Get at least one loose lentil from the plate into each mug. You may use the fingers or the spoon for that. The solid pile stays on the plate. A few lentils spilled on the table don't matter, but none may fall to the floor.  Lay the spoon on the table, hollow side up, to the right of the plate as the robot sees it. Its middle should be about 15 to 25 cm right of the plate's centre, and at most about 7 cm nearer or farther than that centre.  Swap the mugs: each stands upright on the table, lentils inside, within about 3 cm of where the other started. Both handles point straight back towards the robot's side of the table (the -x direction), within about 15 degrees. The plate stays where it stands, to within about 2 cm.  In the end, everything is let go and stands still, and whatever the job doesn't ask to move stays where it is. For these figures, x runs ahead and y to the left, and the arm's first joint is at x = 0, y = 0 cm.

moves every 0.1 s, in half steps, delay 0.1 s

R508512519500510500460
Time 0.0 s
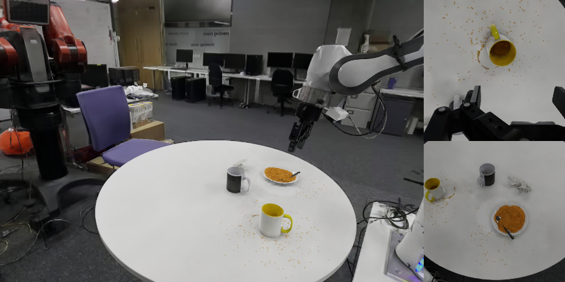C522 R575587435482598495439484423088e688494379

R517524536500518498460
R529538559500530496462
R536546573500538496472
R536546575502538496481
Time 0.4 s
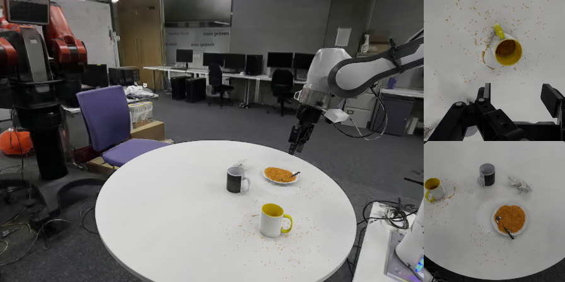C522 R577590439482598496432484428060e686494379

R538548577502540494490
R538548577502542494500
R536546573500540494500
R536548575500540496500
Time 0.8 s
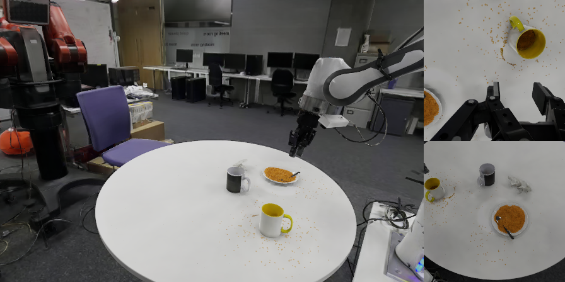C522 R583597450484599499419486442046e683493381

R536548577500540494500
R536546575500540494500
R536548577500540494500
R536548579500542494500
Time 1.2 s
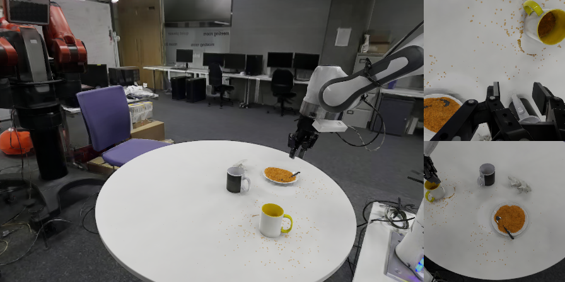C522 R588604460486599502410488459046e678493385

R534546575500540496500
R534546577500540496500
R533546581499540494500
R532544579499538494500
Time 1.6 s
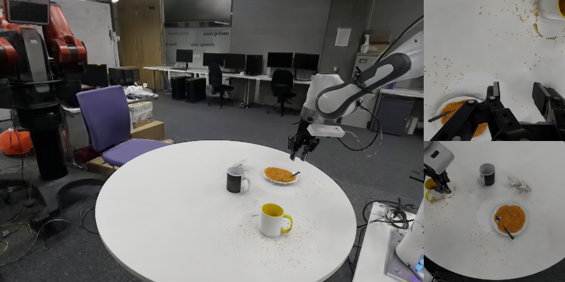C522 R594611470488599504403489477046e673492390

R531544583499540494500
R531546585499542494500
R529546583498540496500
R529548585498540496500
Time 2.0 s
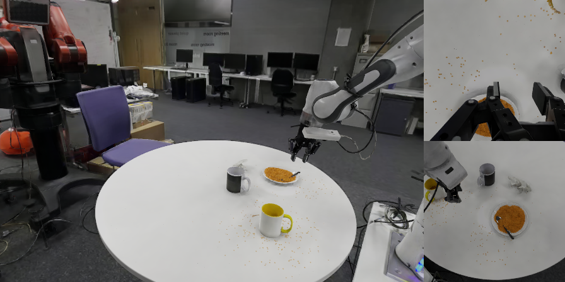C522 R599618481491599505400491497046e668493397

R531548587498540496500
R529546583499538494500
R531548585497540494500
R531548587496542496500
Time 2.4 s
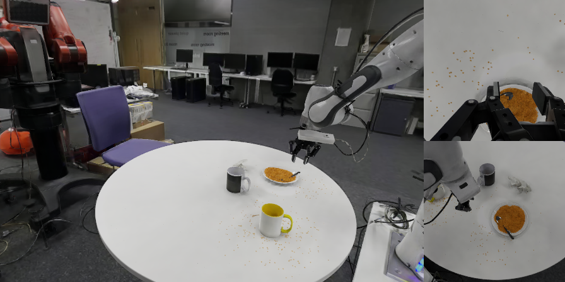C522 R604625491493600505402492516046e663495406

R529546585496540496500
R531548587498540496500
R531550587496540496500
R529548583496538496500
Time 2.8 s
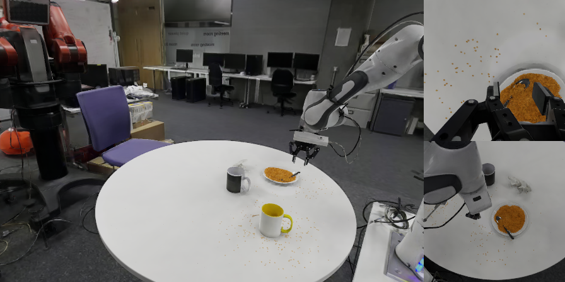C522 R610631502495600505406494535046e659498415

R531550585496540496500
R531552587496542496500
R529550585496540498500
R529552587496542498500
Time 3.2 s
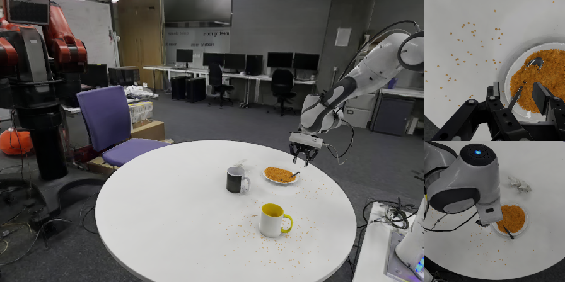C522 R615638512498600504415496552046e655503424

R529552587496542500500
R527550583496540500500
R524546576494538500500
R521540566494534500500
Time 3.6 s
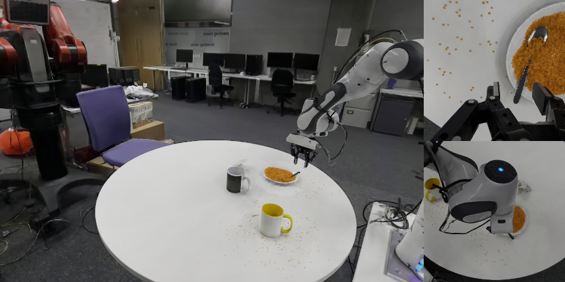C522 R621645523499600503426497567046e652509433

R515534555494528500500
R512526545494524500500
R509520535494520500500
R508514527494518500500
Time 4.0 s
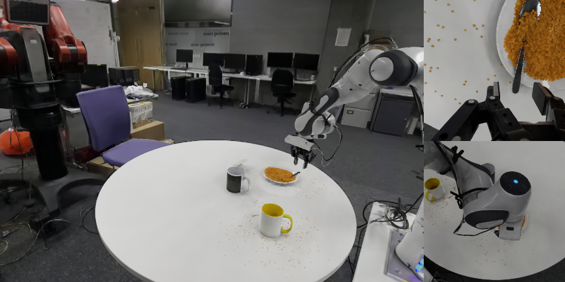C522 R623651531500600503435497576046e650514439

R506510521492516499500
R506510519492514499500
R506508519492512499500
R508510519494512500500
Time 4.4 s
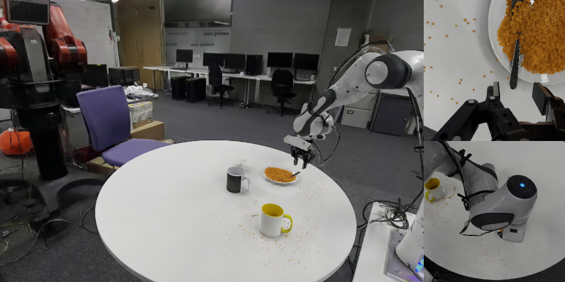C522 R624652534500600503439498579046e649516442

R507508515494512500500
R505506510494510500500
R504504504494508500500
R502500502494506500500
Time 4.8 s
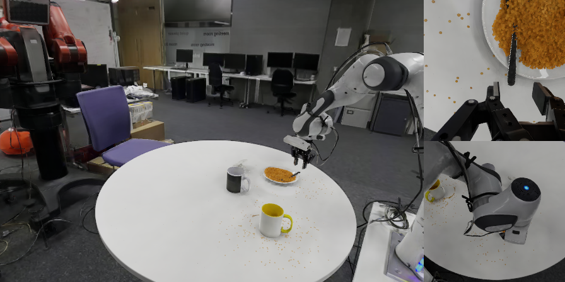C522 R625654536500600502442498581046e649518443

R502498500494506500500
R500498500494504500500
R502498500494504500500
R500520498494504500484
R498542498494502500484
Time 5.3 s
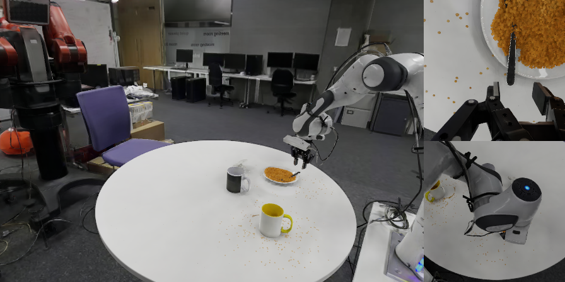C522 R625654537500600502442498582044e649519444

R498552498494502500488
R496556502
R494544505
R491532509
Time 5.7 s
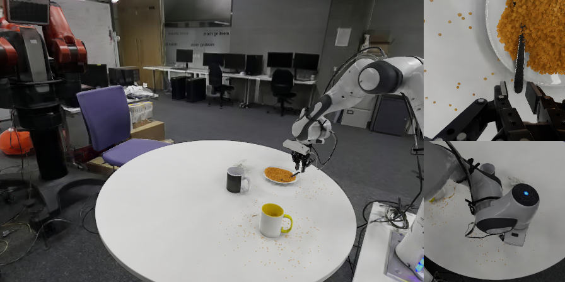C522 R626660535502600500443501582030e647521446

R489518509
R489508509
R491504507
R492504505
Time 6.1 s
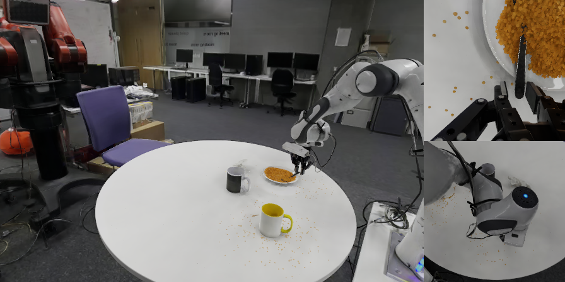C522 R626663536502600500443501582030e647523447

R494504503500500504470
R496504502500500502470
R498504500498500502474
R500504498498500502483
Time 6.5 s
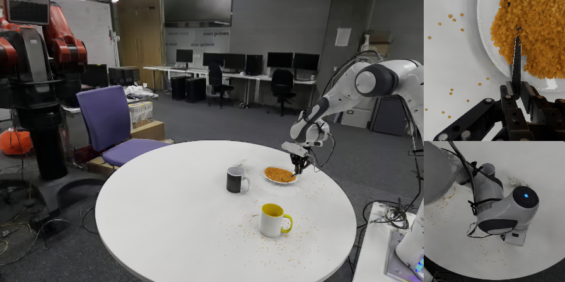C522 R625663536501600501444500583014e646524448

R500504498498498502488
R502504498498498502488
R502504498498498502488
R502504498
R502504498
R502504498
R500504498
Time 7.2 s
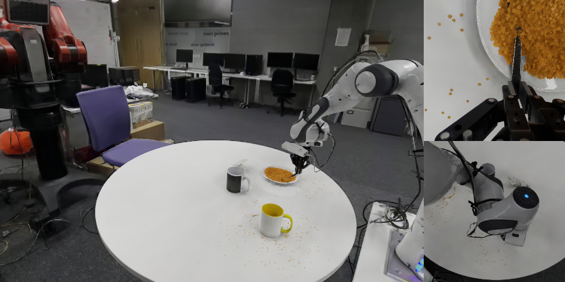C522 R625663537500600500444500583012e647524448

R500482498
R500462498
R500446496
R502434494
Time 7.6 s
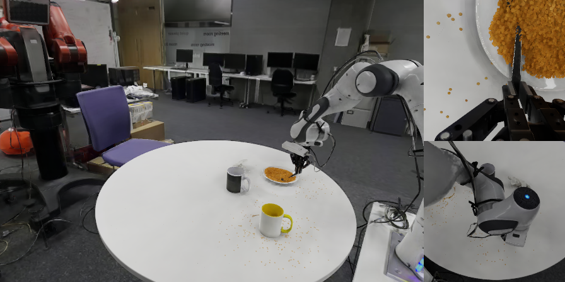C522 R625662537499600501443499582012e647523448

R505440490
R507454489
R509468487
R511478485
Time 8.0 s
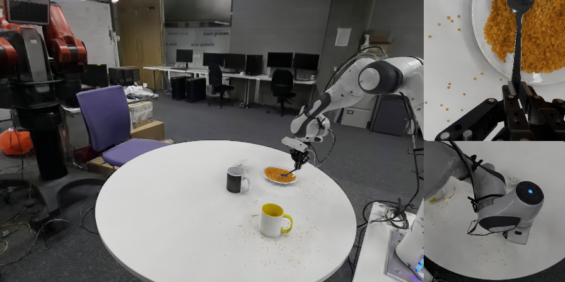C522 R624657538498600501443498582012e648521446

R511482485
R511482485
R511482487
R509482489
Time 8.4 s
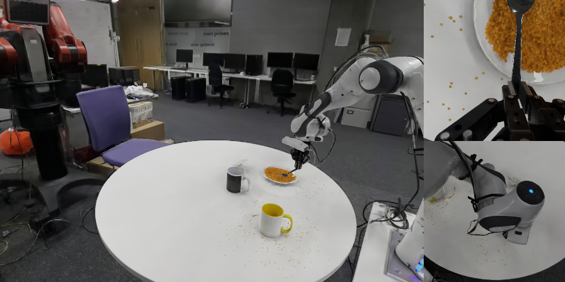C522 R624657538498600500443499582012e648521446

R509484489
R507486489
R505488488
R505490488
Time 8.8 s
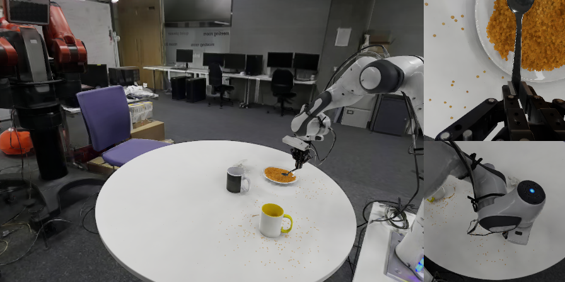C522 R624656538499600500444499583012e648520445

R505490490
R505490490
R505492492
R505494492
R502494494
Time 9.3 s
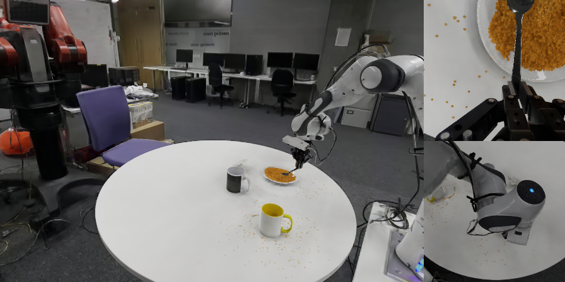C522 R625655537499600500443500582012e649520445

R502494494
R502494494
R502494494
R502494494
R502494494
R502494494
R502494494
R502496496
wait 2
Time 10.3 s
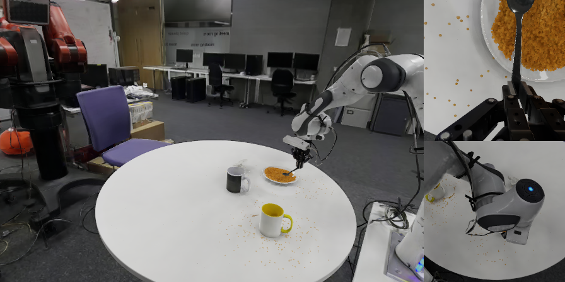C522 R625655536499600500443500582012e648519444

hold
R501500516500492500490
R501500532500482500490
R503500560498468502490
R505502587498456504490
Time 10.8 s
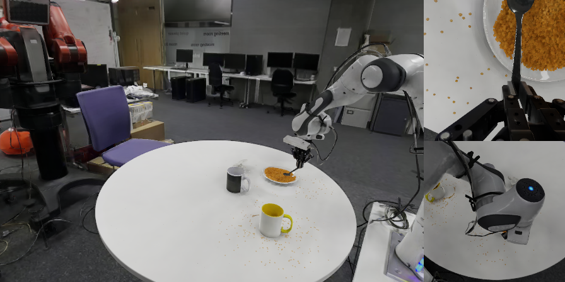C522 R625654537500600499439500579012e649520445

R507510607496450506490
R504518617496446506490
R502526621496444506490
R498528620496444506490
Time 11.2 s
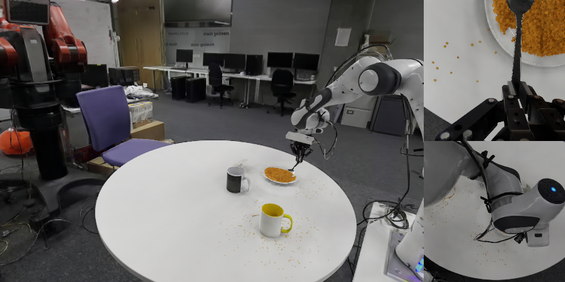C522 R628651548500600498421501561012e651524450

R496528622493444507490
R494528622493444507490
R496526624493444507490
R498528626495444508490
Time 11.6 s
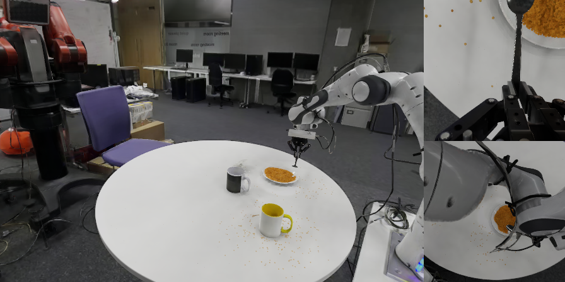C522 R629651561500600494407503536012e653536458

R498530620496448506490
R498532598498460506490
R494530596503466508490
R495518588509472509490
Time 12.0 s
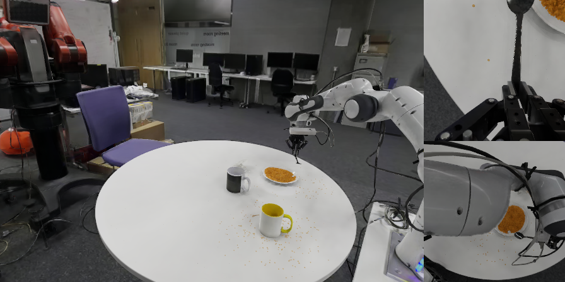C522 R630653571503599488401504511012e654554466

R496512570511480509490
R497504560513490509490e515634509
R501506538507496509490e514600505
R504512524505500508490e514580503
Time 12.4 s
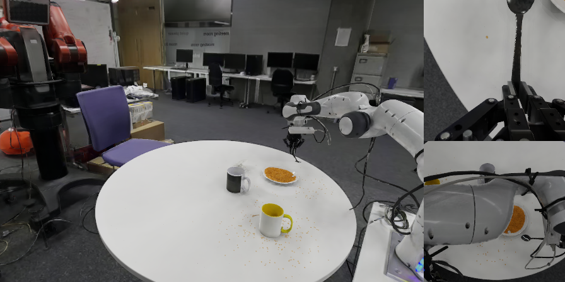C522 R629653579503600491400503501012e654569469

R505518516503500508490
R499522512503498506490
R493522509
R493522507
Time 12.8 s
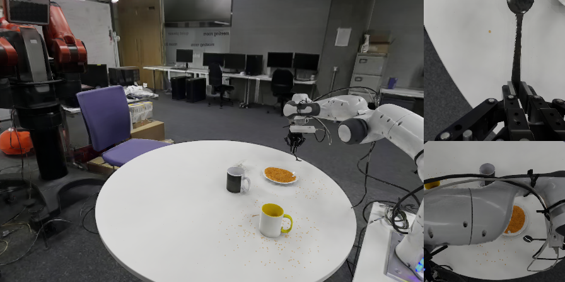C522 R630652580501600492400502501012e655574469

R495520508
R498520506
R500516506
R501508508
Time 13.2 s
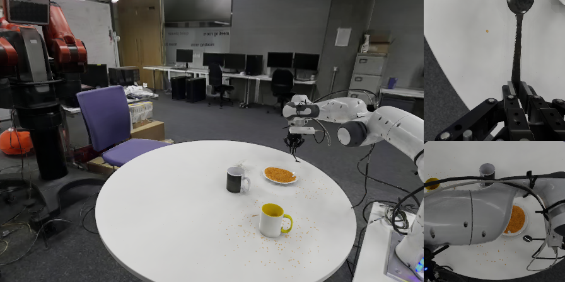C522 R629655580501600492400501501012e655576469

R501500508
R501494508
R501490506
R503490506
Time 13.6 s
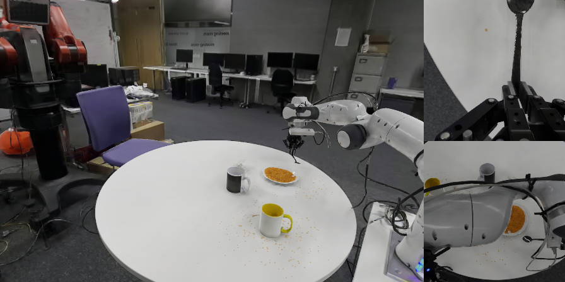C522 R629656581500600492400500500012e655579469

R504492504
R504496502
hold
hold
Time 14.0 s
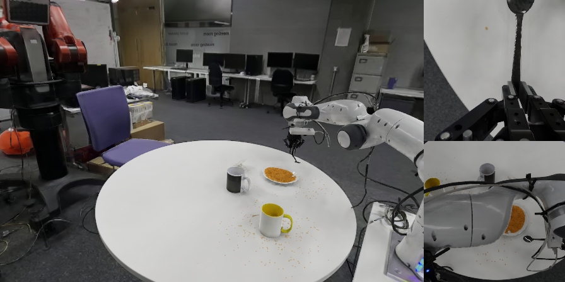C522 R629655581500600493400500501012e656579469

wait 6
R514514495498502500490
R527528492
R529530492
R531536493
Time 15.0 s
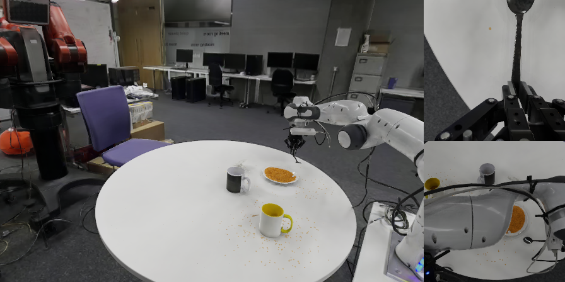C522 R631657581499600492400499501012e656579469

R527532492498500498490e498458500
R525522488e498466500
R521516492
R516510495
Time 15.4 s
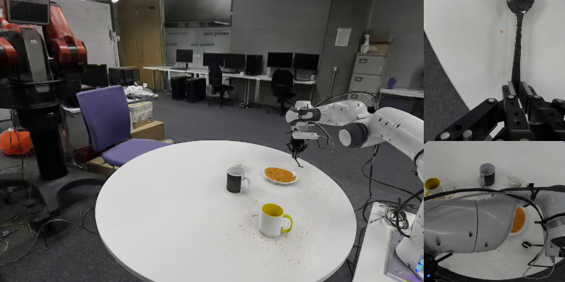C522 R635663580499600490400499501012e657578469

R510508497e498480500
R508508499e498488500
R506512500e500494500
R506514500e500500500
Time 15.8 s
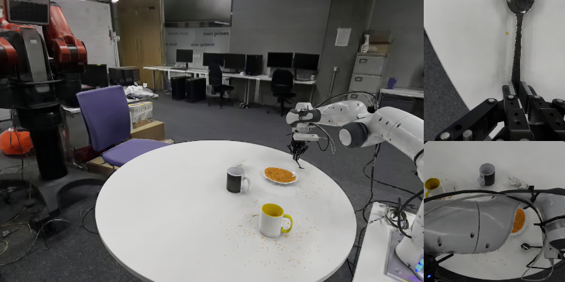C522 R636665579500599490400500501012e657577469

R504516502
R504516502e500504500
R504512504
R501510506e500502500
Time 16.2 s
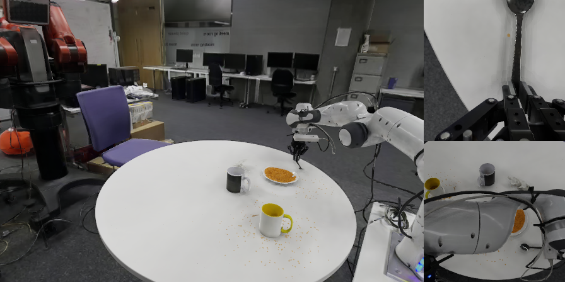C522 R636666579500599489400500501012e657577469

R501508506e500502500
R501508506
R501508506e500502500
R501508506e500502500
R501508506e500502500
R501508506e500502500
R501508506e500502500
R502506504e500502500
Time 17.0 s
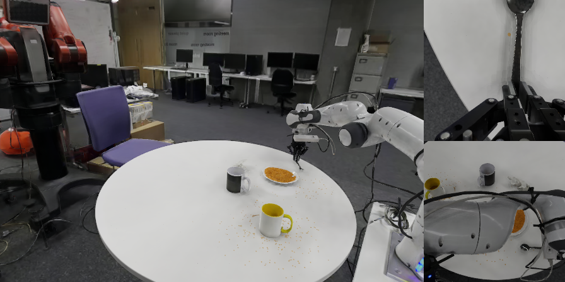C522 R636666579500599490400500501012e657577469

Re500502500
Re500502500
Re500502500
R500500500500500500514e500502500
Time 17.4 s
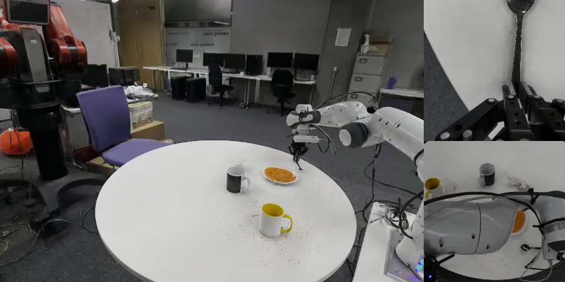C522 R637667580500600491400500501012e657577469

R500500498500500500514e500502500
R500500498500500500514
R500498498498500498506e500502500
R498494498e500504500
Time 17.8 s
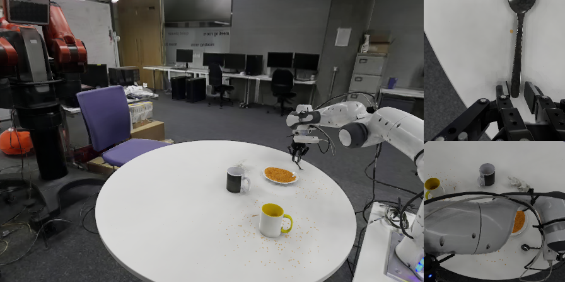C522 R637668580499600491400500501026e657577469

R498494498e500502500
R500494498e500502500
R504496498498506500500e500502500
R506496497498506500500e500500500
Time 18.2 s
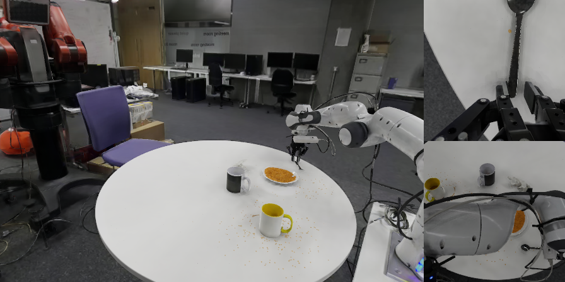C522 R636667580500600491400500499026e657578469

R504496496498506500500e500500500
R502496496498506500500
R500476498504504498500
R498470496506504499500
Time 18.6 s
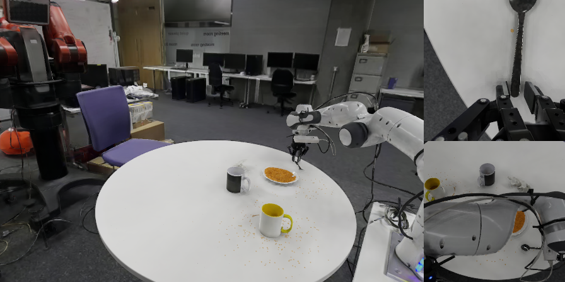C522 R637667580500600492400500500026e657576469

R499444492510502499500
R481436462508496499500
R465432435506488500500
R457440416502484500500
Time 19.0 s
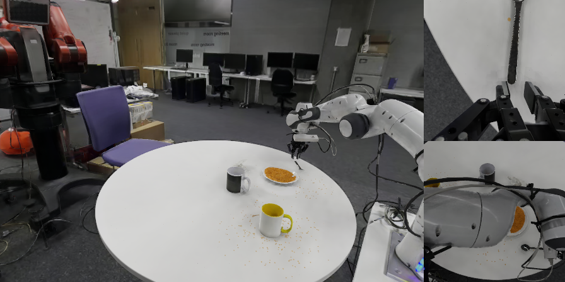C522 R636664583500600499400500501026e655568469

R450456398498482500486
R451470392498480500486
R449480389496478498490
R449484391496476498500
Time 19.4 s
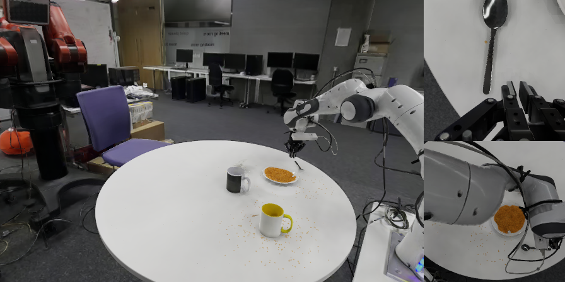C522 R627658573500600501400500491012e649548463

R445482393498474498500
R444480399498474500500
R442480399498472500500
R440478401498472500500
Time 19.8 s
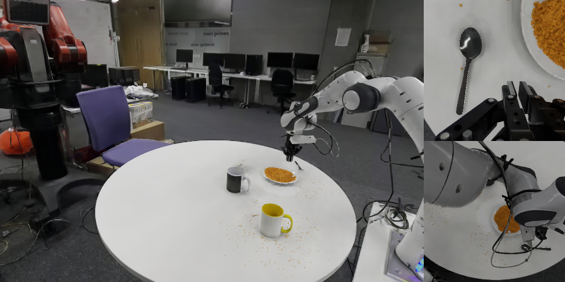C522 R619658562500600500402500481012e645539457

R440478405500472500500
R439480407500472500500
R439482407500472500500
R445482415500474498500
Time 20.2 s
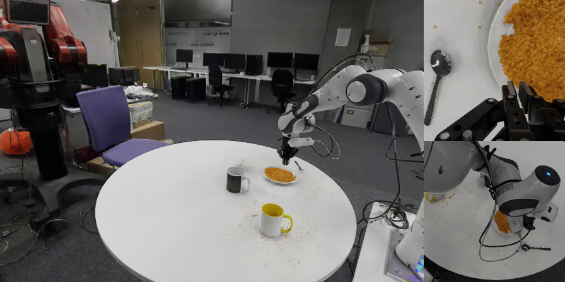C522 R609657548500600500406500467012e642531451

R454492428500478498500
R461500439500482500500
R475500460502486500500
R484510475502490500500
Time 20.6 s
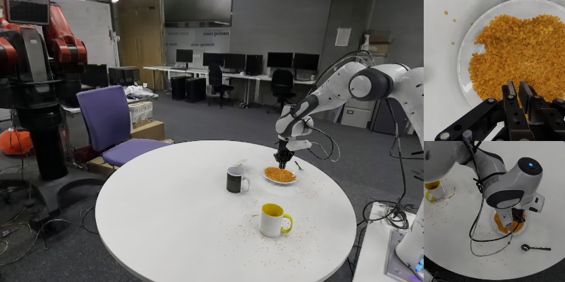C522 R602657538500600499409500459012e640527447

R491516487502494500500
R491518491
R490520497
R488520501
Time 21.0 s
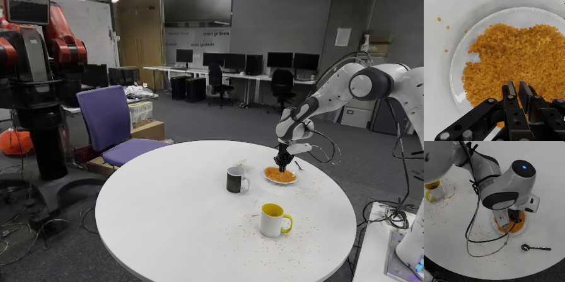C522 R602661535500600500410500456012e640527447

R488522503
R486520505
R486520505
R486520505
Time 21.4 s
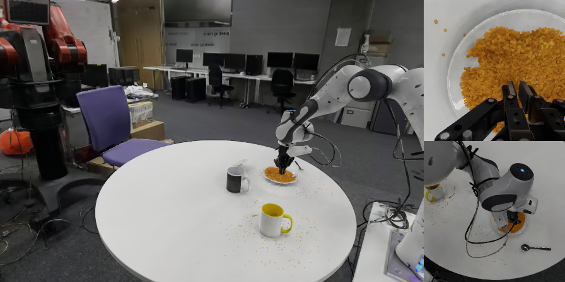C522 R602664534500600500410500456012e639528447

R485516507
R485512507
R485510507
R485510507
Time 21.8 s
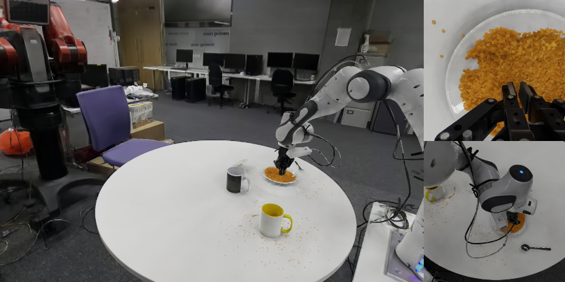C522 R602665534500600500410500456012e639528448

R485510507
R485510507
R487510507
R489510507
R492510505
R494510503
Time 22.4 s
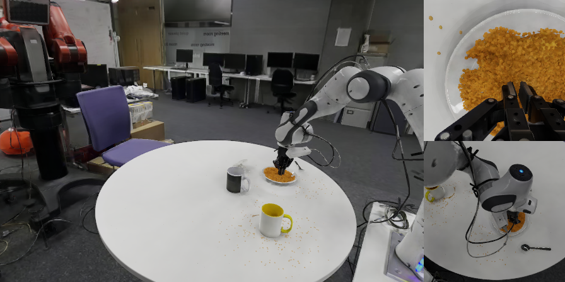C522 R601665535500600500411500455012e639529448

R494510503
R496510504
R496510504498500500488
R496510504498500500488
R496510502498500500491
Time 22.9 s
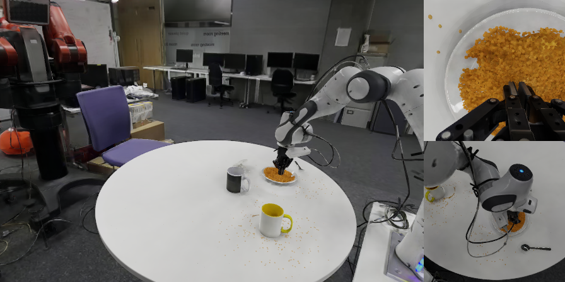C522 R601665535500600501411500455009e639529448

R496508502498500500495
R496508502498500500495
R496508502498500500495
R498508502
R498508502
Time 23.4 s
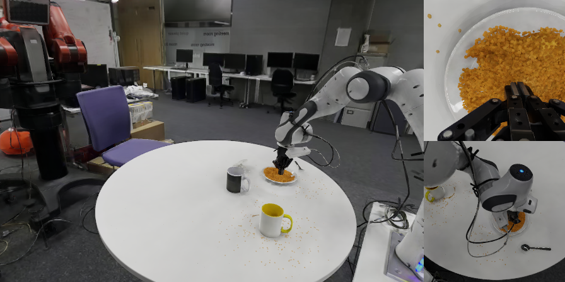C522 R601665535500600501411500455004e639529448

R498510502
R498508502
R498508500
R498508502
R498508502
R498508502
R498508502
R498508502
R498508500
R498508500
R498508500
R498508502
R498508502
R498508502
R498508500
R496482500
R496458500
R465434483
R435412465
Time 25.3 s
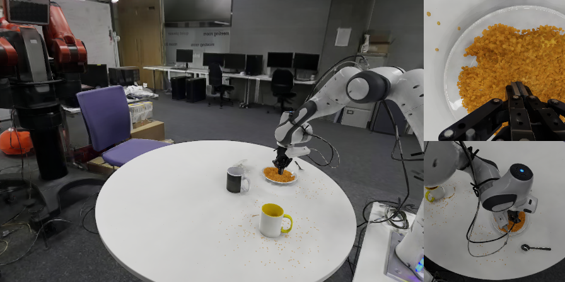C522 R600664535499600501411500455003e639529448

R418408449
R414414443496504496497
R421426441496504496497
R428436444497506494497
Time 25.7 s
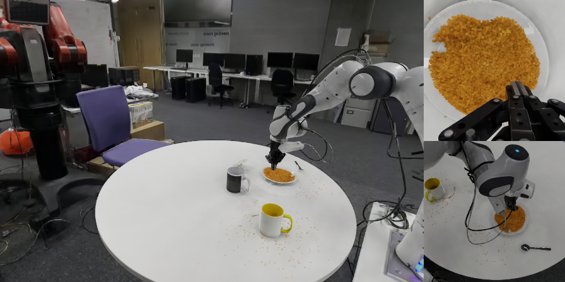C522 R587655530498600501412499453003e637525443

R434440448497506494497
R436442451497506494497
R434440450496506496497
R432440450496506496497
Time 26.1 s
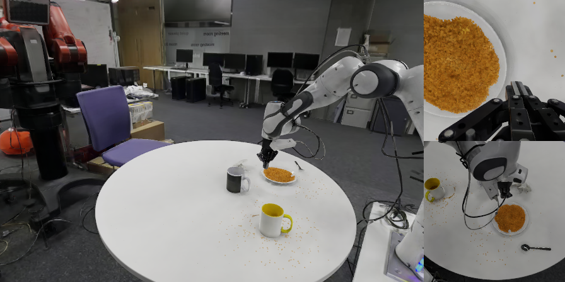C522 R575650524498600501412499452003e633523439

R432438450497508494497
R432440450497508494497
R430442452499506494497
R430444452499506494497
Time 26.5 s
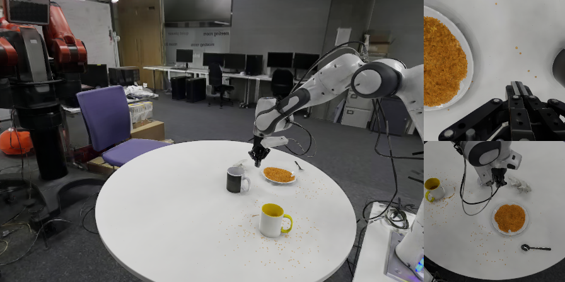C522 R562644517498600501412498452003e631522435

R430450452499506494497
R428458452499506494497
R433466456499508494497
R450474468499508494497
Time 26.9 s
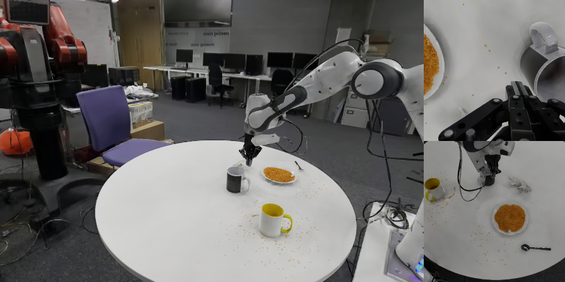C522 R550639510497600501412498452003e627522432

R458482474499506494497
R465488481499506494497
R469488483499506494497
R473488486499506494497
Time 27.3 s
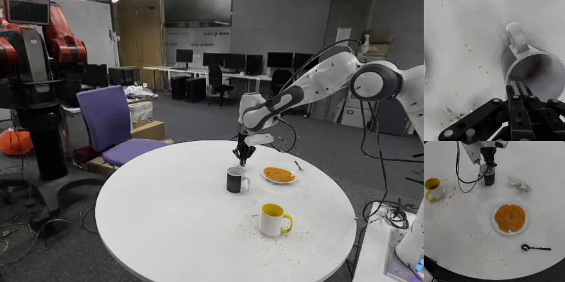C522 R542638506497600501412498452003e625523431

R477488486499506494497
R481488488499506492497
R485486489499506492497
R489486491499506494497
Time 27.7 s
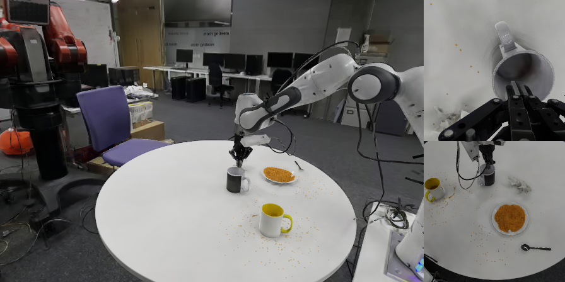C522 R538638504497600501412498452003e623525431

R489486491499506494497
R489486489499508494497
R491486489499508494497
R495486492499506494497
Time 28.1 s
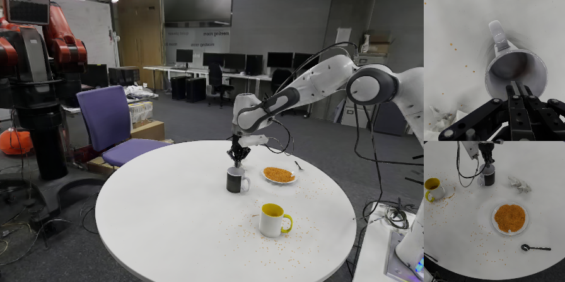C522 R536638503497600500412498452003e622526431

R499486494499506494497
R502486496499506494497
R504486496499506494497
R504486496499506494497
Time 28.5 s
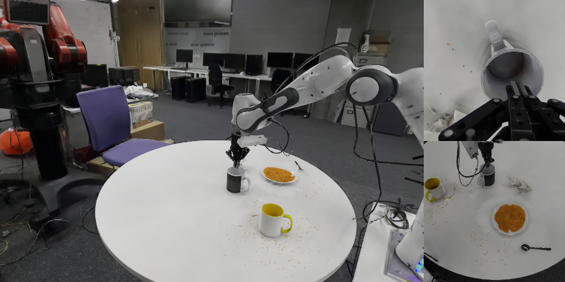C522 R535638503497600500412498453003e622527430

R504486496499506494497
R504486496499506494497
R504486494499506494497
R504486494499506494497
R504486496500506494497
R504488496500504494497
R504490496500504494497
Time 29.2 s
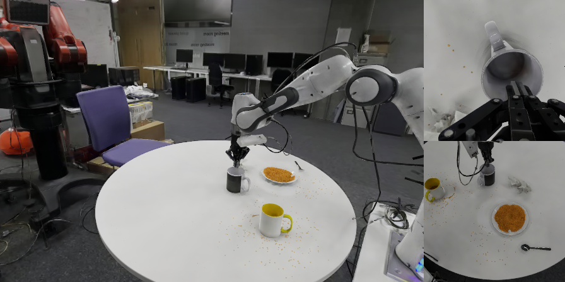C522 R535638503498600500411498454003e621527430

R504490496
R504490498
R504490498
R504490498
R504490498
R504490498
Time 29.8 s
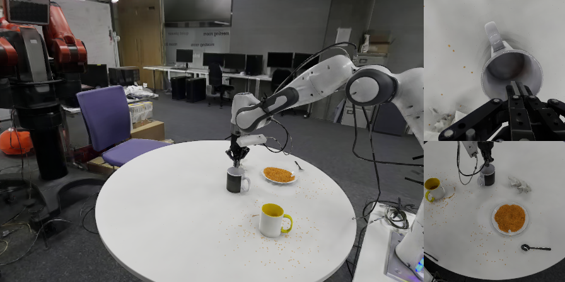C522 R535637502499600500411499454003e621527430

R502492498
R502494500
R504498500
R504500502
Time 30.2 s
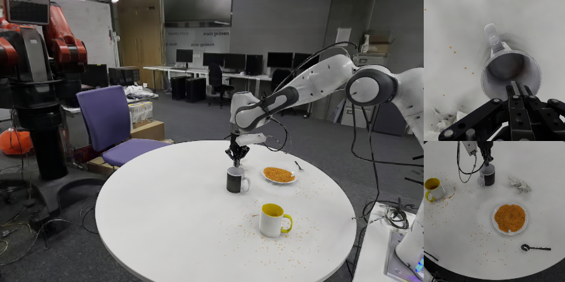C522 R535636502500600500411500455003e621527430

R504500502
R504500502
hold
hold
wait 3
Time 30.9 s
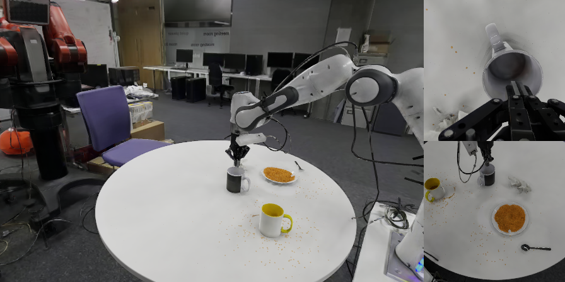C522 R536636502501600500411501455003e621527430

hold
R500522500
R498540500
R498544502
R496548504
R491542507
R487536509
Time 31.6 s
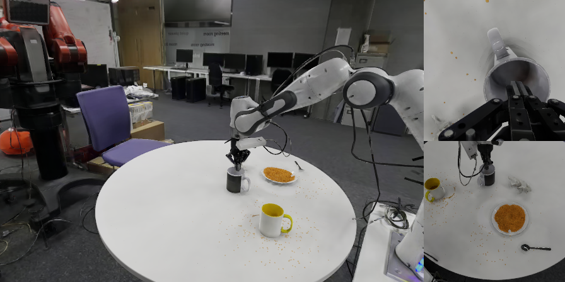C522 R537642501503600499411502455003e620529431

R487530509501500506497
R487526509503500506497
R485518509503500506497
R487518509501500506497
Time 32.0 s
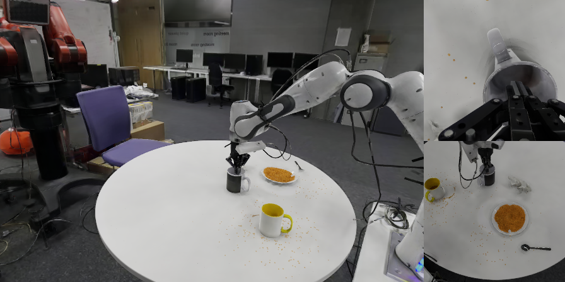C522 R537646501503600499411502455003e619531431

R487518507501500506497
R487522507501500506497
R487520509501500506497
R487514509501500506514
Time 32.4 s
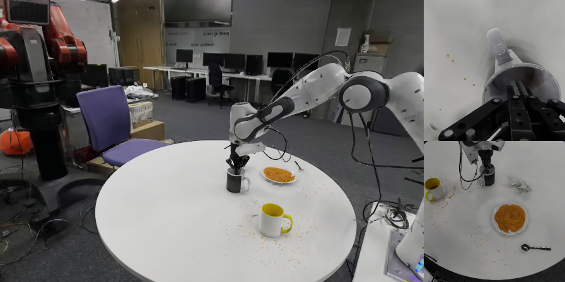C522 R537648501503600499411502455003e618532432

R485508509501500506509
R485504509501500506507
R487504507501500506500
R487504507501500506500
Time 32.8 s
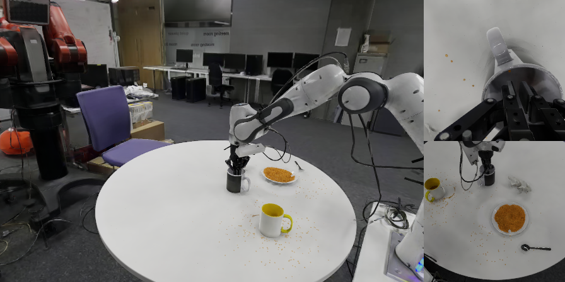C522 R537649502503600499411502455012e618532432

R489504507501500506500
R489504507501500506500
R489504507501500506500
R489504507501500506500
R489504507501500506500
R492506505
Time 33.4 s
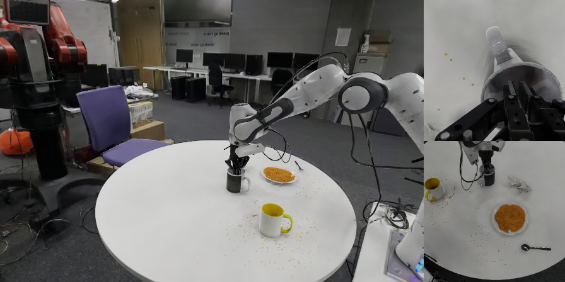C522 R537649502503600500411502455011e618532432

R494504501
R496504500
hold
hold
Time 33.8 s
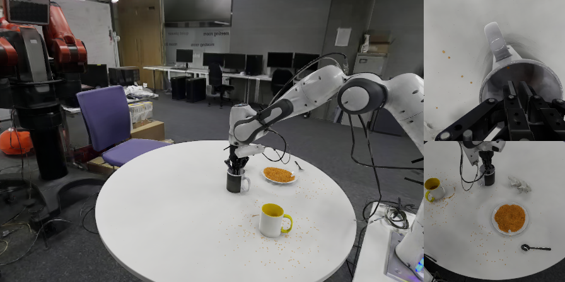C522 R536650503501600501411501455011e618533432

hold
R498474498
R498448498
R519420508
R543398514
R574418522
R598446524494498498500
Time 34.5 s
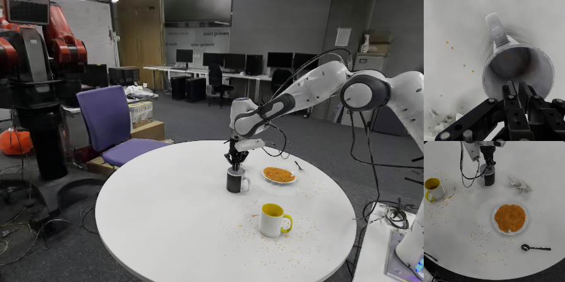C522 R536641506499600502410500456011e620530432

R610476523494496496500
R613498519494496496500
R609508517494496498500
R601512518
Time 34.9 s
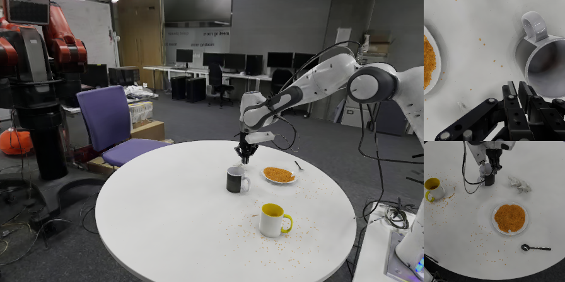C522 R549638513500600501410501457011e626525434

R599516520
R597518520
R595518520
R593518520
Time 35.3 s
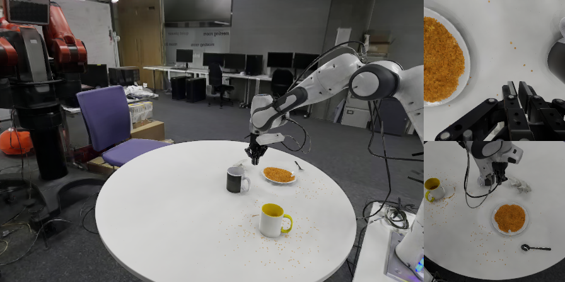C522 R561642519501600500410501457011e629524436

R591518522
R591518522
R591520522
R590520524
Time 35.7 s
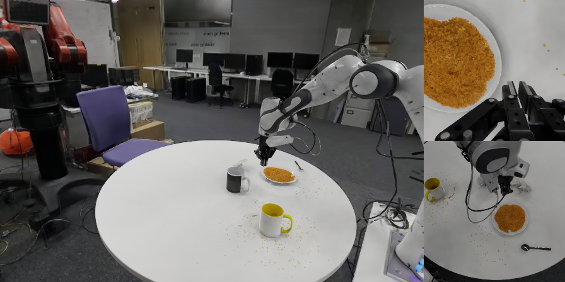C522 R575647526501600500410501457011e633523439

R588522523
R584528525
R580532525
R563530517
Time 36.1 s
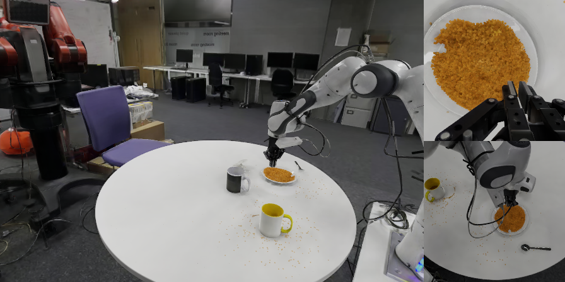C522 R588651531501600500410501457011e637524442

R547534512
R534536507
R520540500
R510542497
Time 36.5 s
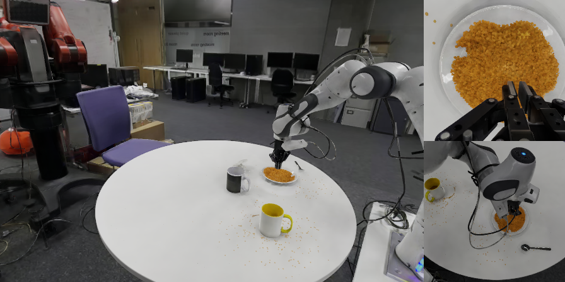C522 R596656534501600500410501457011e639526445

R506538495
R502526494
R500520496
R500514498
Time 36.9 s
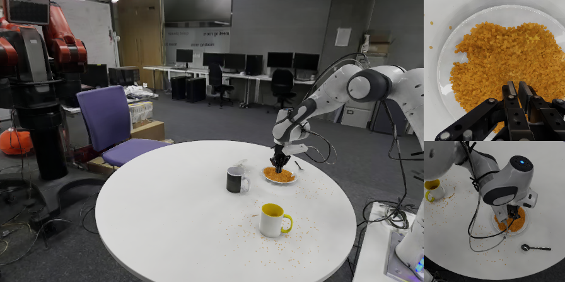C522 R597662534501600500410501457011e638528447

R498514498
R498514498
R498516498
R498518498
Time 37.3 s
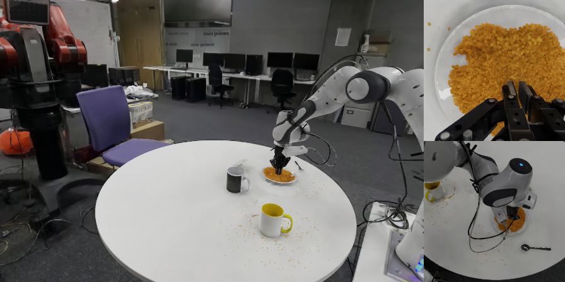C522 R597664534501600500410501457011e638529447

R496514500
R496510500
R496508500
R496508500
R496508500
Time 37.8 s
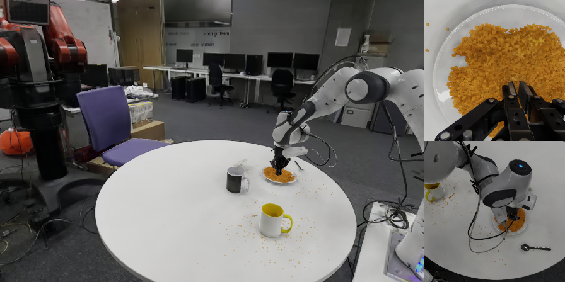C522 R597665534501600500410501456011e638530448

R496508500
R498508500
R498508498
R498508498
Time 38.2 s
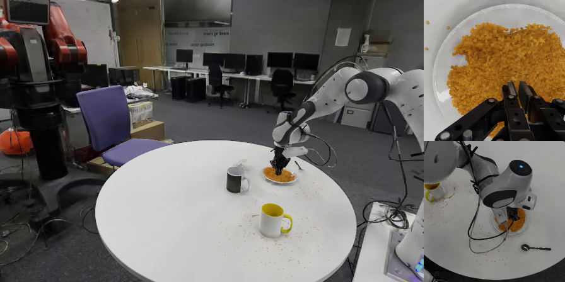C522 R597665534501600500411501455011e638530448

R498508498
R498508498500500502488
R498508498500500502488
R498508498500500500492
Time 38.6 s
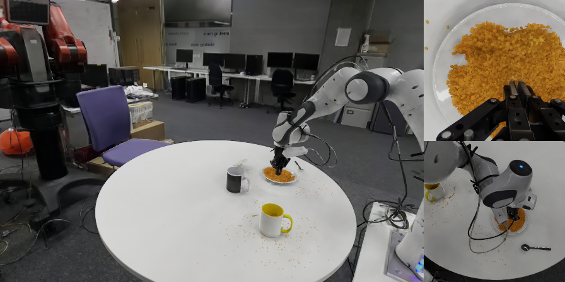C522 R597665534500600500411500455005e638530448

R500508498
R500508498
R500508498
R500508498
R500508498
R500508498
R500508498
R500508498
R500508498
R500508498
R500508498
R500508498
R500508498
R500508498
R500508498
R500482496
R500456496
R493444469500496500497
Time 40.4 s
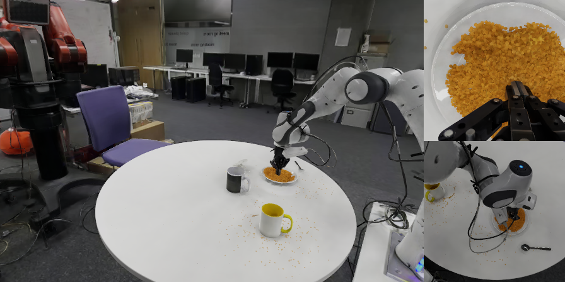C522 R597665534500600500411500455003e638530448

R485434441
R481432416498492498497
R481436394498492498497
R483444384498492496497
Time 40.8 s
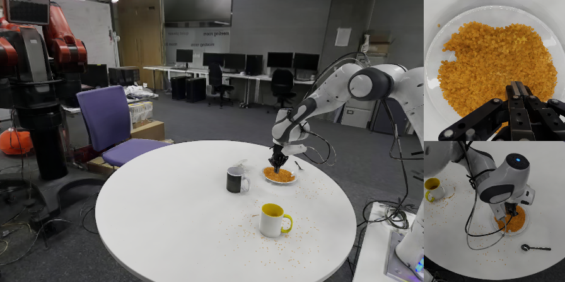C522 R593660531499600500412499453003e638526445

R488450381500492496497
R490452381500494496497
R492454383502494496497
R491454385502496496497
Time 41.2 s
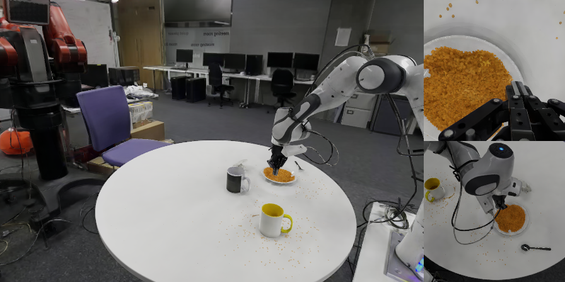C522 R587656517498600499415498448003e638519438

R491454385502496496497
R491454385502496496497
R491454387502496496497
R491454387502496496497
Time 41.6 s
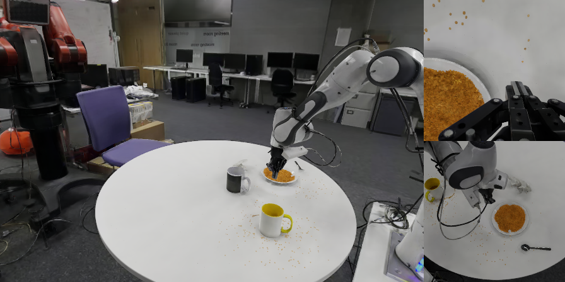C522 R583652502499600499417498444003e639513431

R491454387504494496497
R491456389504494498497
R493456389504496498497
R493456389504496498497
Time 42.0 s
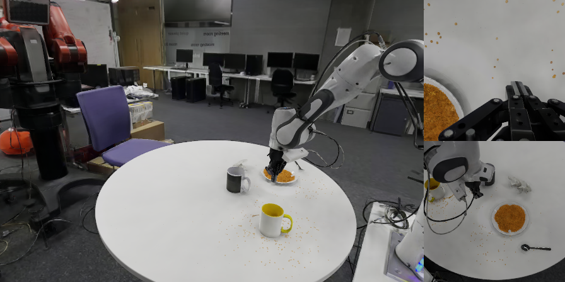C522 R578649488499600499420498440003e640508424

R493456391504496496497
R493456391504496496497
R493458393504496498497
R495458393504496498497
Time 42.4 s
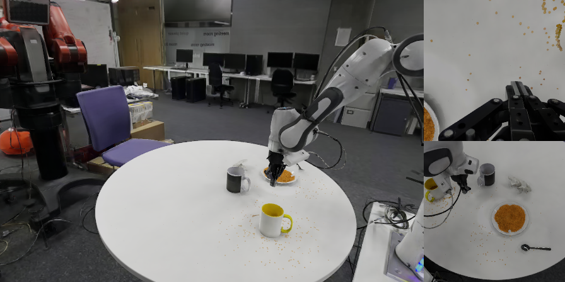C522 R573646474499600499423498437003e642504417

R495460395504496498497
R495460395504494498497
R495462395504494496497
R495466395504496496497
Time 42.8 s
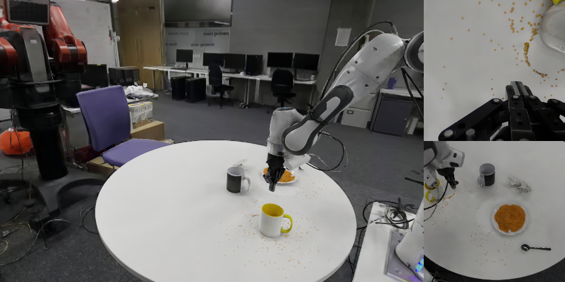C522 R568642460499600498426498433003e643501411

R496470397504496496497
R500472404504496496497
R508476426
R511478439
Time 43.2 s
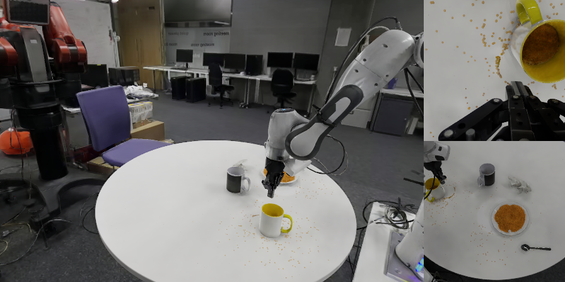C522 R563640446499600498429498430003e645500407

R512480449504500496497
R514482453
R514484457
R515484461504500496497
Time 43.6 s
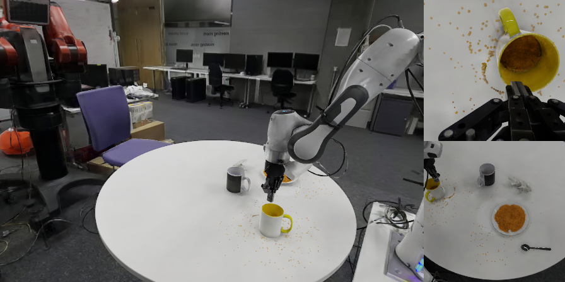C522 R561640439499600498430498429003e645499405

R517484467
R518484471
R520484478
R520484478504502496497
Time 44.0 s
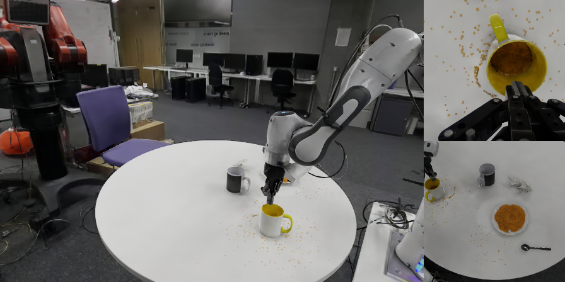C522 R560640435499600498431498428003e645499404

R518482475
R520482476504502496497
R520482480504502496497
R523484486504504496497
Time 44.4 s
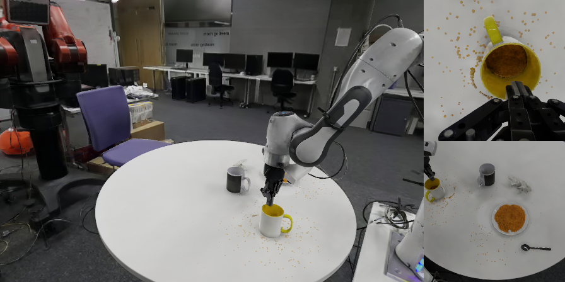C522 R559640433499600498432498427003e645499403

R525484490504504496497
R525484490504504496497
R525484490504504496497
R525484490504504496497
R525484490504504496497
R523484492504502496497
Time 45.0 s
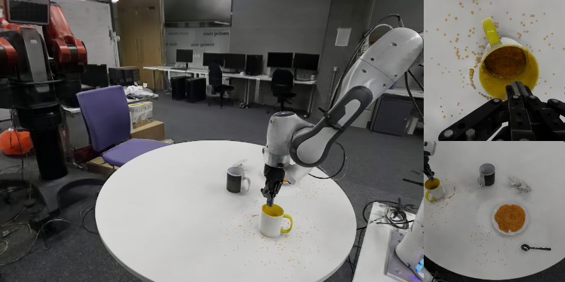C522 R560639432499600498431498427003e645499403

R519486494
R512492497
R508496501
R506500502
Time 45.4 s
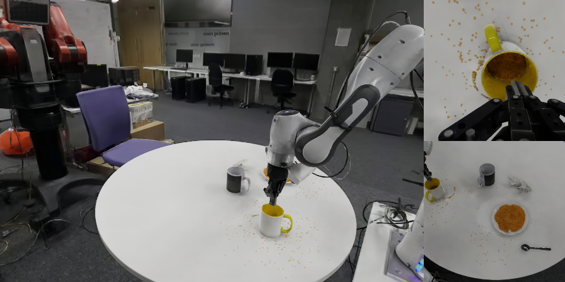C522 R562638431499600500431499428003e648498401

R504500502
R504500502
R504500502
R504500502
R504500502
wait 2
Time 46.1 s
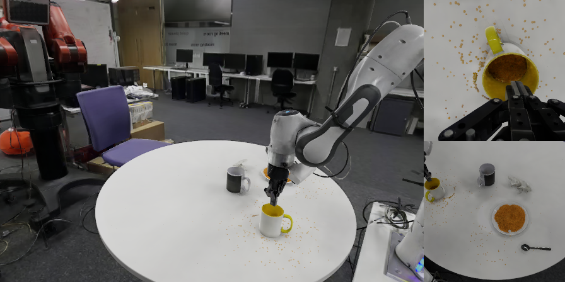C522 R562638431500600500431500428003e648497401

hold
hold
hold
hold
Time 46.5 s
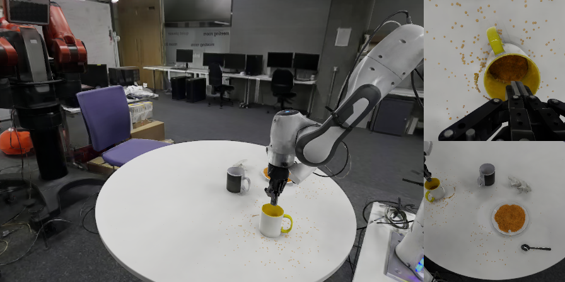C522 R563638431500600500431500428003e648497401

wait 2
R498522500
R498540502
R498546502
R496554502
R492554501
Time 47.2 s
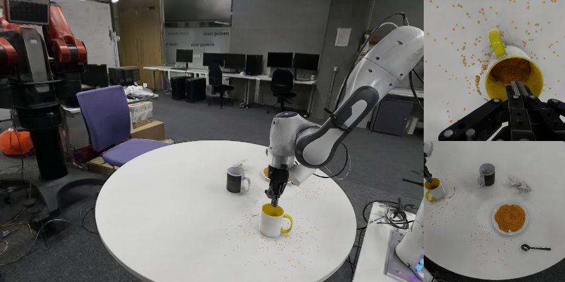C522 R564640431502600500431501428003e646498402

R490550501
R488546501
R488540501
R488530501
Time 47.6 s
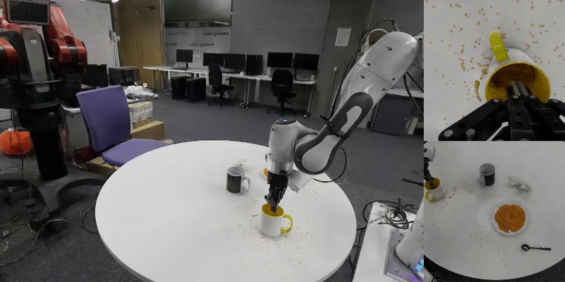C522 R564645431503600500431502428003e643500404

R488528503
R488528503
R488530503
R488528503
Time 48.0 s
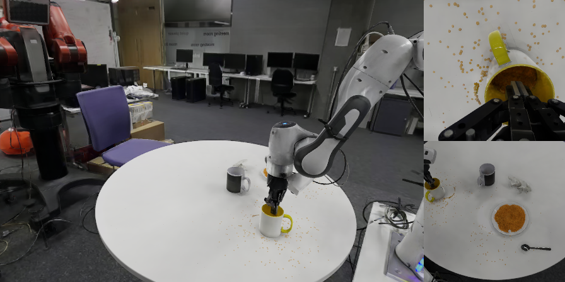C522 R564648431503600500431502428003e641501405

R486524501501502506514
R486520501501502506509
R486516501501500506507
R488514501
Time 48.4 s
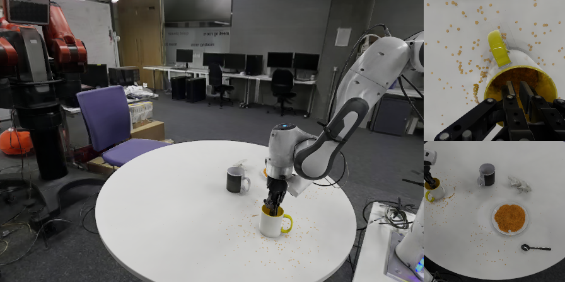C522 R564649431502600500431502428013e640501405

R490514501
R490514501
R490514501
R490514501
R490514501
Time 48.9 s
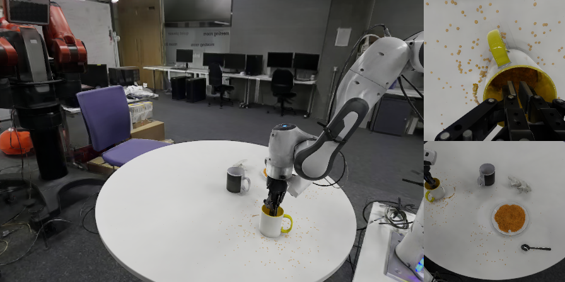C522 R564649431502600500431501428012e640501405

R494512501
R496510502
R498504500
hold
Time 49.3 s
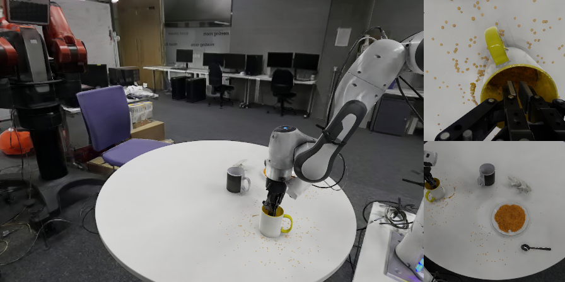C522 R563651432500600500431500428012e639502406

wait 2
R500472500
R500446500
R487418485
R481396468
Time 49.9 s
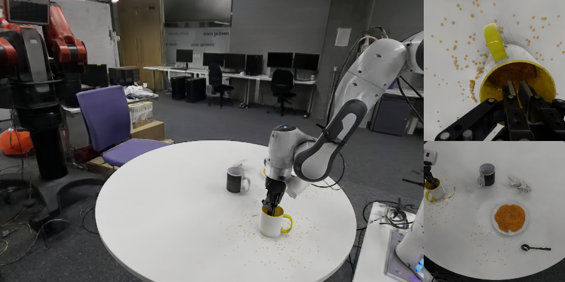C522 R561649432499600501431500428012e640502405

R479414460496498498522
R485440459496500496522
R495470465496500496518
R498490472494500496509
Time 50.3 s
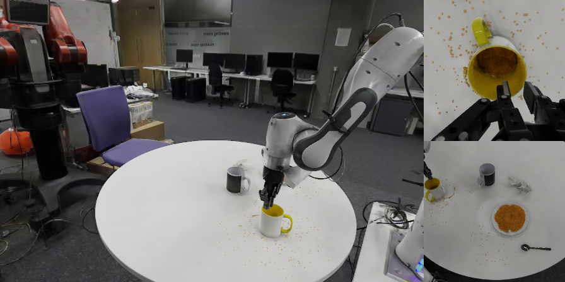C522 R557638429498600502432500427029e645499401

R498496476494500496500
R496496476494500496500
R496496478494502496500
R497496482494502496500
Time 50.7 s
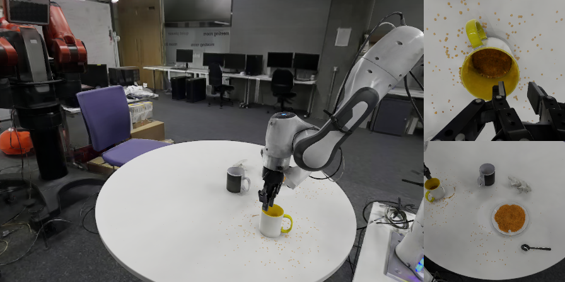C522 R556638427498600502432500426034e645498401

R501498484496502496500
R503498486496502496500
R503498488496502496500
R503498488496502496500
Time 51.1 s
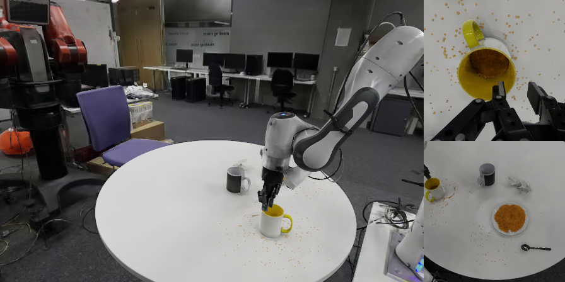C522 R556638426498600502432500426034e645499401

R503498490496502496500
R503498490496500496500
R505498490496500496500
R505498490496500496500
R503498490496500496500
R505498490496500496500
R505498490496500496500
R505498490496500496500
R505498490496500496500
R503498490496500496500
R503498490496500496500
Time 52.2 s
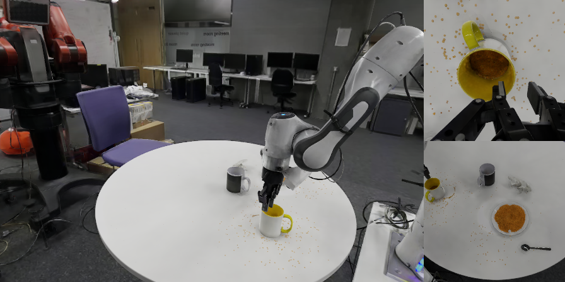C522 R556638426498600502432500427034e645499401

R500498494
R500498496
hold
hold
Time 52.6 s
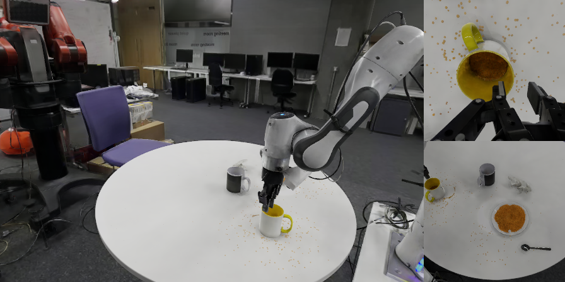C522 R556638425499600502432501426034e644499401

R496522500
R492544503
R492562505
R489574507
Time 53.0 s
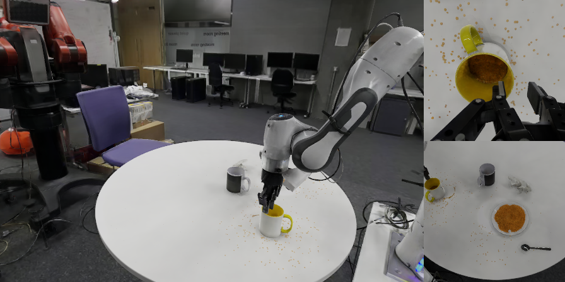C522 R556640424501600500432501426034e643499401

R487566509
R489554511
R491532513
R491518515
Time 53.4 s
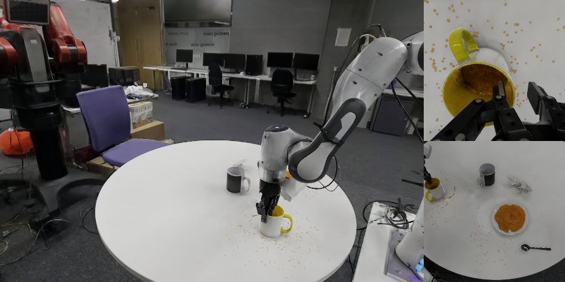C522 R556649423502600499432500427034e637503404

R493506517
R495502518504500504500
R495502516
R497502516
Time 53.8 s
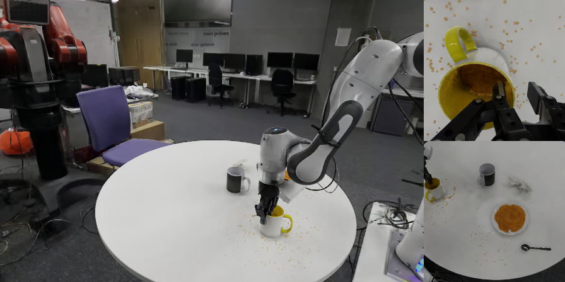C522 R555650423502600498432500427034e635504405

R497502514
R497502514
R497502514504500504466
R497502514504500504466
R499504512504500504470
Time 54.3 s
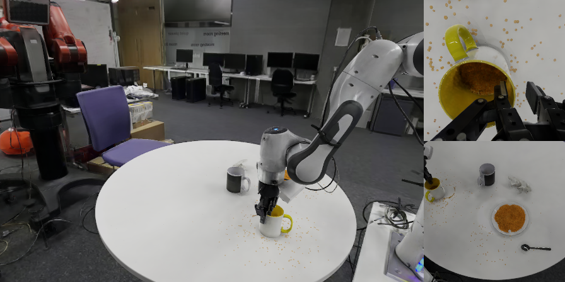C522 R555650424501600499432500427025e635504405

R499504510504500502479
R499504508504500502488
R499504508502500502495
R499504508502500502495
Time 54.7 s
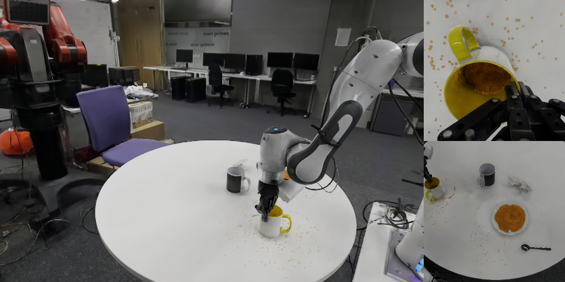C522 R555650424501600499432500427005e635504405

R500504506502500502495
R499504508
R499504508
R499504508
R499504508
R499480508
R500456506
R500436506
R500416504
R506426499
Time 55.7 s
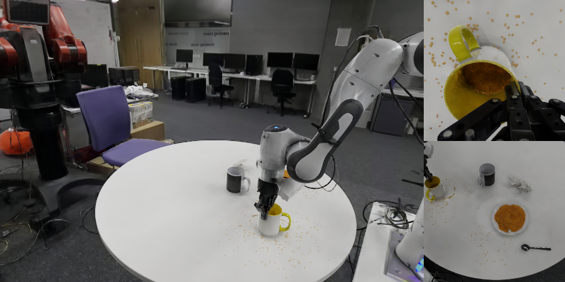C522 R554648426500600500431500427005e636503405

R508442495
R511460491
R513474489
R513480489
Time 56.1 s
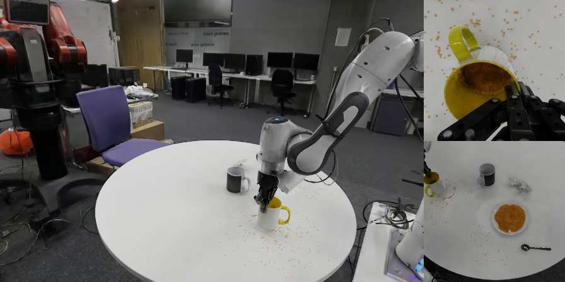C522 R553642427500600501431500427005e640501403

R513480489
R513480489
R513480489
R513480489
R511480491
R508482495
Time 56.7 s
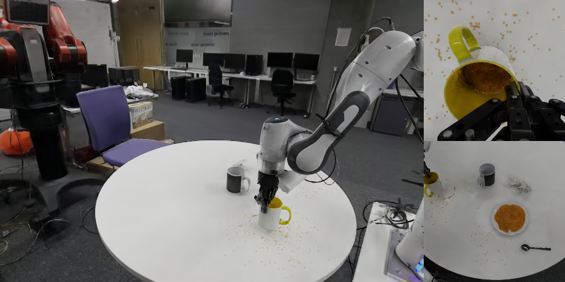C522 R554641426500600500431500428005e640501403

R508488499
R506496500
hold
R502504502
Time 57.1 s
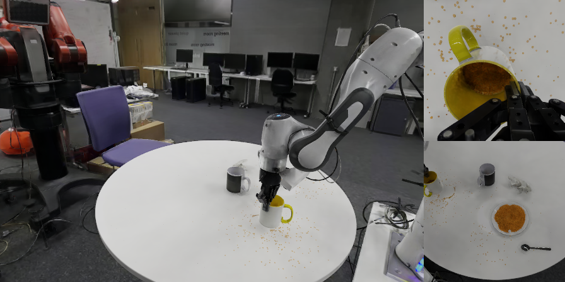C522 R555639425500600500431500427005e642500402

hold
hold
hold
hold
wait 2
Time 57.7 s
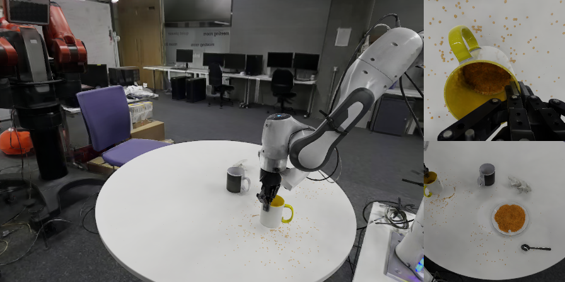C522 R555639425501600500432500427005e643500402

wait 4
R502502524500506500495
R508502551500512500495
R514502577500520500495
R516502596502524500495
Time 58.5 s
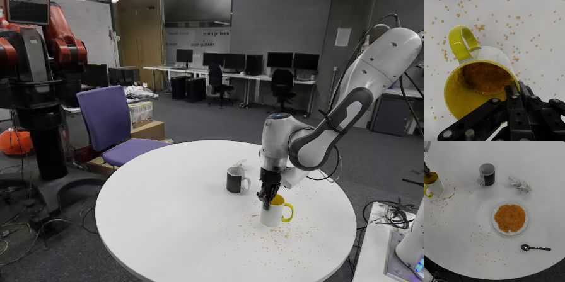C522 R556639428500600500430500429005e643500403

R514502601502526500495
R512502601500526500495
R508504599500526500495
R508504597500526500495
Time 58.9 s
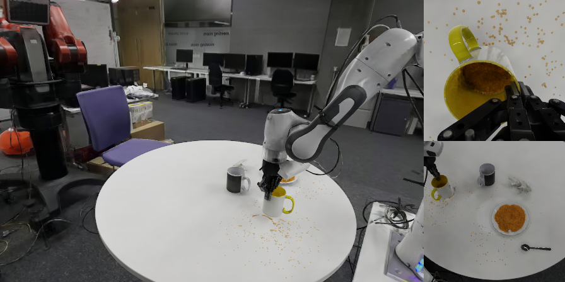C522 R560639443500600500421500438005e644500406

R510506599500526500495
R510506599500526498495
R510506601500526498495
R510508601500528498495
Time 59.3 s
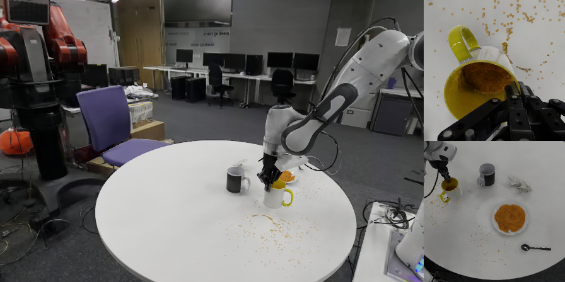C522 R563639457499600500414499449005e644501410

R510510601498528498495
R509510591498528496495
R506522579498522496495
R501530564500518496495
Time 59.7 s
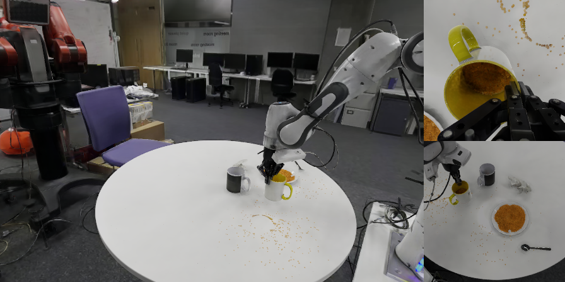C522 R566639469499600500409499458005e643502414

R496530544500514498495
R494536528500510498495
R490538519500508498495
R489538515502506498495
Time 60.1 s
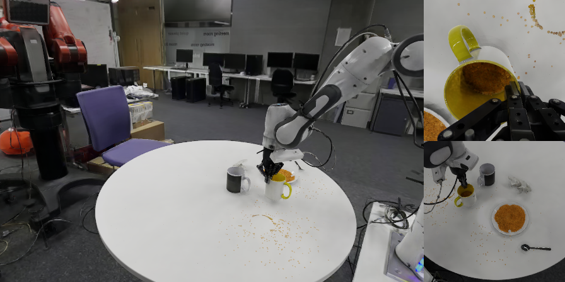C522 R568643476500600499407499463005e640505418

R489534517504506500495
R489530517504506500495
R489528517504506500495
R489526517504506500495
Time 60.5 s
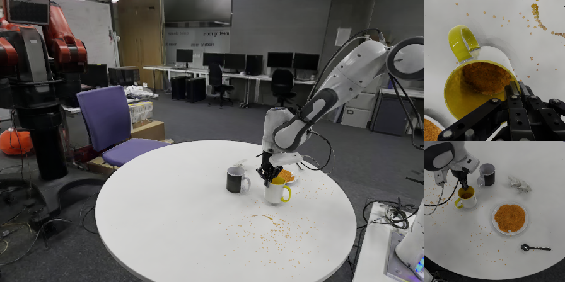C522 R568647476500600498407500464005e638507419

R489526517504506500495
R489526515504506500495
R491520515504506500495
R491516515504506500495
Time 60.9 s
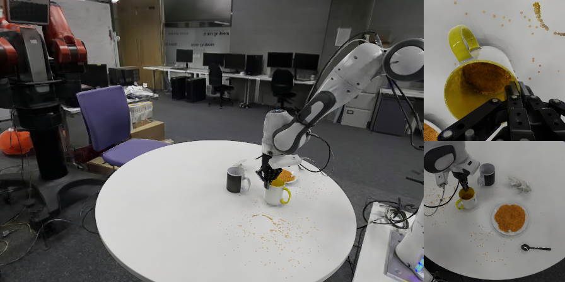C522 R568649476501600498407500464005e637508420

R491510515504506500495
R489508515504506502495
R491508515504506502495
R491508515504506500495
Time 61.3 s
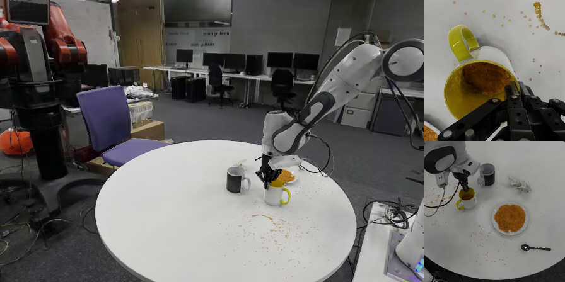C522 R568650476501600498407500464005e637508421

R491508515504506500495
R491508513504506500495
R491508513504506500495
R491508513504506500495
R491508513504506500495
R491508513504506500495
R493508513
R495508510
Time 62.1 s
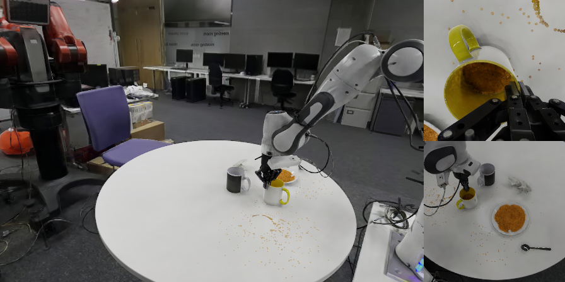C522 R567650477500600499406499466005e636509421

R498506506
R498506502
R500506502
R500506500
R500506500
R500506500
R500506500
R500506500
R500506500
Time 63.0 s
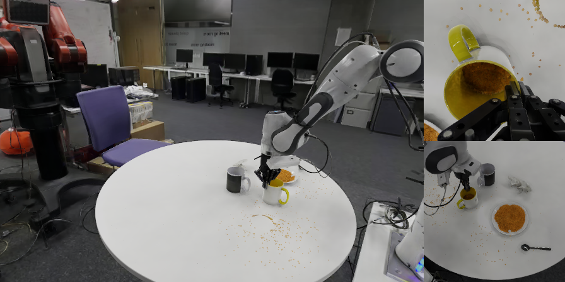C522 R567650478500600499406499467005e636509421

R500506502
R500506502
R500506502
R500506502
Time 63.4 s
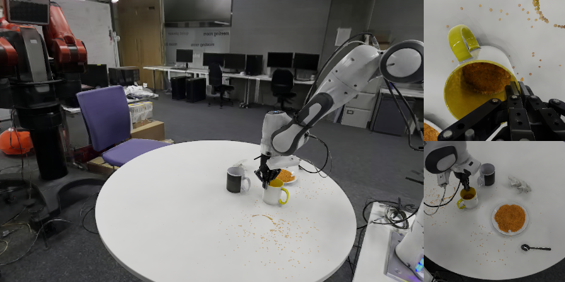C522 R567650478500600500406500467005e636509421

R500506502
R500506502502498500529
R500506502500498500529
R502506500500500500526
R502500498498500500517
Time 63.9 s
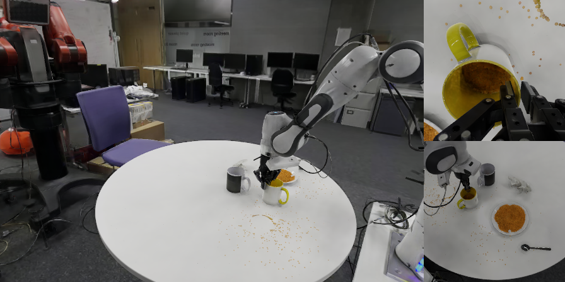C522 R566651478500600500406500466016e635509421

R502496498498500500509
R502492498
R502492496
R504492496
R504492496
R504492496
R504492496
R504492496
R504468496
R504442496
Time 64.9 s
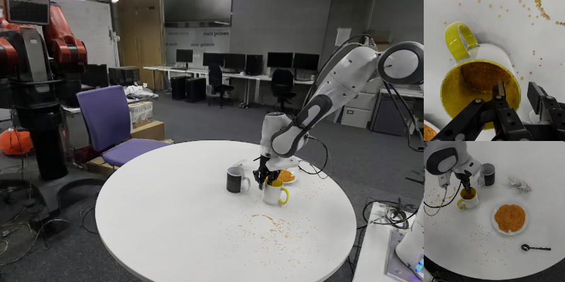C522 R566652479500600501406500466034e635510422

R486414505498498498500
R469394511
R446414522498494498500
R430444526498492498500
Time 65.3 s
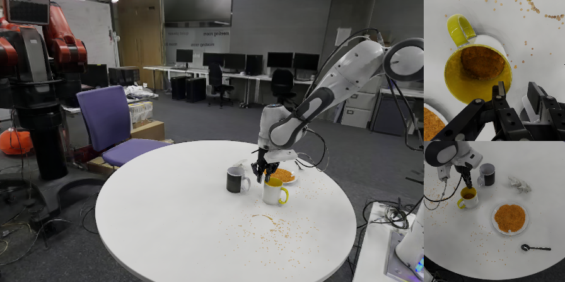C522 R562642481499600501406499466034e637508420

R421474530496492496500
R417498533496490496500
R410510541496490496500
R408514543496490496500
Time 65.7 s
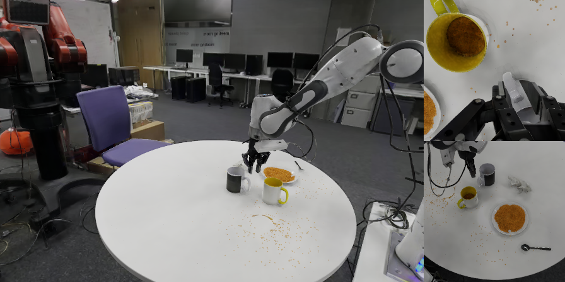C522 R552635486498600502407499464034e634510421

R408512543496490496500
R412508541496488496500
R423506536496490496500
R433506531496490496500
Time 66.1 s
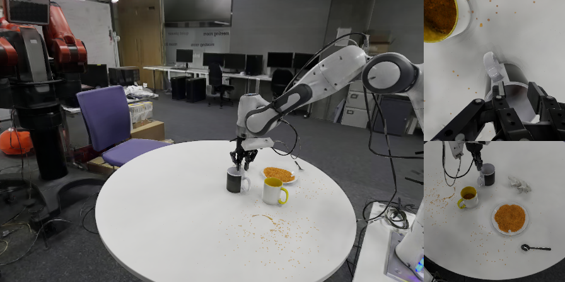C522 R539636492499600502408500461034e627518426

R450506522496490496500
R458506517496490498500
R467504513496492498500
R473502510496492498500
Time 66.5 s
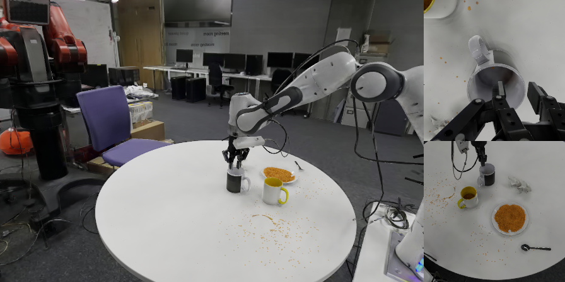C522 R532636496499600502408500460034e622524428

R475502508494492498500
R477502506494492498500
R479502506496492498500
R479502506496492498500
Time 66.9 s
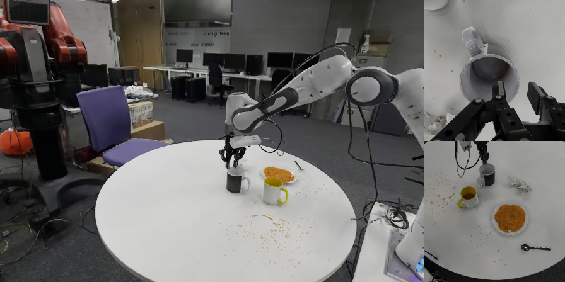C522 R529636497499600502409500459034e620528430

R486502503496492498500
R490502499496494498500
R494502498496494498500
R498502496494494496500
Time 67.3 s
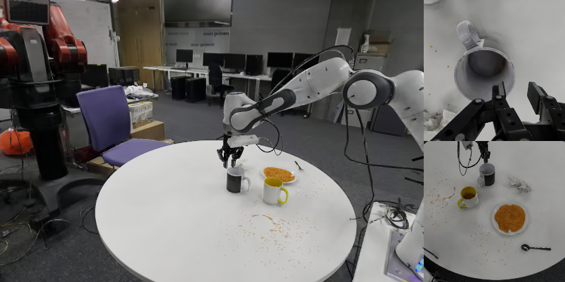C522 R526636499499600502409500458034e619530431

R500502494494494496500
R500502494496494498500
R499502494496494498500
R500502494496494498500
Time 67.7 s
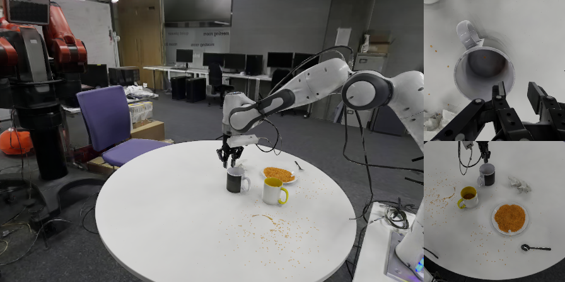C522 R526636499499600502409500458034e619530431

R500502494496494498500
R500502494496494498500
R500502494496494498500
R500502494496494498500
R500502496496496498500
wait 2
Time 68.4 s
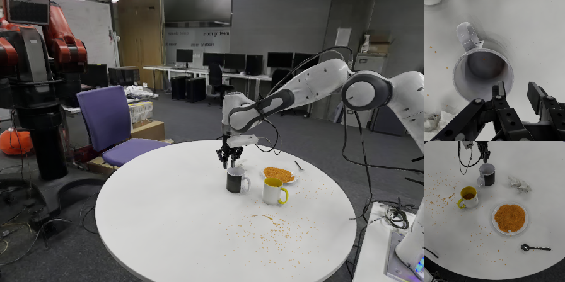C522 R526636498500600501410500457034e618531431

hold
hold
hold
hold
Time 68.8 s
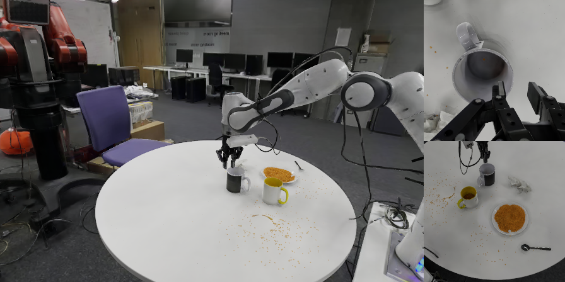C522 R526636498501600500410501456034e618531431

hold
hold
R498522500
R496544500
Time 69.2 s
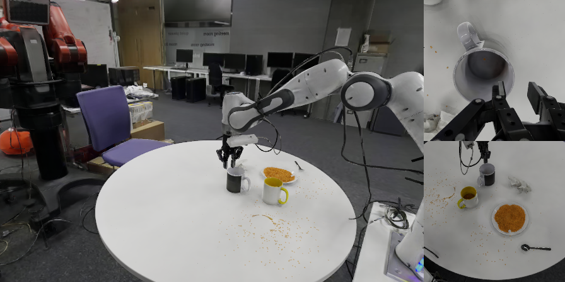C522 R526637498500600500410500456034e618532432

R496562502
R494572503
R489562507
R489548509504500504500
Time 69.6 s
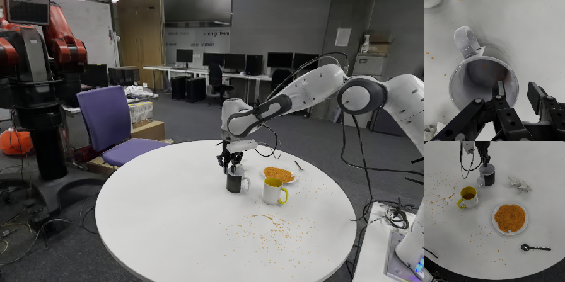C522 R527644497502600498410501456034e617535433

R487526509504500504500
R489512509504500504500
R489502509503500506500
R489500507503500506500
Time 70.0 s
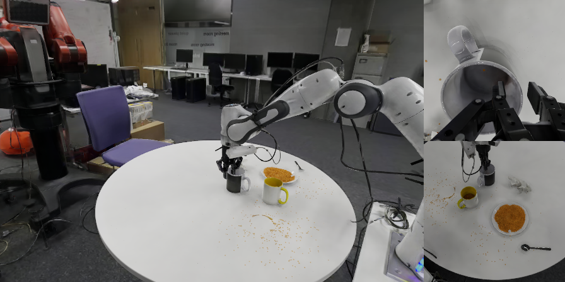C522 R527649497502600498410501456034e616538434

R492500505504500504500
R492500505504500504500
R492502505
R492502505
R494502505504500504466
R494502503504500504466
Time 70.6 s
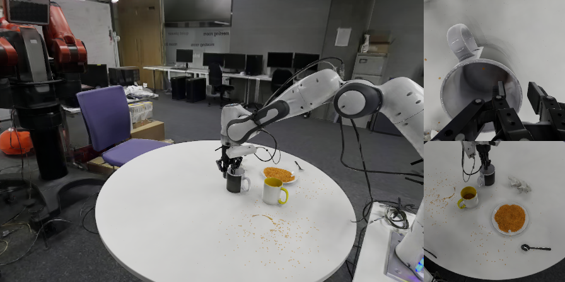C522 R527649498502600498410501456032e616538434

R494502503504500504470
R494502503504500504479
R494502505504500504488
R494502503504500504493
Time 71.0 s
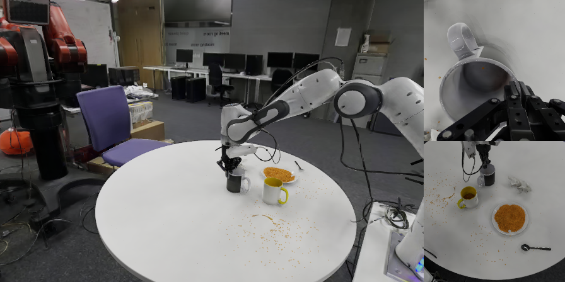C522 R527649498502600499410501456007e616538434

R494502501504500504493
R494502501504500504493
R494502501
R494502501
R494502501
R496504500
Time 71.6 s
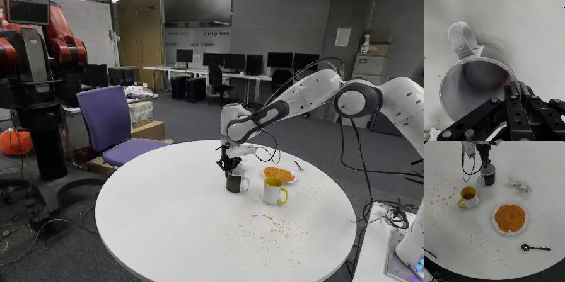C522 R526649498501600499410501456006e616538434

R500480498
R500456498
R502436496
R506418497
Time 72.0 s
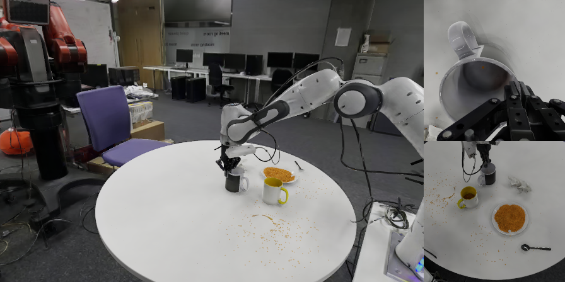C522 R525648499500600500410500456006e616537434

R508426495
R513442491
R517460487497500494493
R519474486497500494493
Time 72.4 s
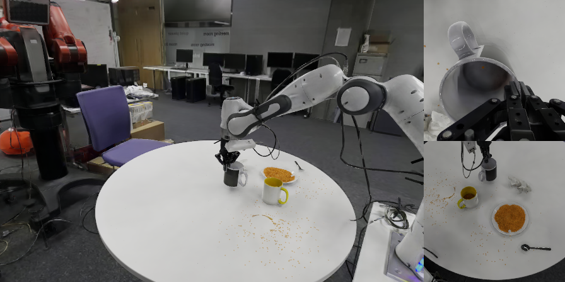C522 R523641500497600502410499456006e617535433

R519478486497500494493
R517478487497500494493
R517476487497500494493
R517474487497500494493
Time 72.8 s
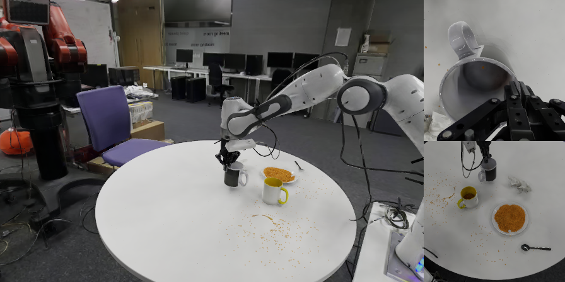C522 R524642500498600502410499456006e617534433

R515474487497500494493
R515474489496500496494
R515474489496500496493
R515474489496500496493
R515474489496500496493
R515474489496500496493
R515476489
R511480491
R508490495
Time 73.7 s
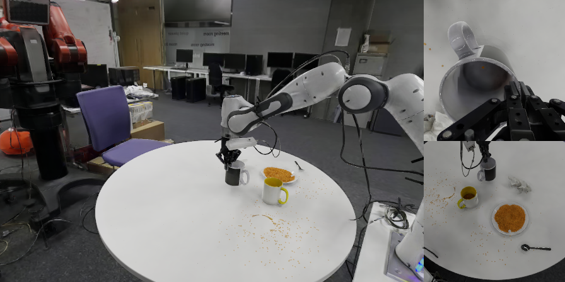C522 R525639499499600501410500456006e617533432

R506498495
R504502496
R504502496
hold
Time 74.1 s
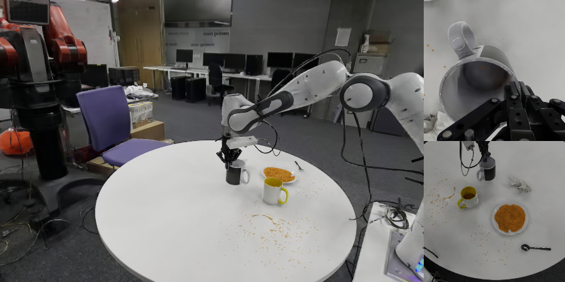C522 R526638498500600500410500456006e618532432

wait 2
R510500475
R520500451
R528500426
R531498410
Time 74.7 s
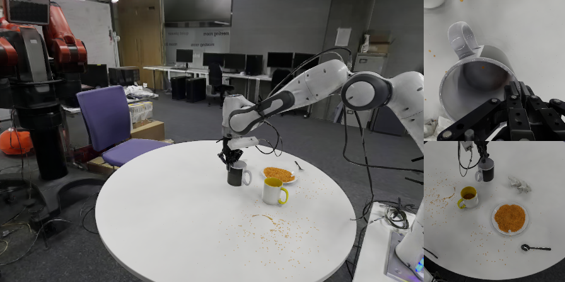C522 R527639495501600499411501455006e619530431

R534496404
R538494401
R540494403504504502493
R542494405504504502493
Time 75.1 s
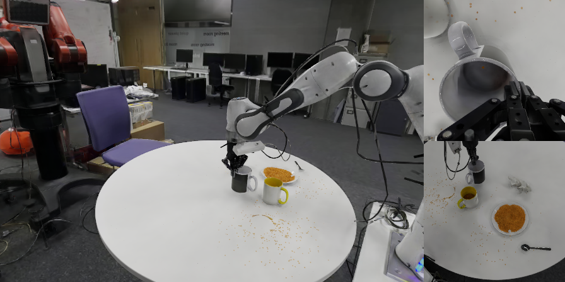C522 R531639484502600499412501453006e622523426

R542494405504506504493
R540494407504506504493
R540494409504506504493
R538492409506506504493
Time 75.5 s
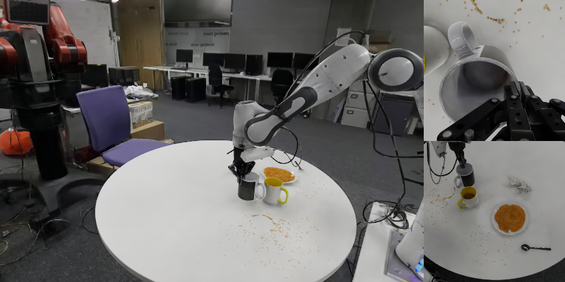C522 R538639467502600498412501452006e627514419

R536492409506506504493
R534490408506504504493
R533490410506504504493
R533490412506504504493
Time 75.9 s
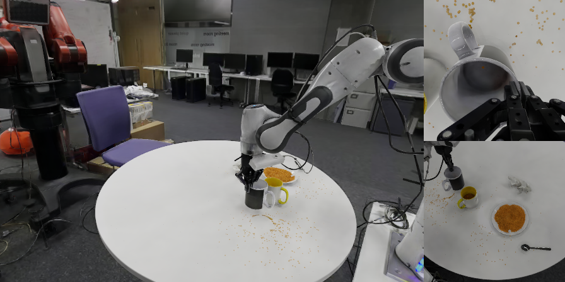C522 R544639453502600498412501452006e632508413

R533490414506504504493
R531492414506504504493
R529492414505504506493
R524494424505506506493
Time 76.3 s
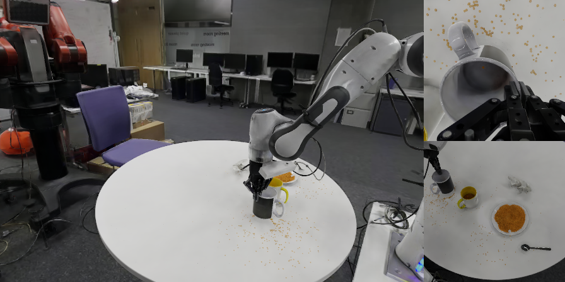C522 R550640439503600497413501451006e637504407

R519504439505506506493
R512512453505506506493
R502512472505506506493
R493518487505506506493
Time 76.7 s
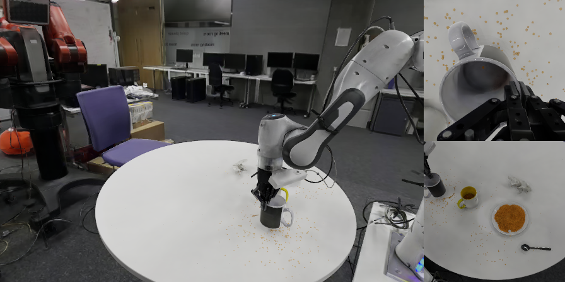C522 R555641429503600498413501451006e640501404

R486520497505506506493
R482522503505506506493
R478522502504504504493
R476524502504504504493
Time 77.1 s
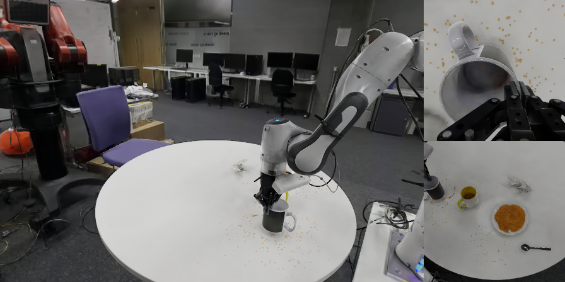C522 R557644427502600499413501451006e640501403

R474524504504504504493
R472524504504506504493
R471522506504506504493
R471522506503506506493
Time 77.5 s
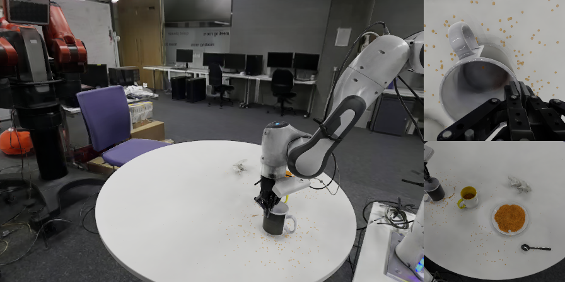C522 R557647427503600498413501451006e638502404

R471516506503506506493
R471510506503506506493
R473506506504506504493
R473504508504506504493
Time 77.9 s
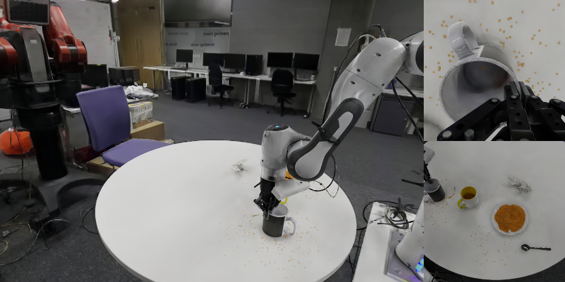C522 R557649427502600498413501451006e637503405

R473504508504504504493
R473504508504504504493
R473504508504504504494
R473504508504504504493
R473504508504504504493
R475504506504504504493
R480504504
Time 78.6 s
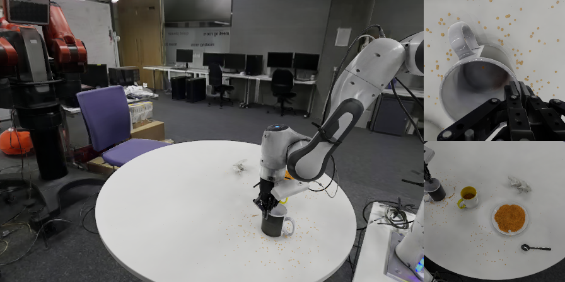C522 R556649427501600499413501451006e636503405

R486504503
R492504503
R494504503
R496504502
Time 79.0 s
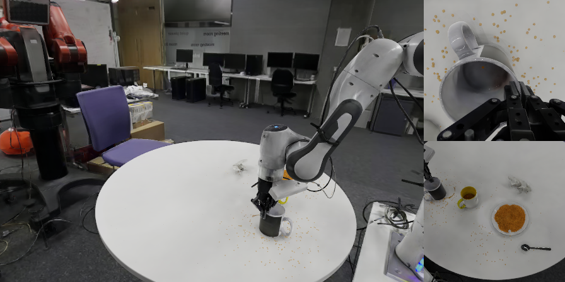C522 R554649427500600500412500452006e636503405

R496504502
R496504502
R496504502
R496504502
R498504502
R498504502
R498504502
R498504502
R498504502500500500528
R500504502500500500527
R500504500500500500525
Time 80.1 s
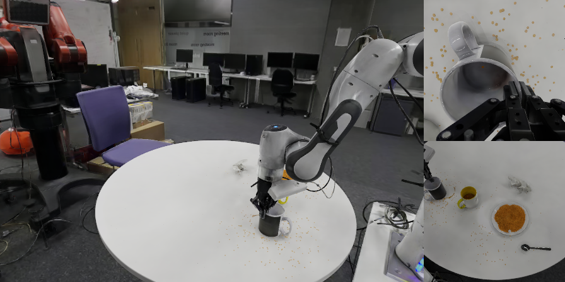C522 R554649428500600500412500453013e635504405

R502504500500500498517
R504506498500500498508
R504506498
R506506499
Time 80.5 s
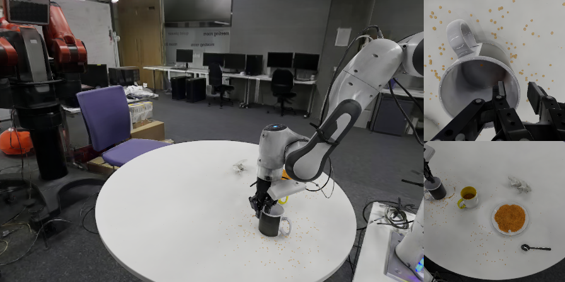C522 R553649428499600501412500452034e635504405

R506506499
R506506499
R506506499
R506504499
R506502499
R504476500
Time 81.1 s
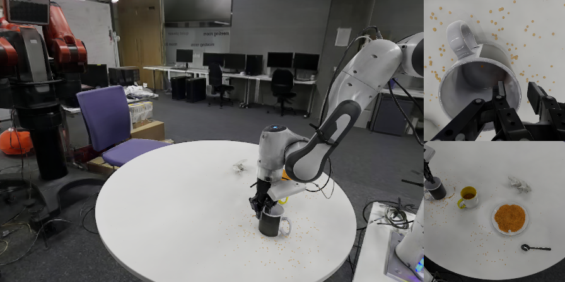C522 R553649428500600501412500453034e635504405

R504448500
R510420521
R521398542
R533416567
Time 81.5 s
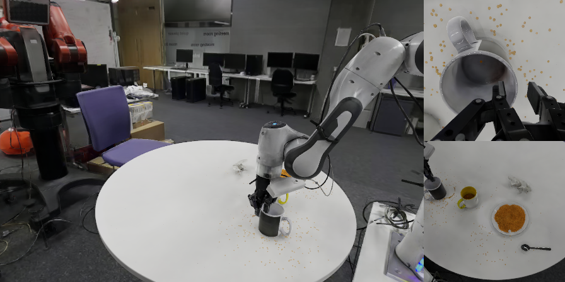C522 R552645429499600502412500453034e637503404

R541444582496500498500
R547472588494500498500
R545492588494498498500
R541498586492496497500
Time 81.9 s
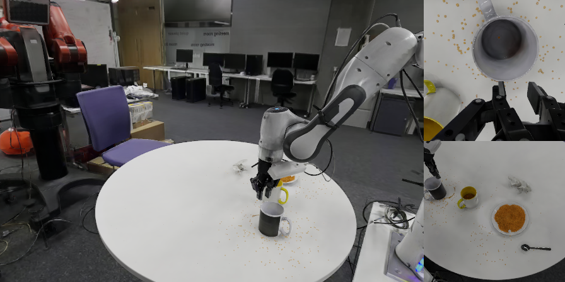C522 R556637442499600503411501455034e643500405

R535498585492496497500
R533500585492496497500
R531502587494496498500
R527504581492496499500
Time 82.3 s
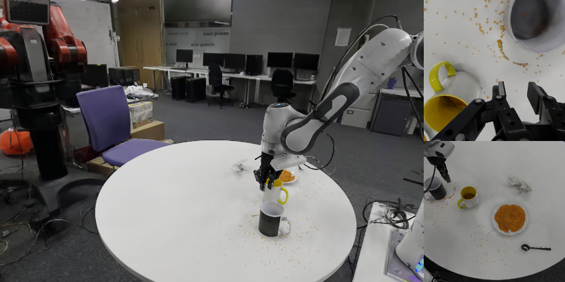C522 R561637456500600503410501456034e643501408

R519504558492496499500
R516502547492496499500
R513502539492496497500
R513500535492496499500
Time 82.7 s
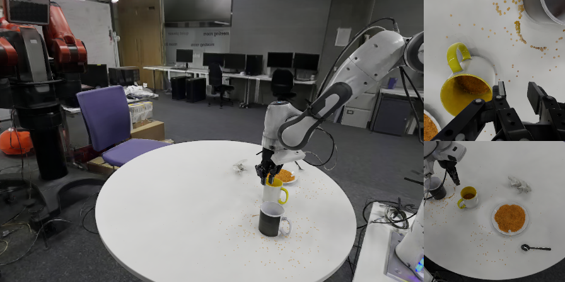C522 R564637467500600503410501456034e643502412

R513500531492496499500
R512500527492496499500
R512500521492496499500
R509498517492496499500
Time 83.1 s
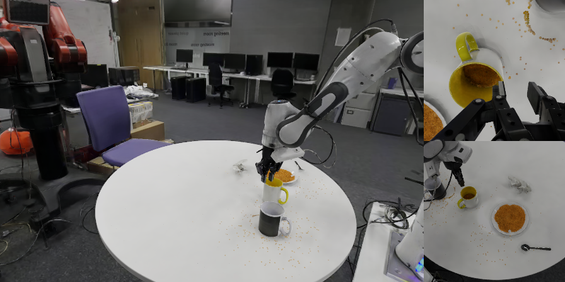C522 R566638472500600503410501456034e642503414

R507498509492496499500
R507498509494496500500
R509498511494496500500
R509498513494496500500
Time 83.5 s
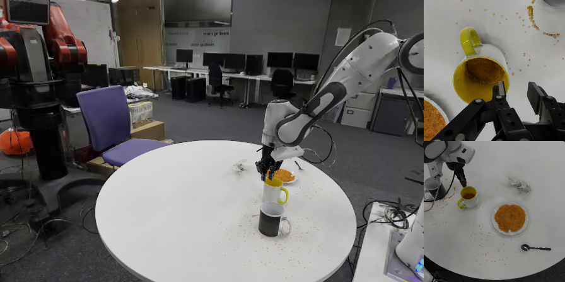C522 R566638475500600503410501456034e642503415

R509498509492494499500
R508500505492494499500
R506500500492496499500
R506498497492496499500
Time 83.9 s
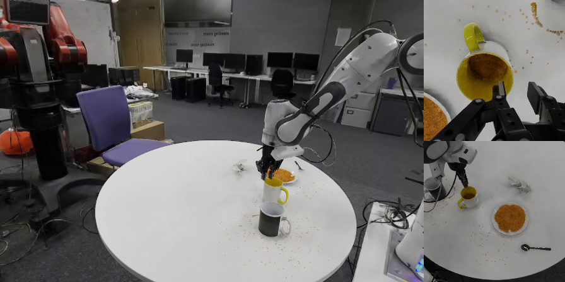C522 R567638477500600503410501456034e642503415

R504498496492496499500
R504498496492496499500
R504498496492496499500
R506498495492496499500
R506498495494496500500
R506498495494496500500
R506498495494496500500
R506498495494496500500
R506498495494496500500
R504496496494496500500
R502496496
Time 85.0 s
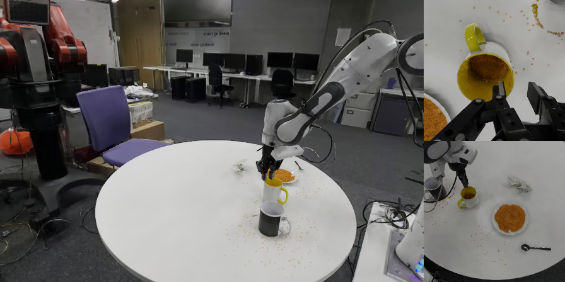C522 R567638476501600502411501455034e642504416

R500496498
R498496496
R498498496
R498498496
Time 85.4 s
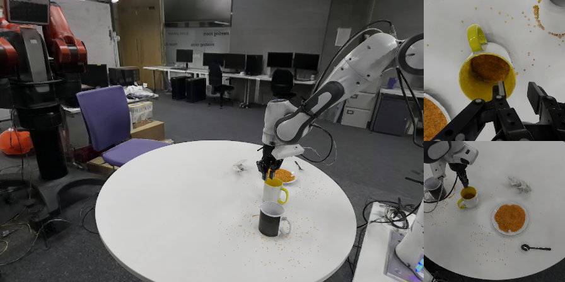C522 R568638477501600501411501455034e642504416

R498498496
R498498496
R498498496
R498496496
R498496498
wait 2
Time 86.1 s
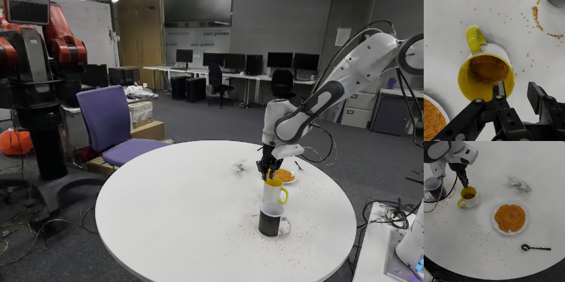C522 R567638476501600500411501454034e642504416

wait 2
R496520504
R491542509
R489562511
R487576513
R485570513
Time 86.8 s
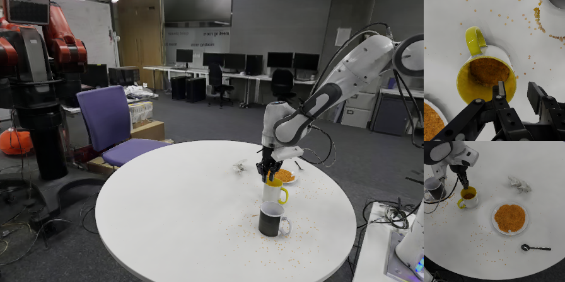C522 R568642476502600499411501454034e640505417

R485558511
R487538511
R487524509
R489512509504500504500
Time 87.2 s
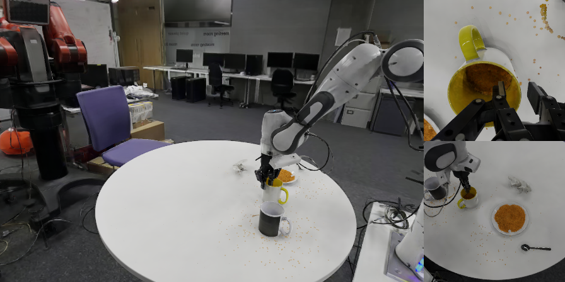C522 R567649477502600499411502454034e636509421

R489508509504500504500
R489506507504500504500
R491508507
R491508507
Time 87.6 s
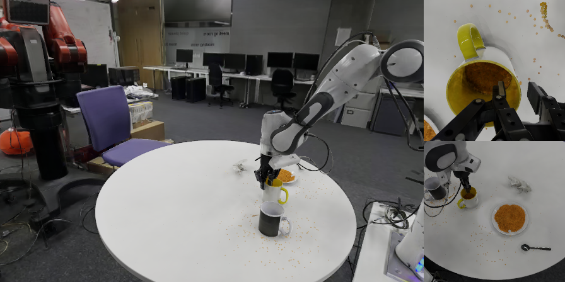C522 R567650477502600499411501454034e636509421

R491508507
R491508507504500504466
R492508505504500504466
R492508505504500504470
R492508505504500504479
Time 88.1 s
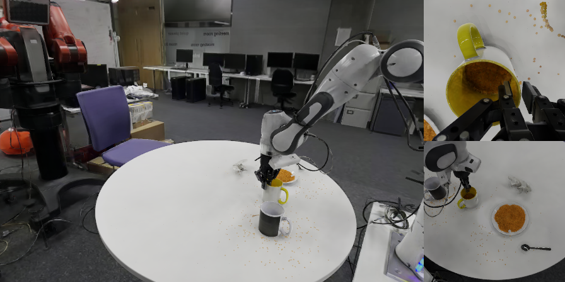C522 R567650477502600499411501454016e636509421

R491508507504500504489
R493508507504500504495
R496508506502500504495
R496508506502500504495
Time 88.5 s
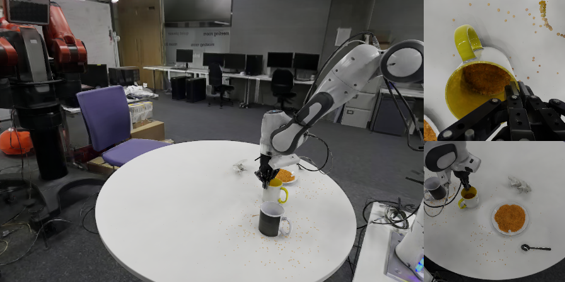C522 R566650477502600499411501454005e636509421

R496508506
R496508504
R496508504
R496508504
R496486504
R496462504
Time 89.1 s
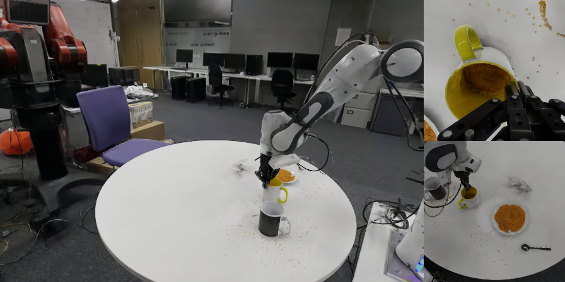C522 R566650477501600499411500454005e636509421

R496442504
R498422502
R502428500
R506444497
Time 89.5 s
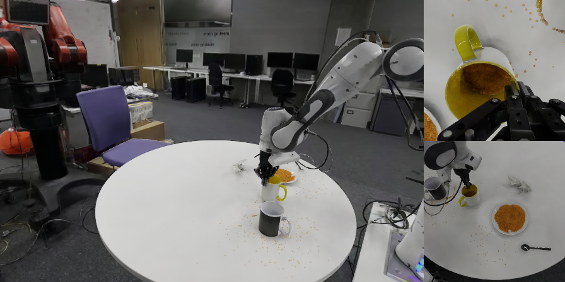C522 R565646478500600500411500454005e637508420

R508462495
R509476493
R511482491
R509482491
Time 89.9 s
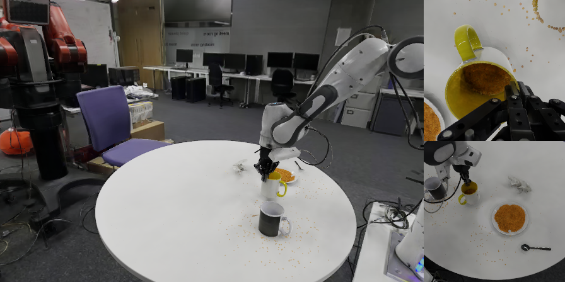C522 R565642479499600500411499454005e639506419

R509482493
R508484495
R508484495
R508484495
R508484495
R506484495
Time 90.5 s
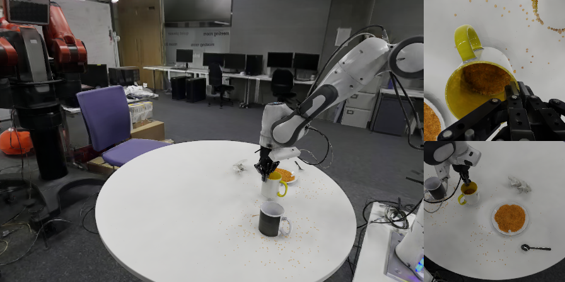C522 R565642478500600500411500454005e639506419

R506486495
R506490497
R506494497
R504498496
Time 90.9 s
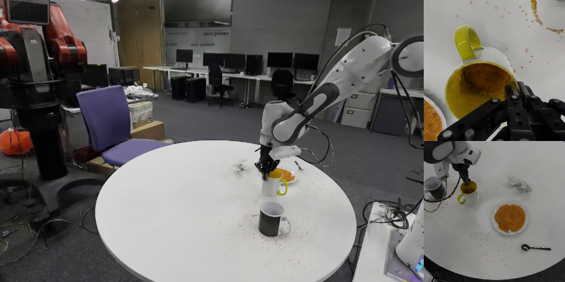C522 R565640478500600500411500454005e640505418

R504498496
R504498496
R504498496
R504498496
R504498496
R502496498
R502496498
hold
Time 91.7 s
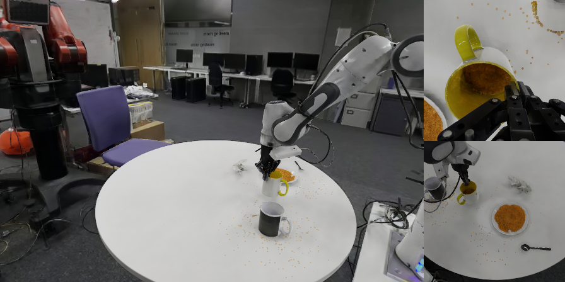C522 R566640478500600500411500454005e640505418

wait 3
R477500512
R454500524
R429500538
R408506551500498500495
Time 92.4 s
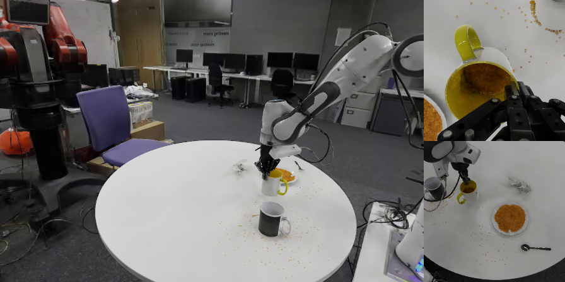C522 R564638478500600500411500454005e640506418

R397514556
R391522559
R389526561
R389526561500500496495
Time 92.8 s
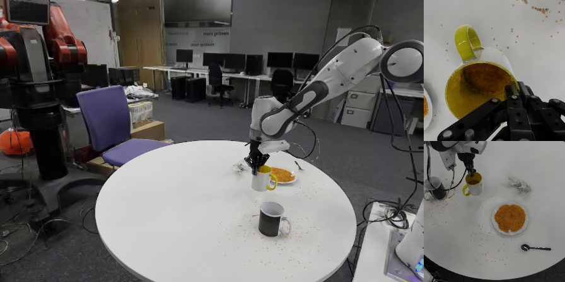C522 R553637484499600500412499453005e635510422

R387526561
R387526561502500496495
R393528559
R403540554
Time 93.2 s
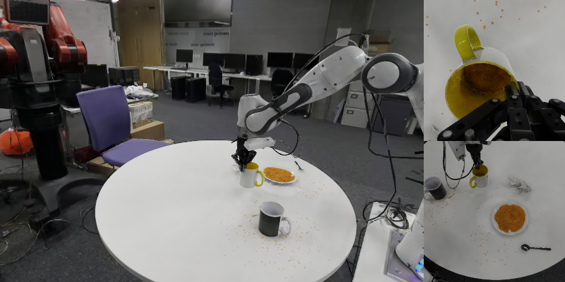C522 R540636491499600499413498451005e627519427

R418548549502500496495
R437548539
R454556528
R468556521
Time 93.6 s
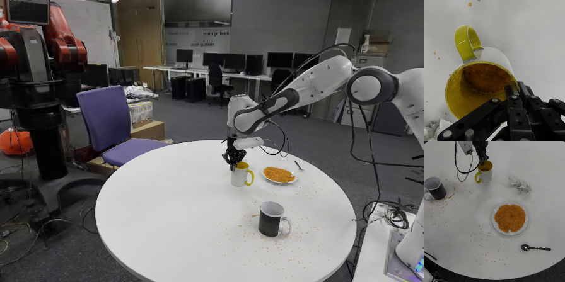C522 R530639496499600498413498451005e621528431

R477554516
R481548512
R483544513
R483540511506502499495
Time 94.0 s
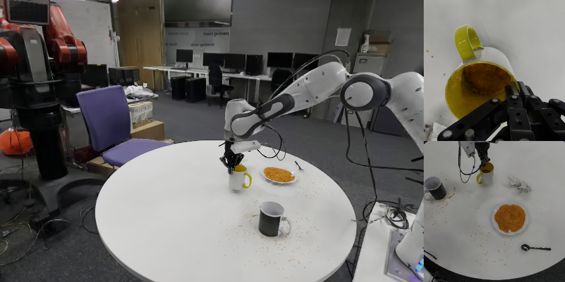C522 R529644497499600498413498451005e619532433

R483540511506502499495
R483536511506502499495
R483538513506502499495
R483538513506502500495
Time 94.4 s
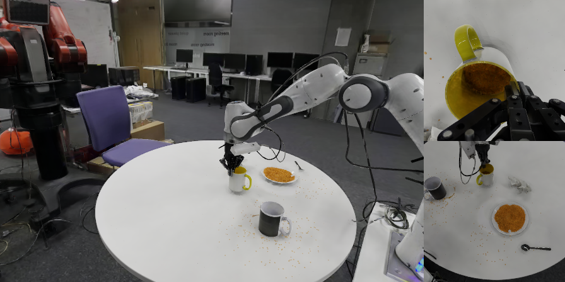C522 R529646496500600497413499451005e618533433

R483536513506502500495
R483532513508502501495
R481528514508502501495
R481526514508502501495
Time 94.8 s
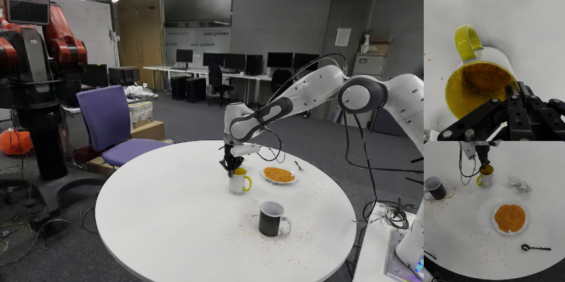C522 R529648496500600497413499451005e618534433

R483526515508502501495
R483526513508502501495
R483526513508502501495
R483526513506502500495
R483526513506502500495
R483526513506502500495
R483526513506502500495
R483526513506502500495
R485524511506502499495
R489518509506502499495
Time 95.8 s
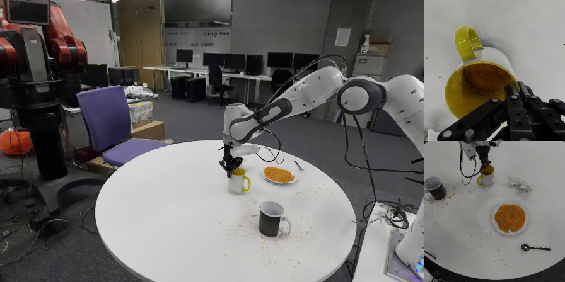C522 R528649497500600497413498451005e617535434

R495512508
R500512506
R503512506
R503512506
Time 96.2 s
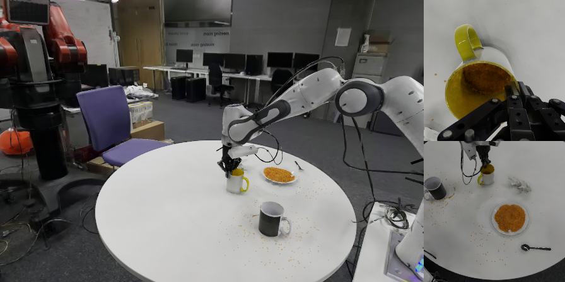C522 R526649497499600499413499451005e616536434

R503512506
R503512506
R504512504
R506512504
R506512504
R506512504
R506512504
R506512504504502498529
R506512504504502498529
R506512504502502498526
R506508500502502498517
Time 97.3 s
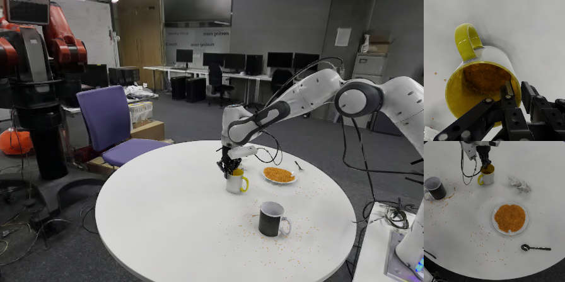C522 R526650498499600500413499451021e616537434

R504502500500500498508
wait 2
R504500500
R504502500
R504502498
R504500498
R504500498
R504474500
R504448500
R506406499
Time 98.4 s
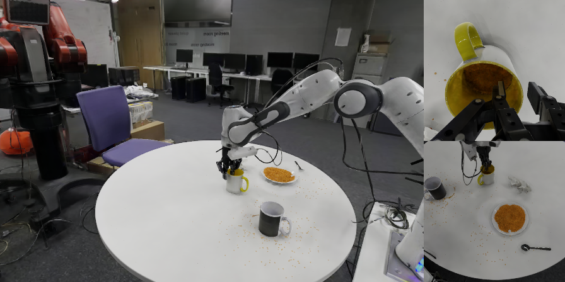C522 R526650498499600500413499451034e616537434

R511370493
R515356491
R517360487
R519400486
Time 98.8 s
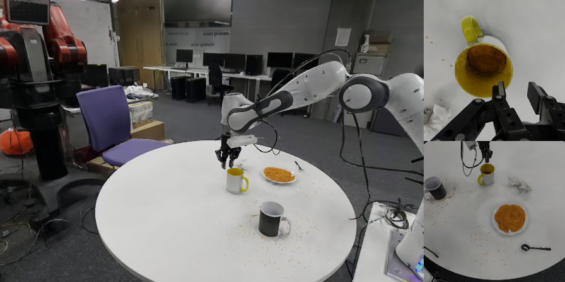C522 R524635500498600501413499451034e618532432

R519440486
R517474485
R517494487
R515498487
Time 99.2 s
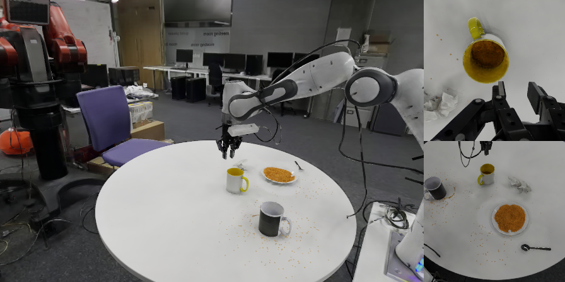C522 R525625500499600501413499451034e620528430

R515498487
R515498487
R515498487
R515498487
R515498487
R513496489
R511496491
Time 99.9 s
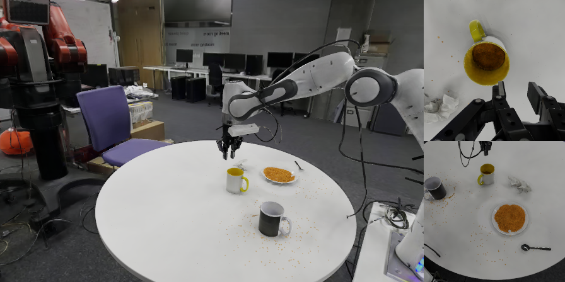C522 R525625499499600500413500451034e620528430

R509494493
R506494495
R506494495
R506494495
R506494495
R506494495
R506494495
R506494495
R504494496
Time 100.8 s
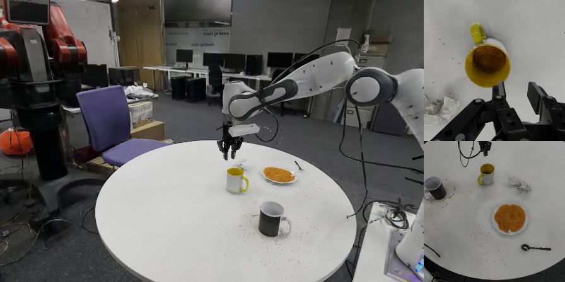C522 R526625498500600500413500451034e620528430

R502496498
hold
hold
hold
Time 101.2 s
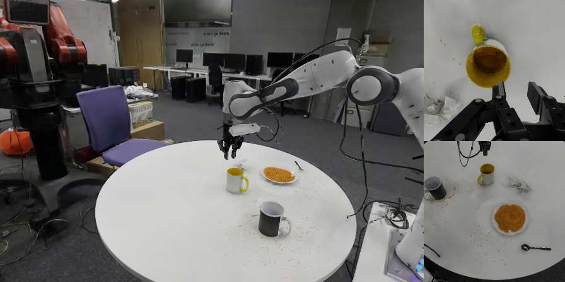C522 R527624498500600500413500451034e621527430

hold
hold
hold
hold
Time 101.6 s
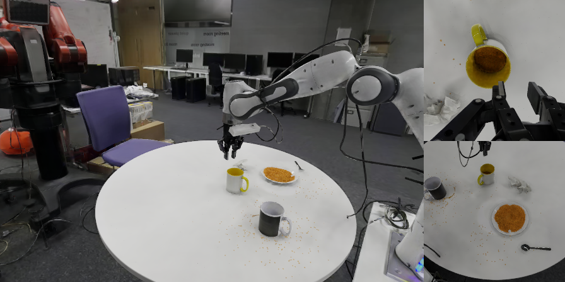C522 R527624498500600500413500451034e621527430

hold
hold
hold
hold
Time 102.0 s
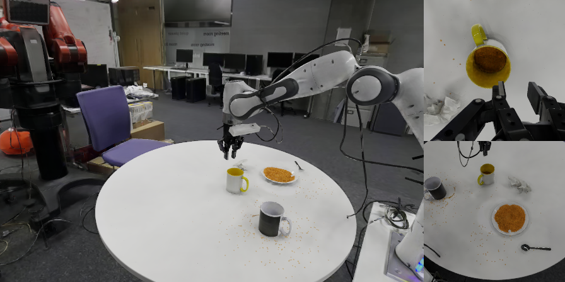C522 R527624498500600500413500451034e621527430

hold
hold
hold
hold
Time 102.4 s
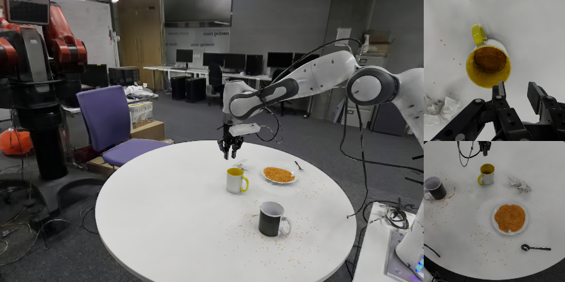C522 R527624498500600500413500451034e621527430

done
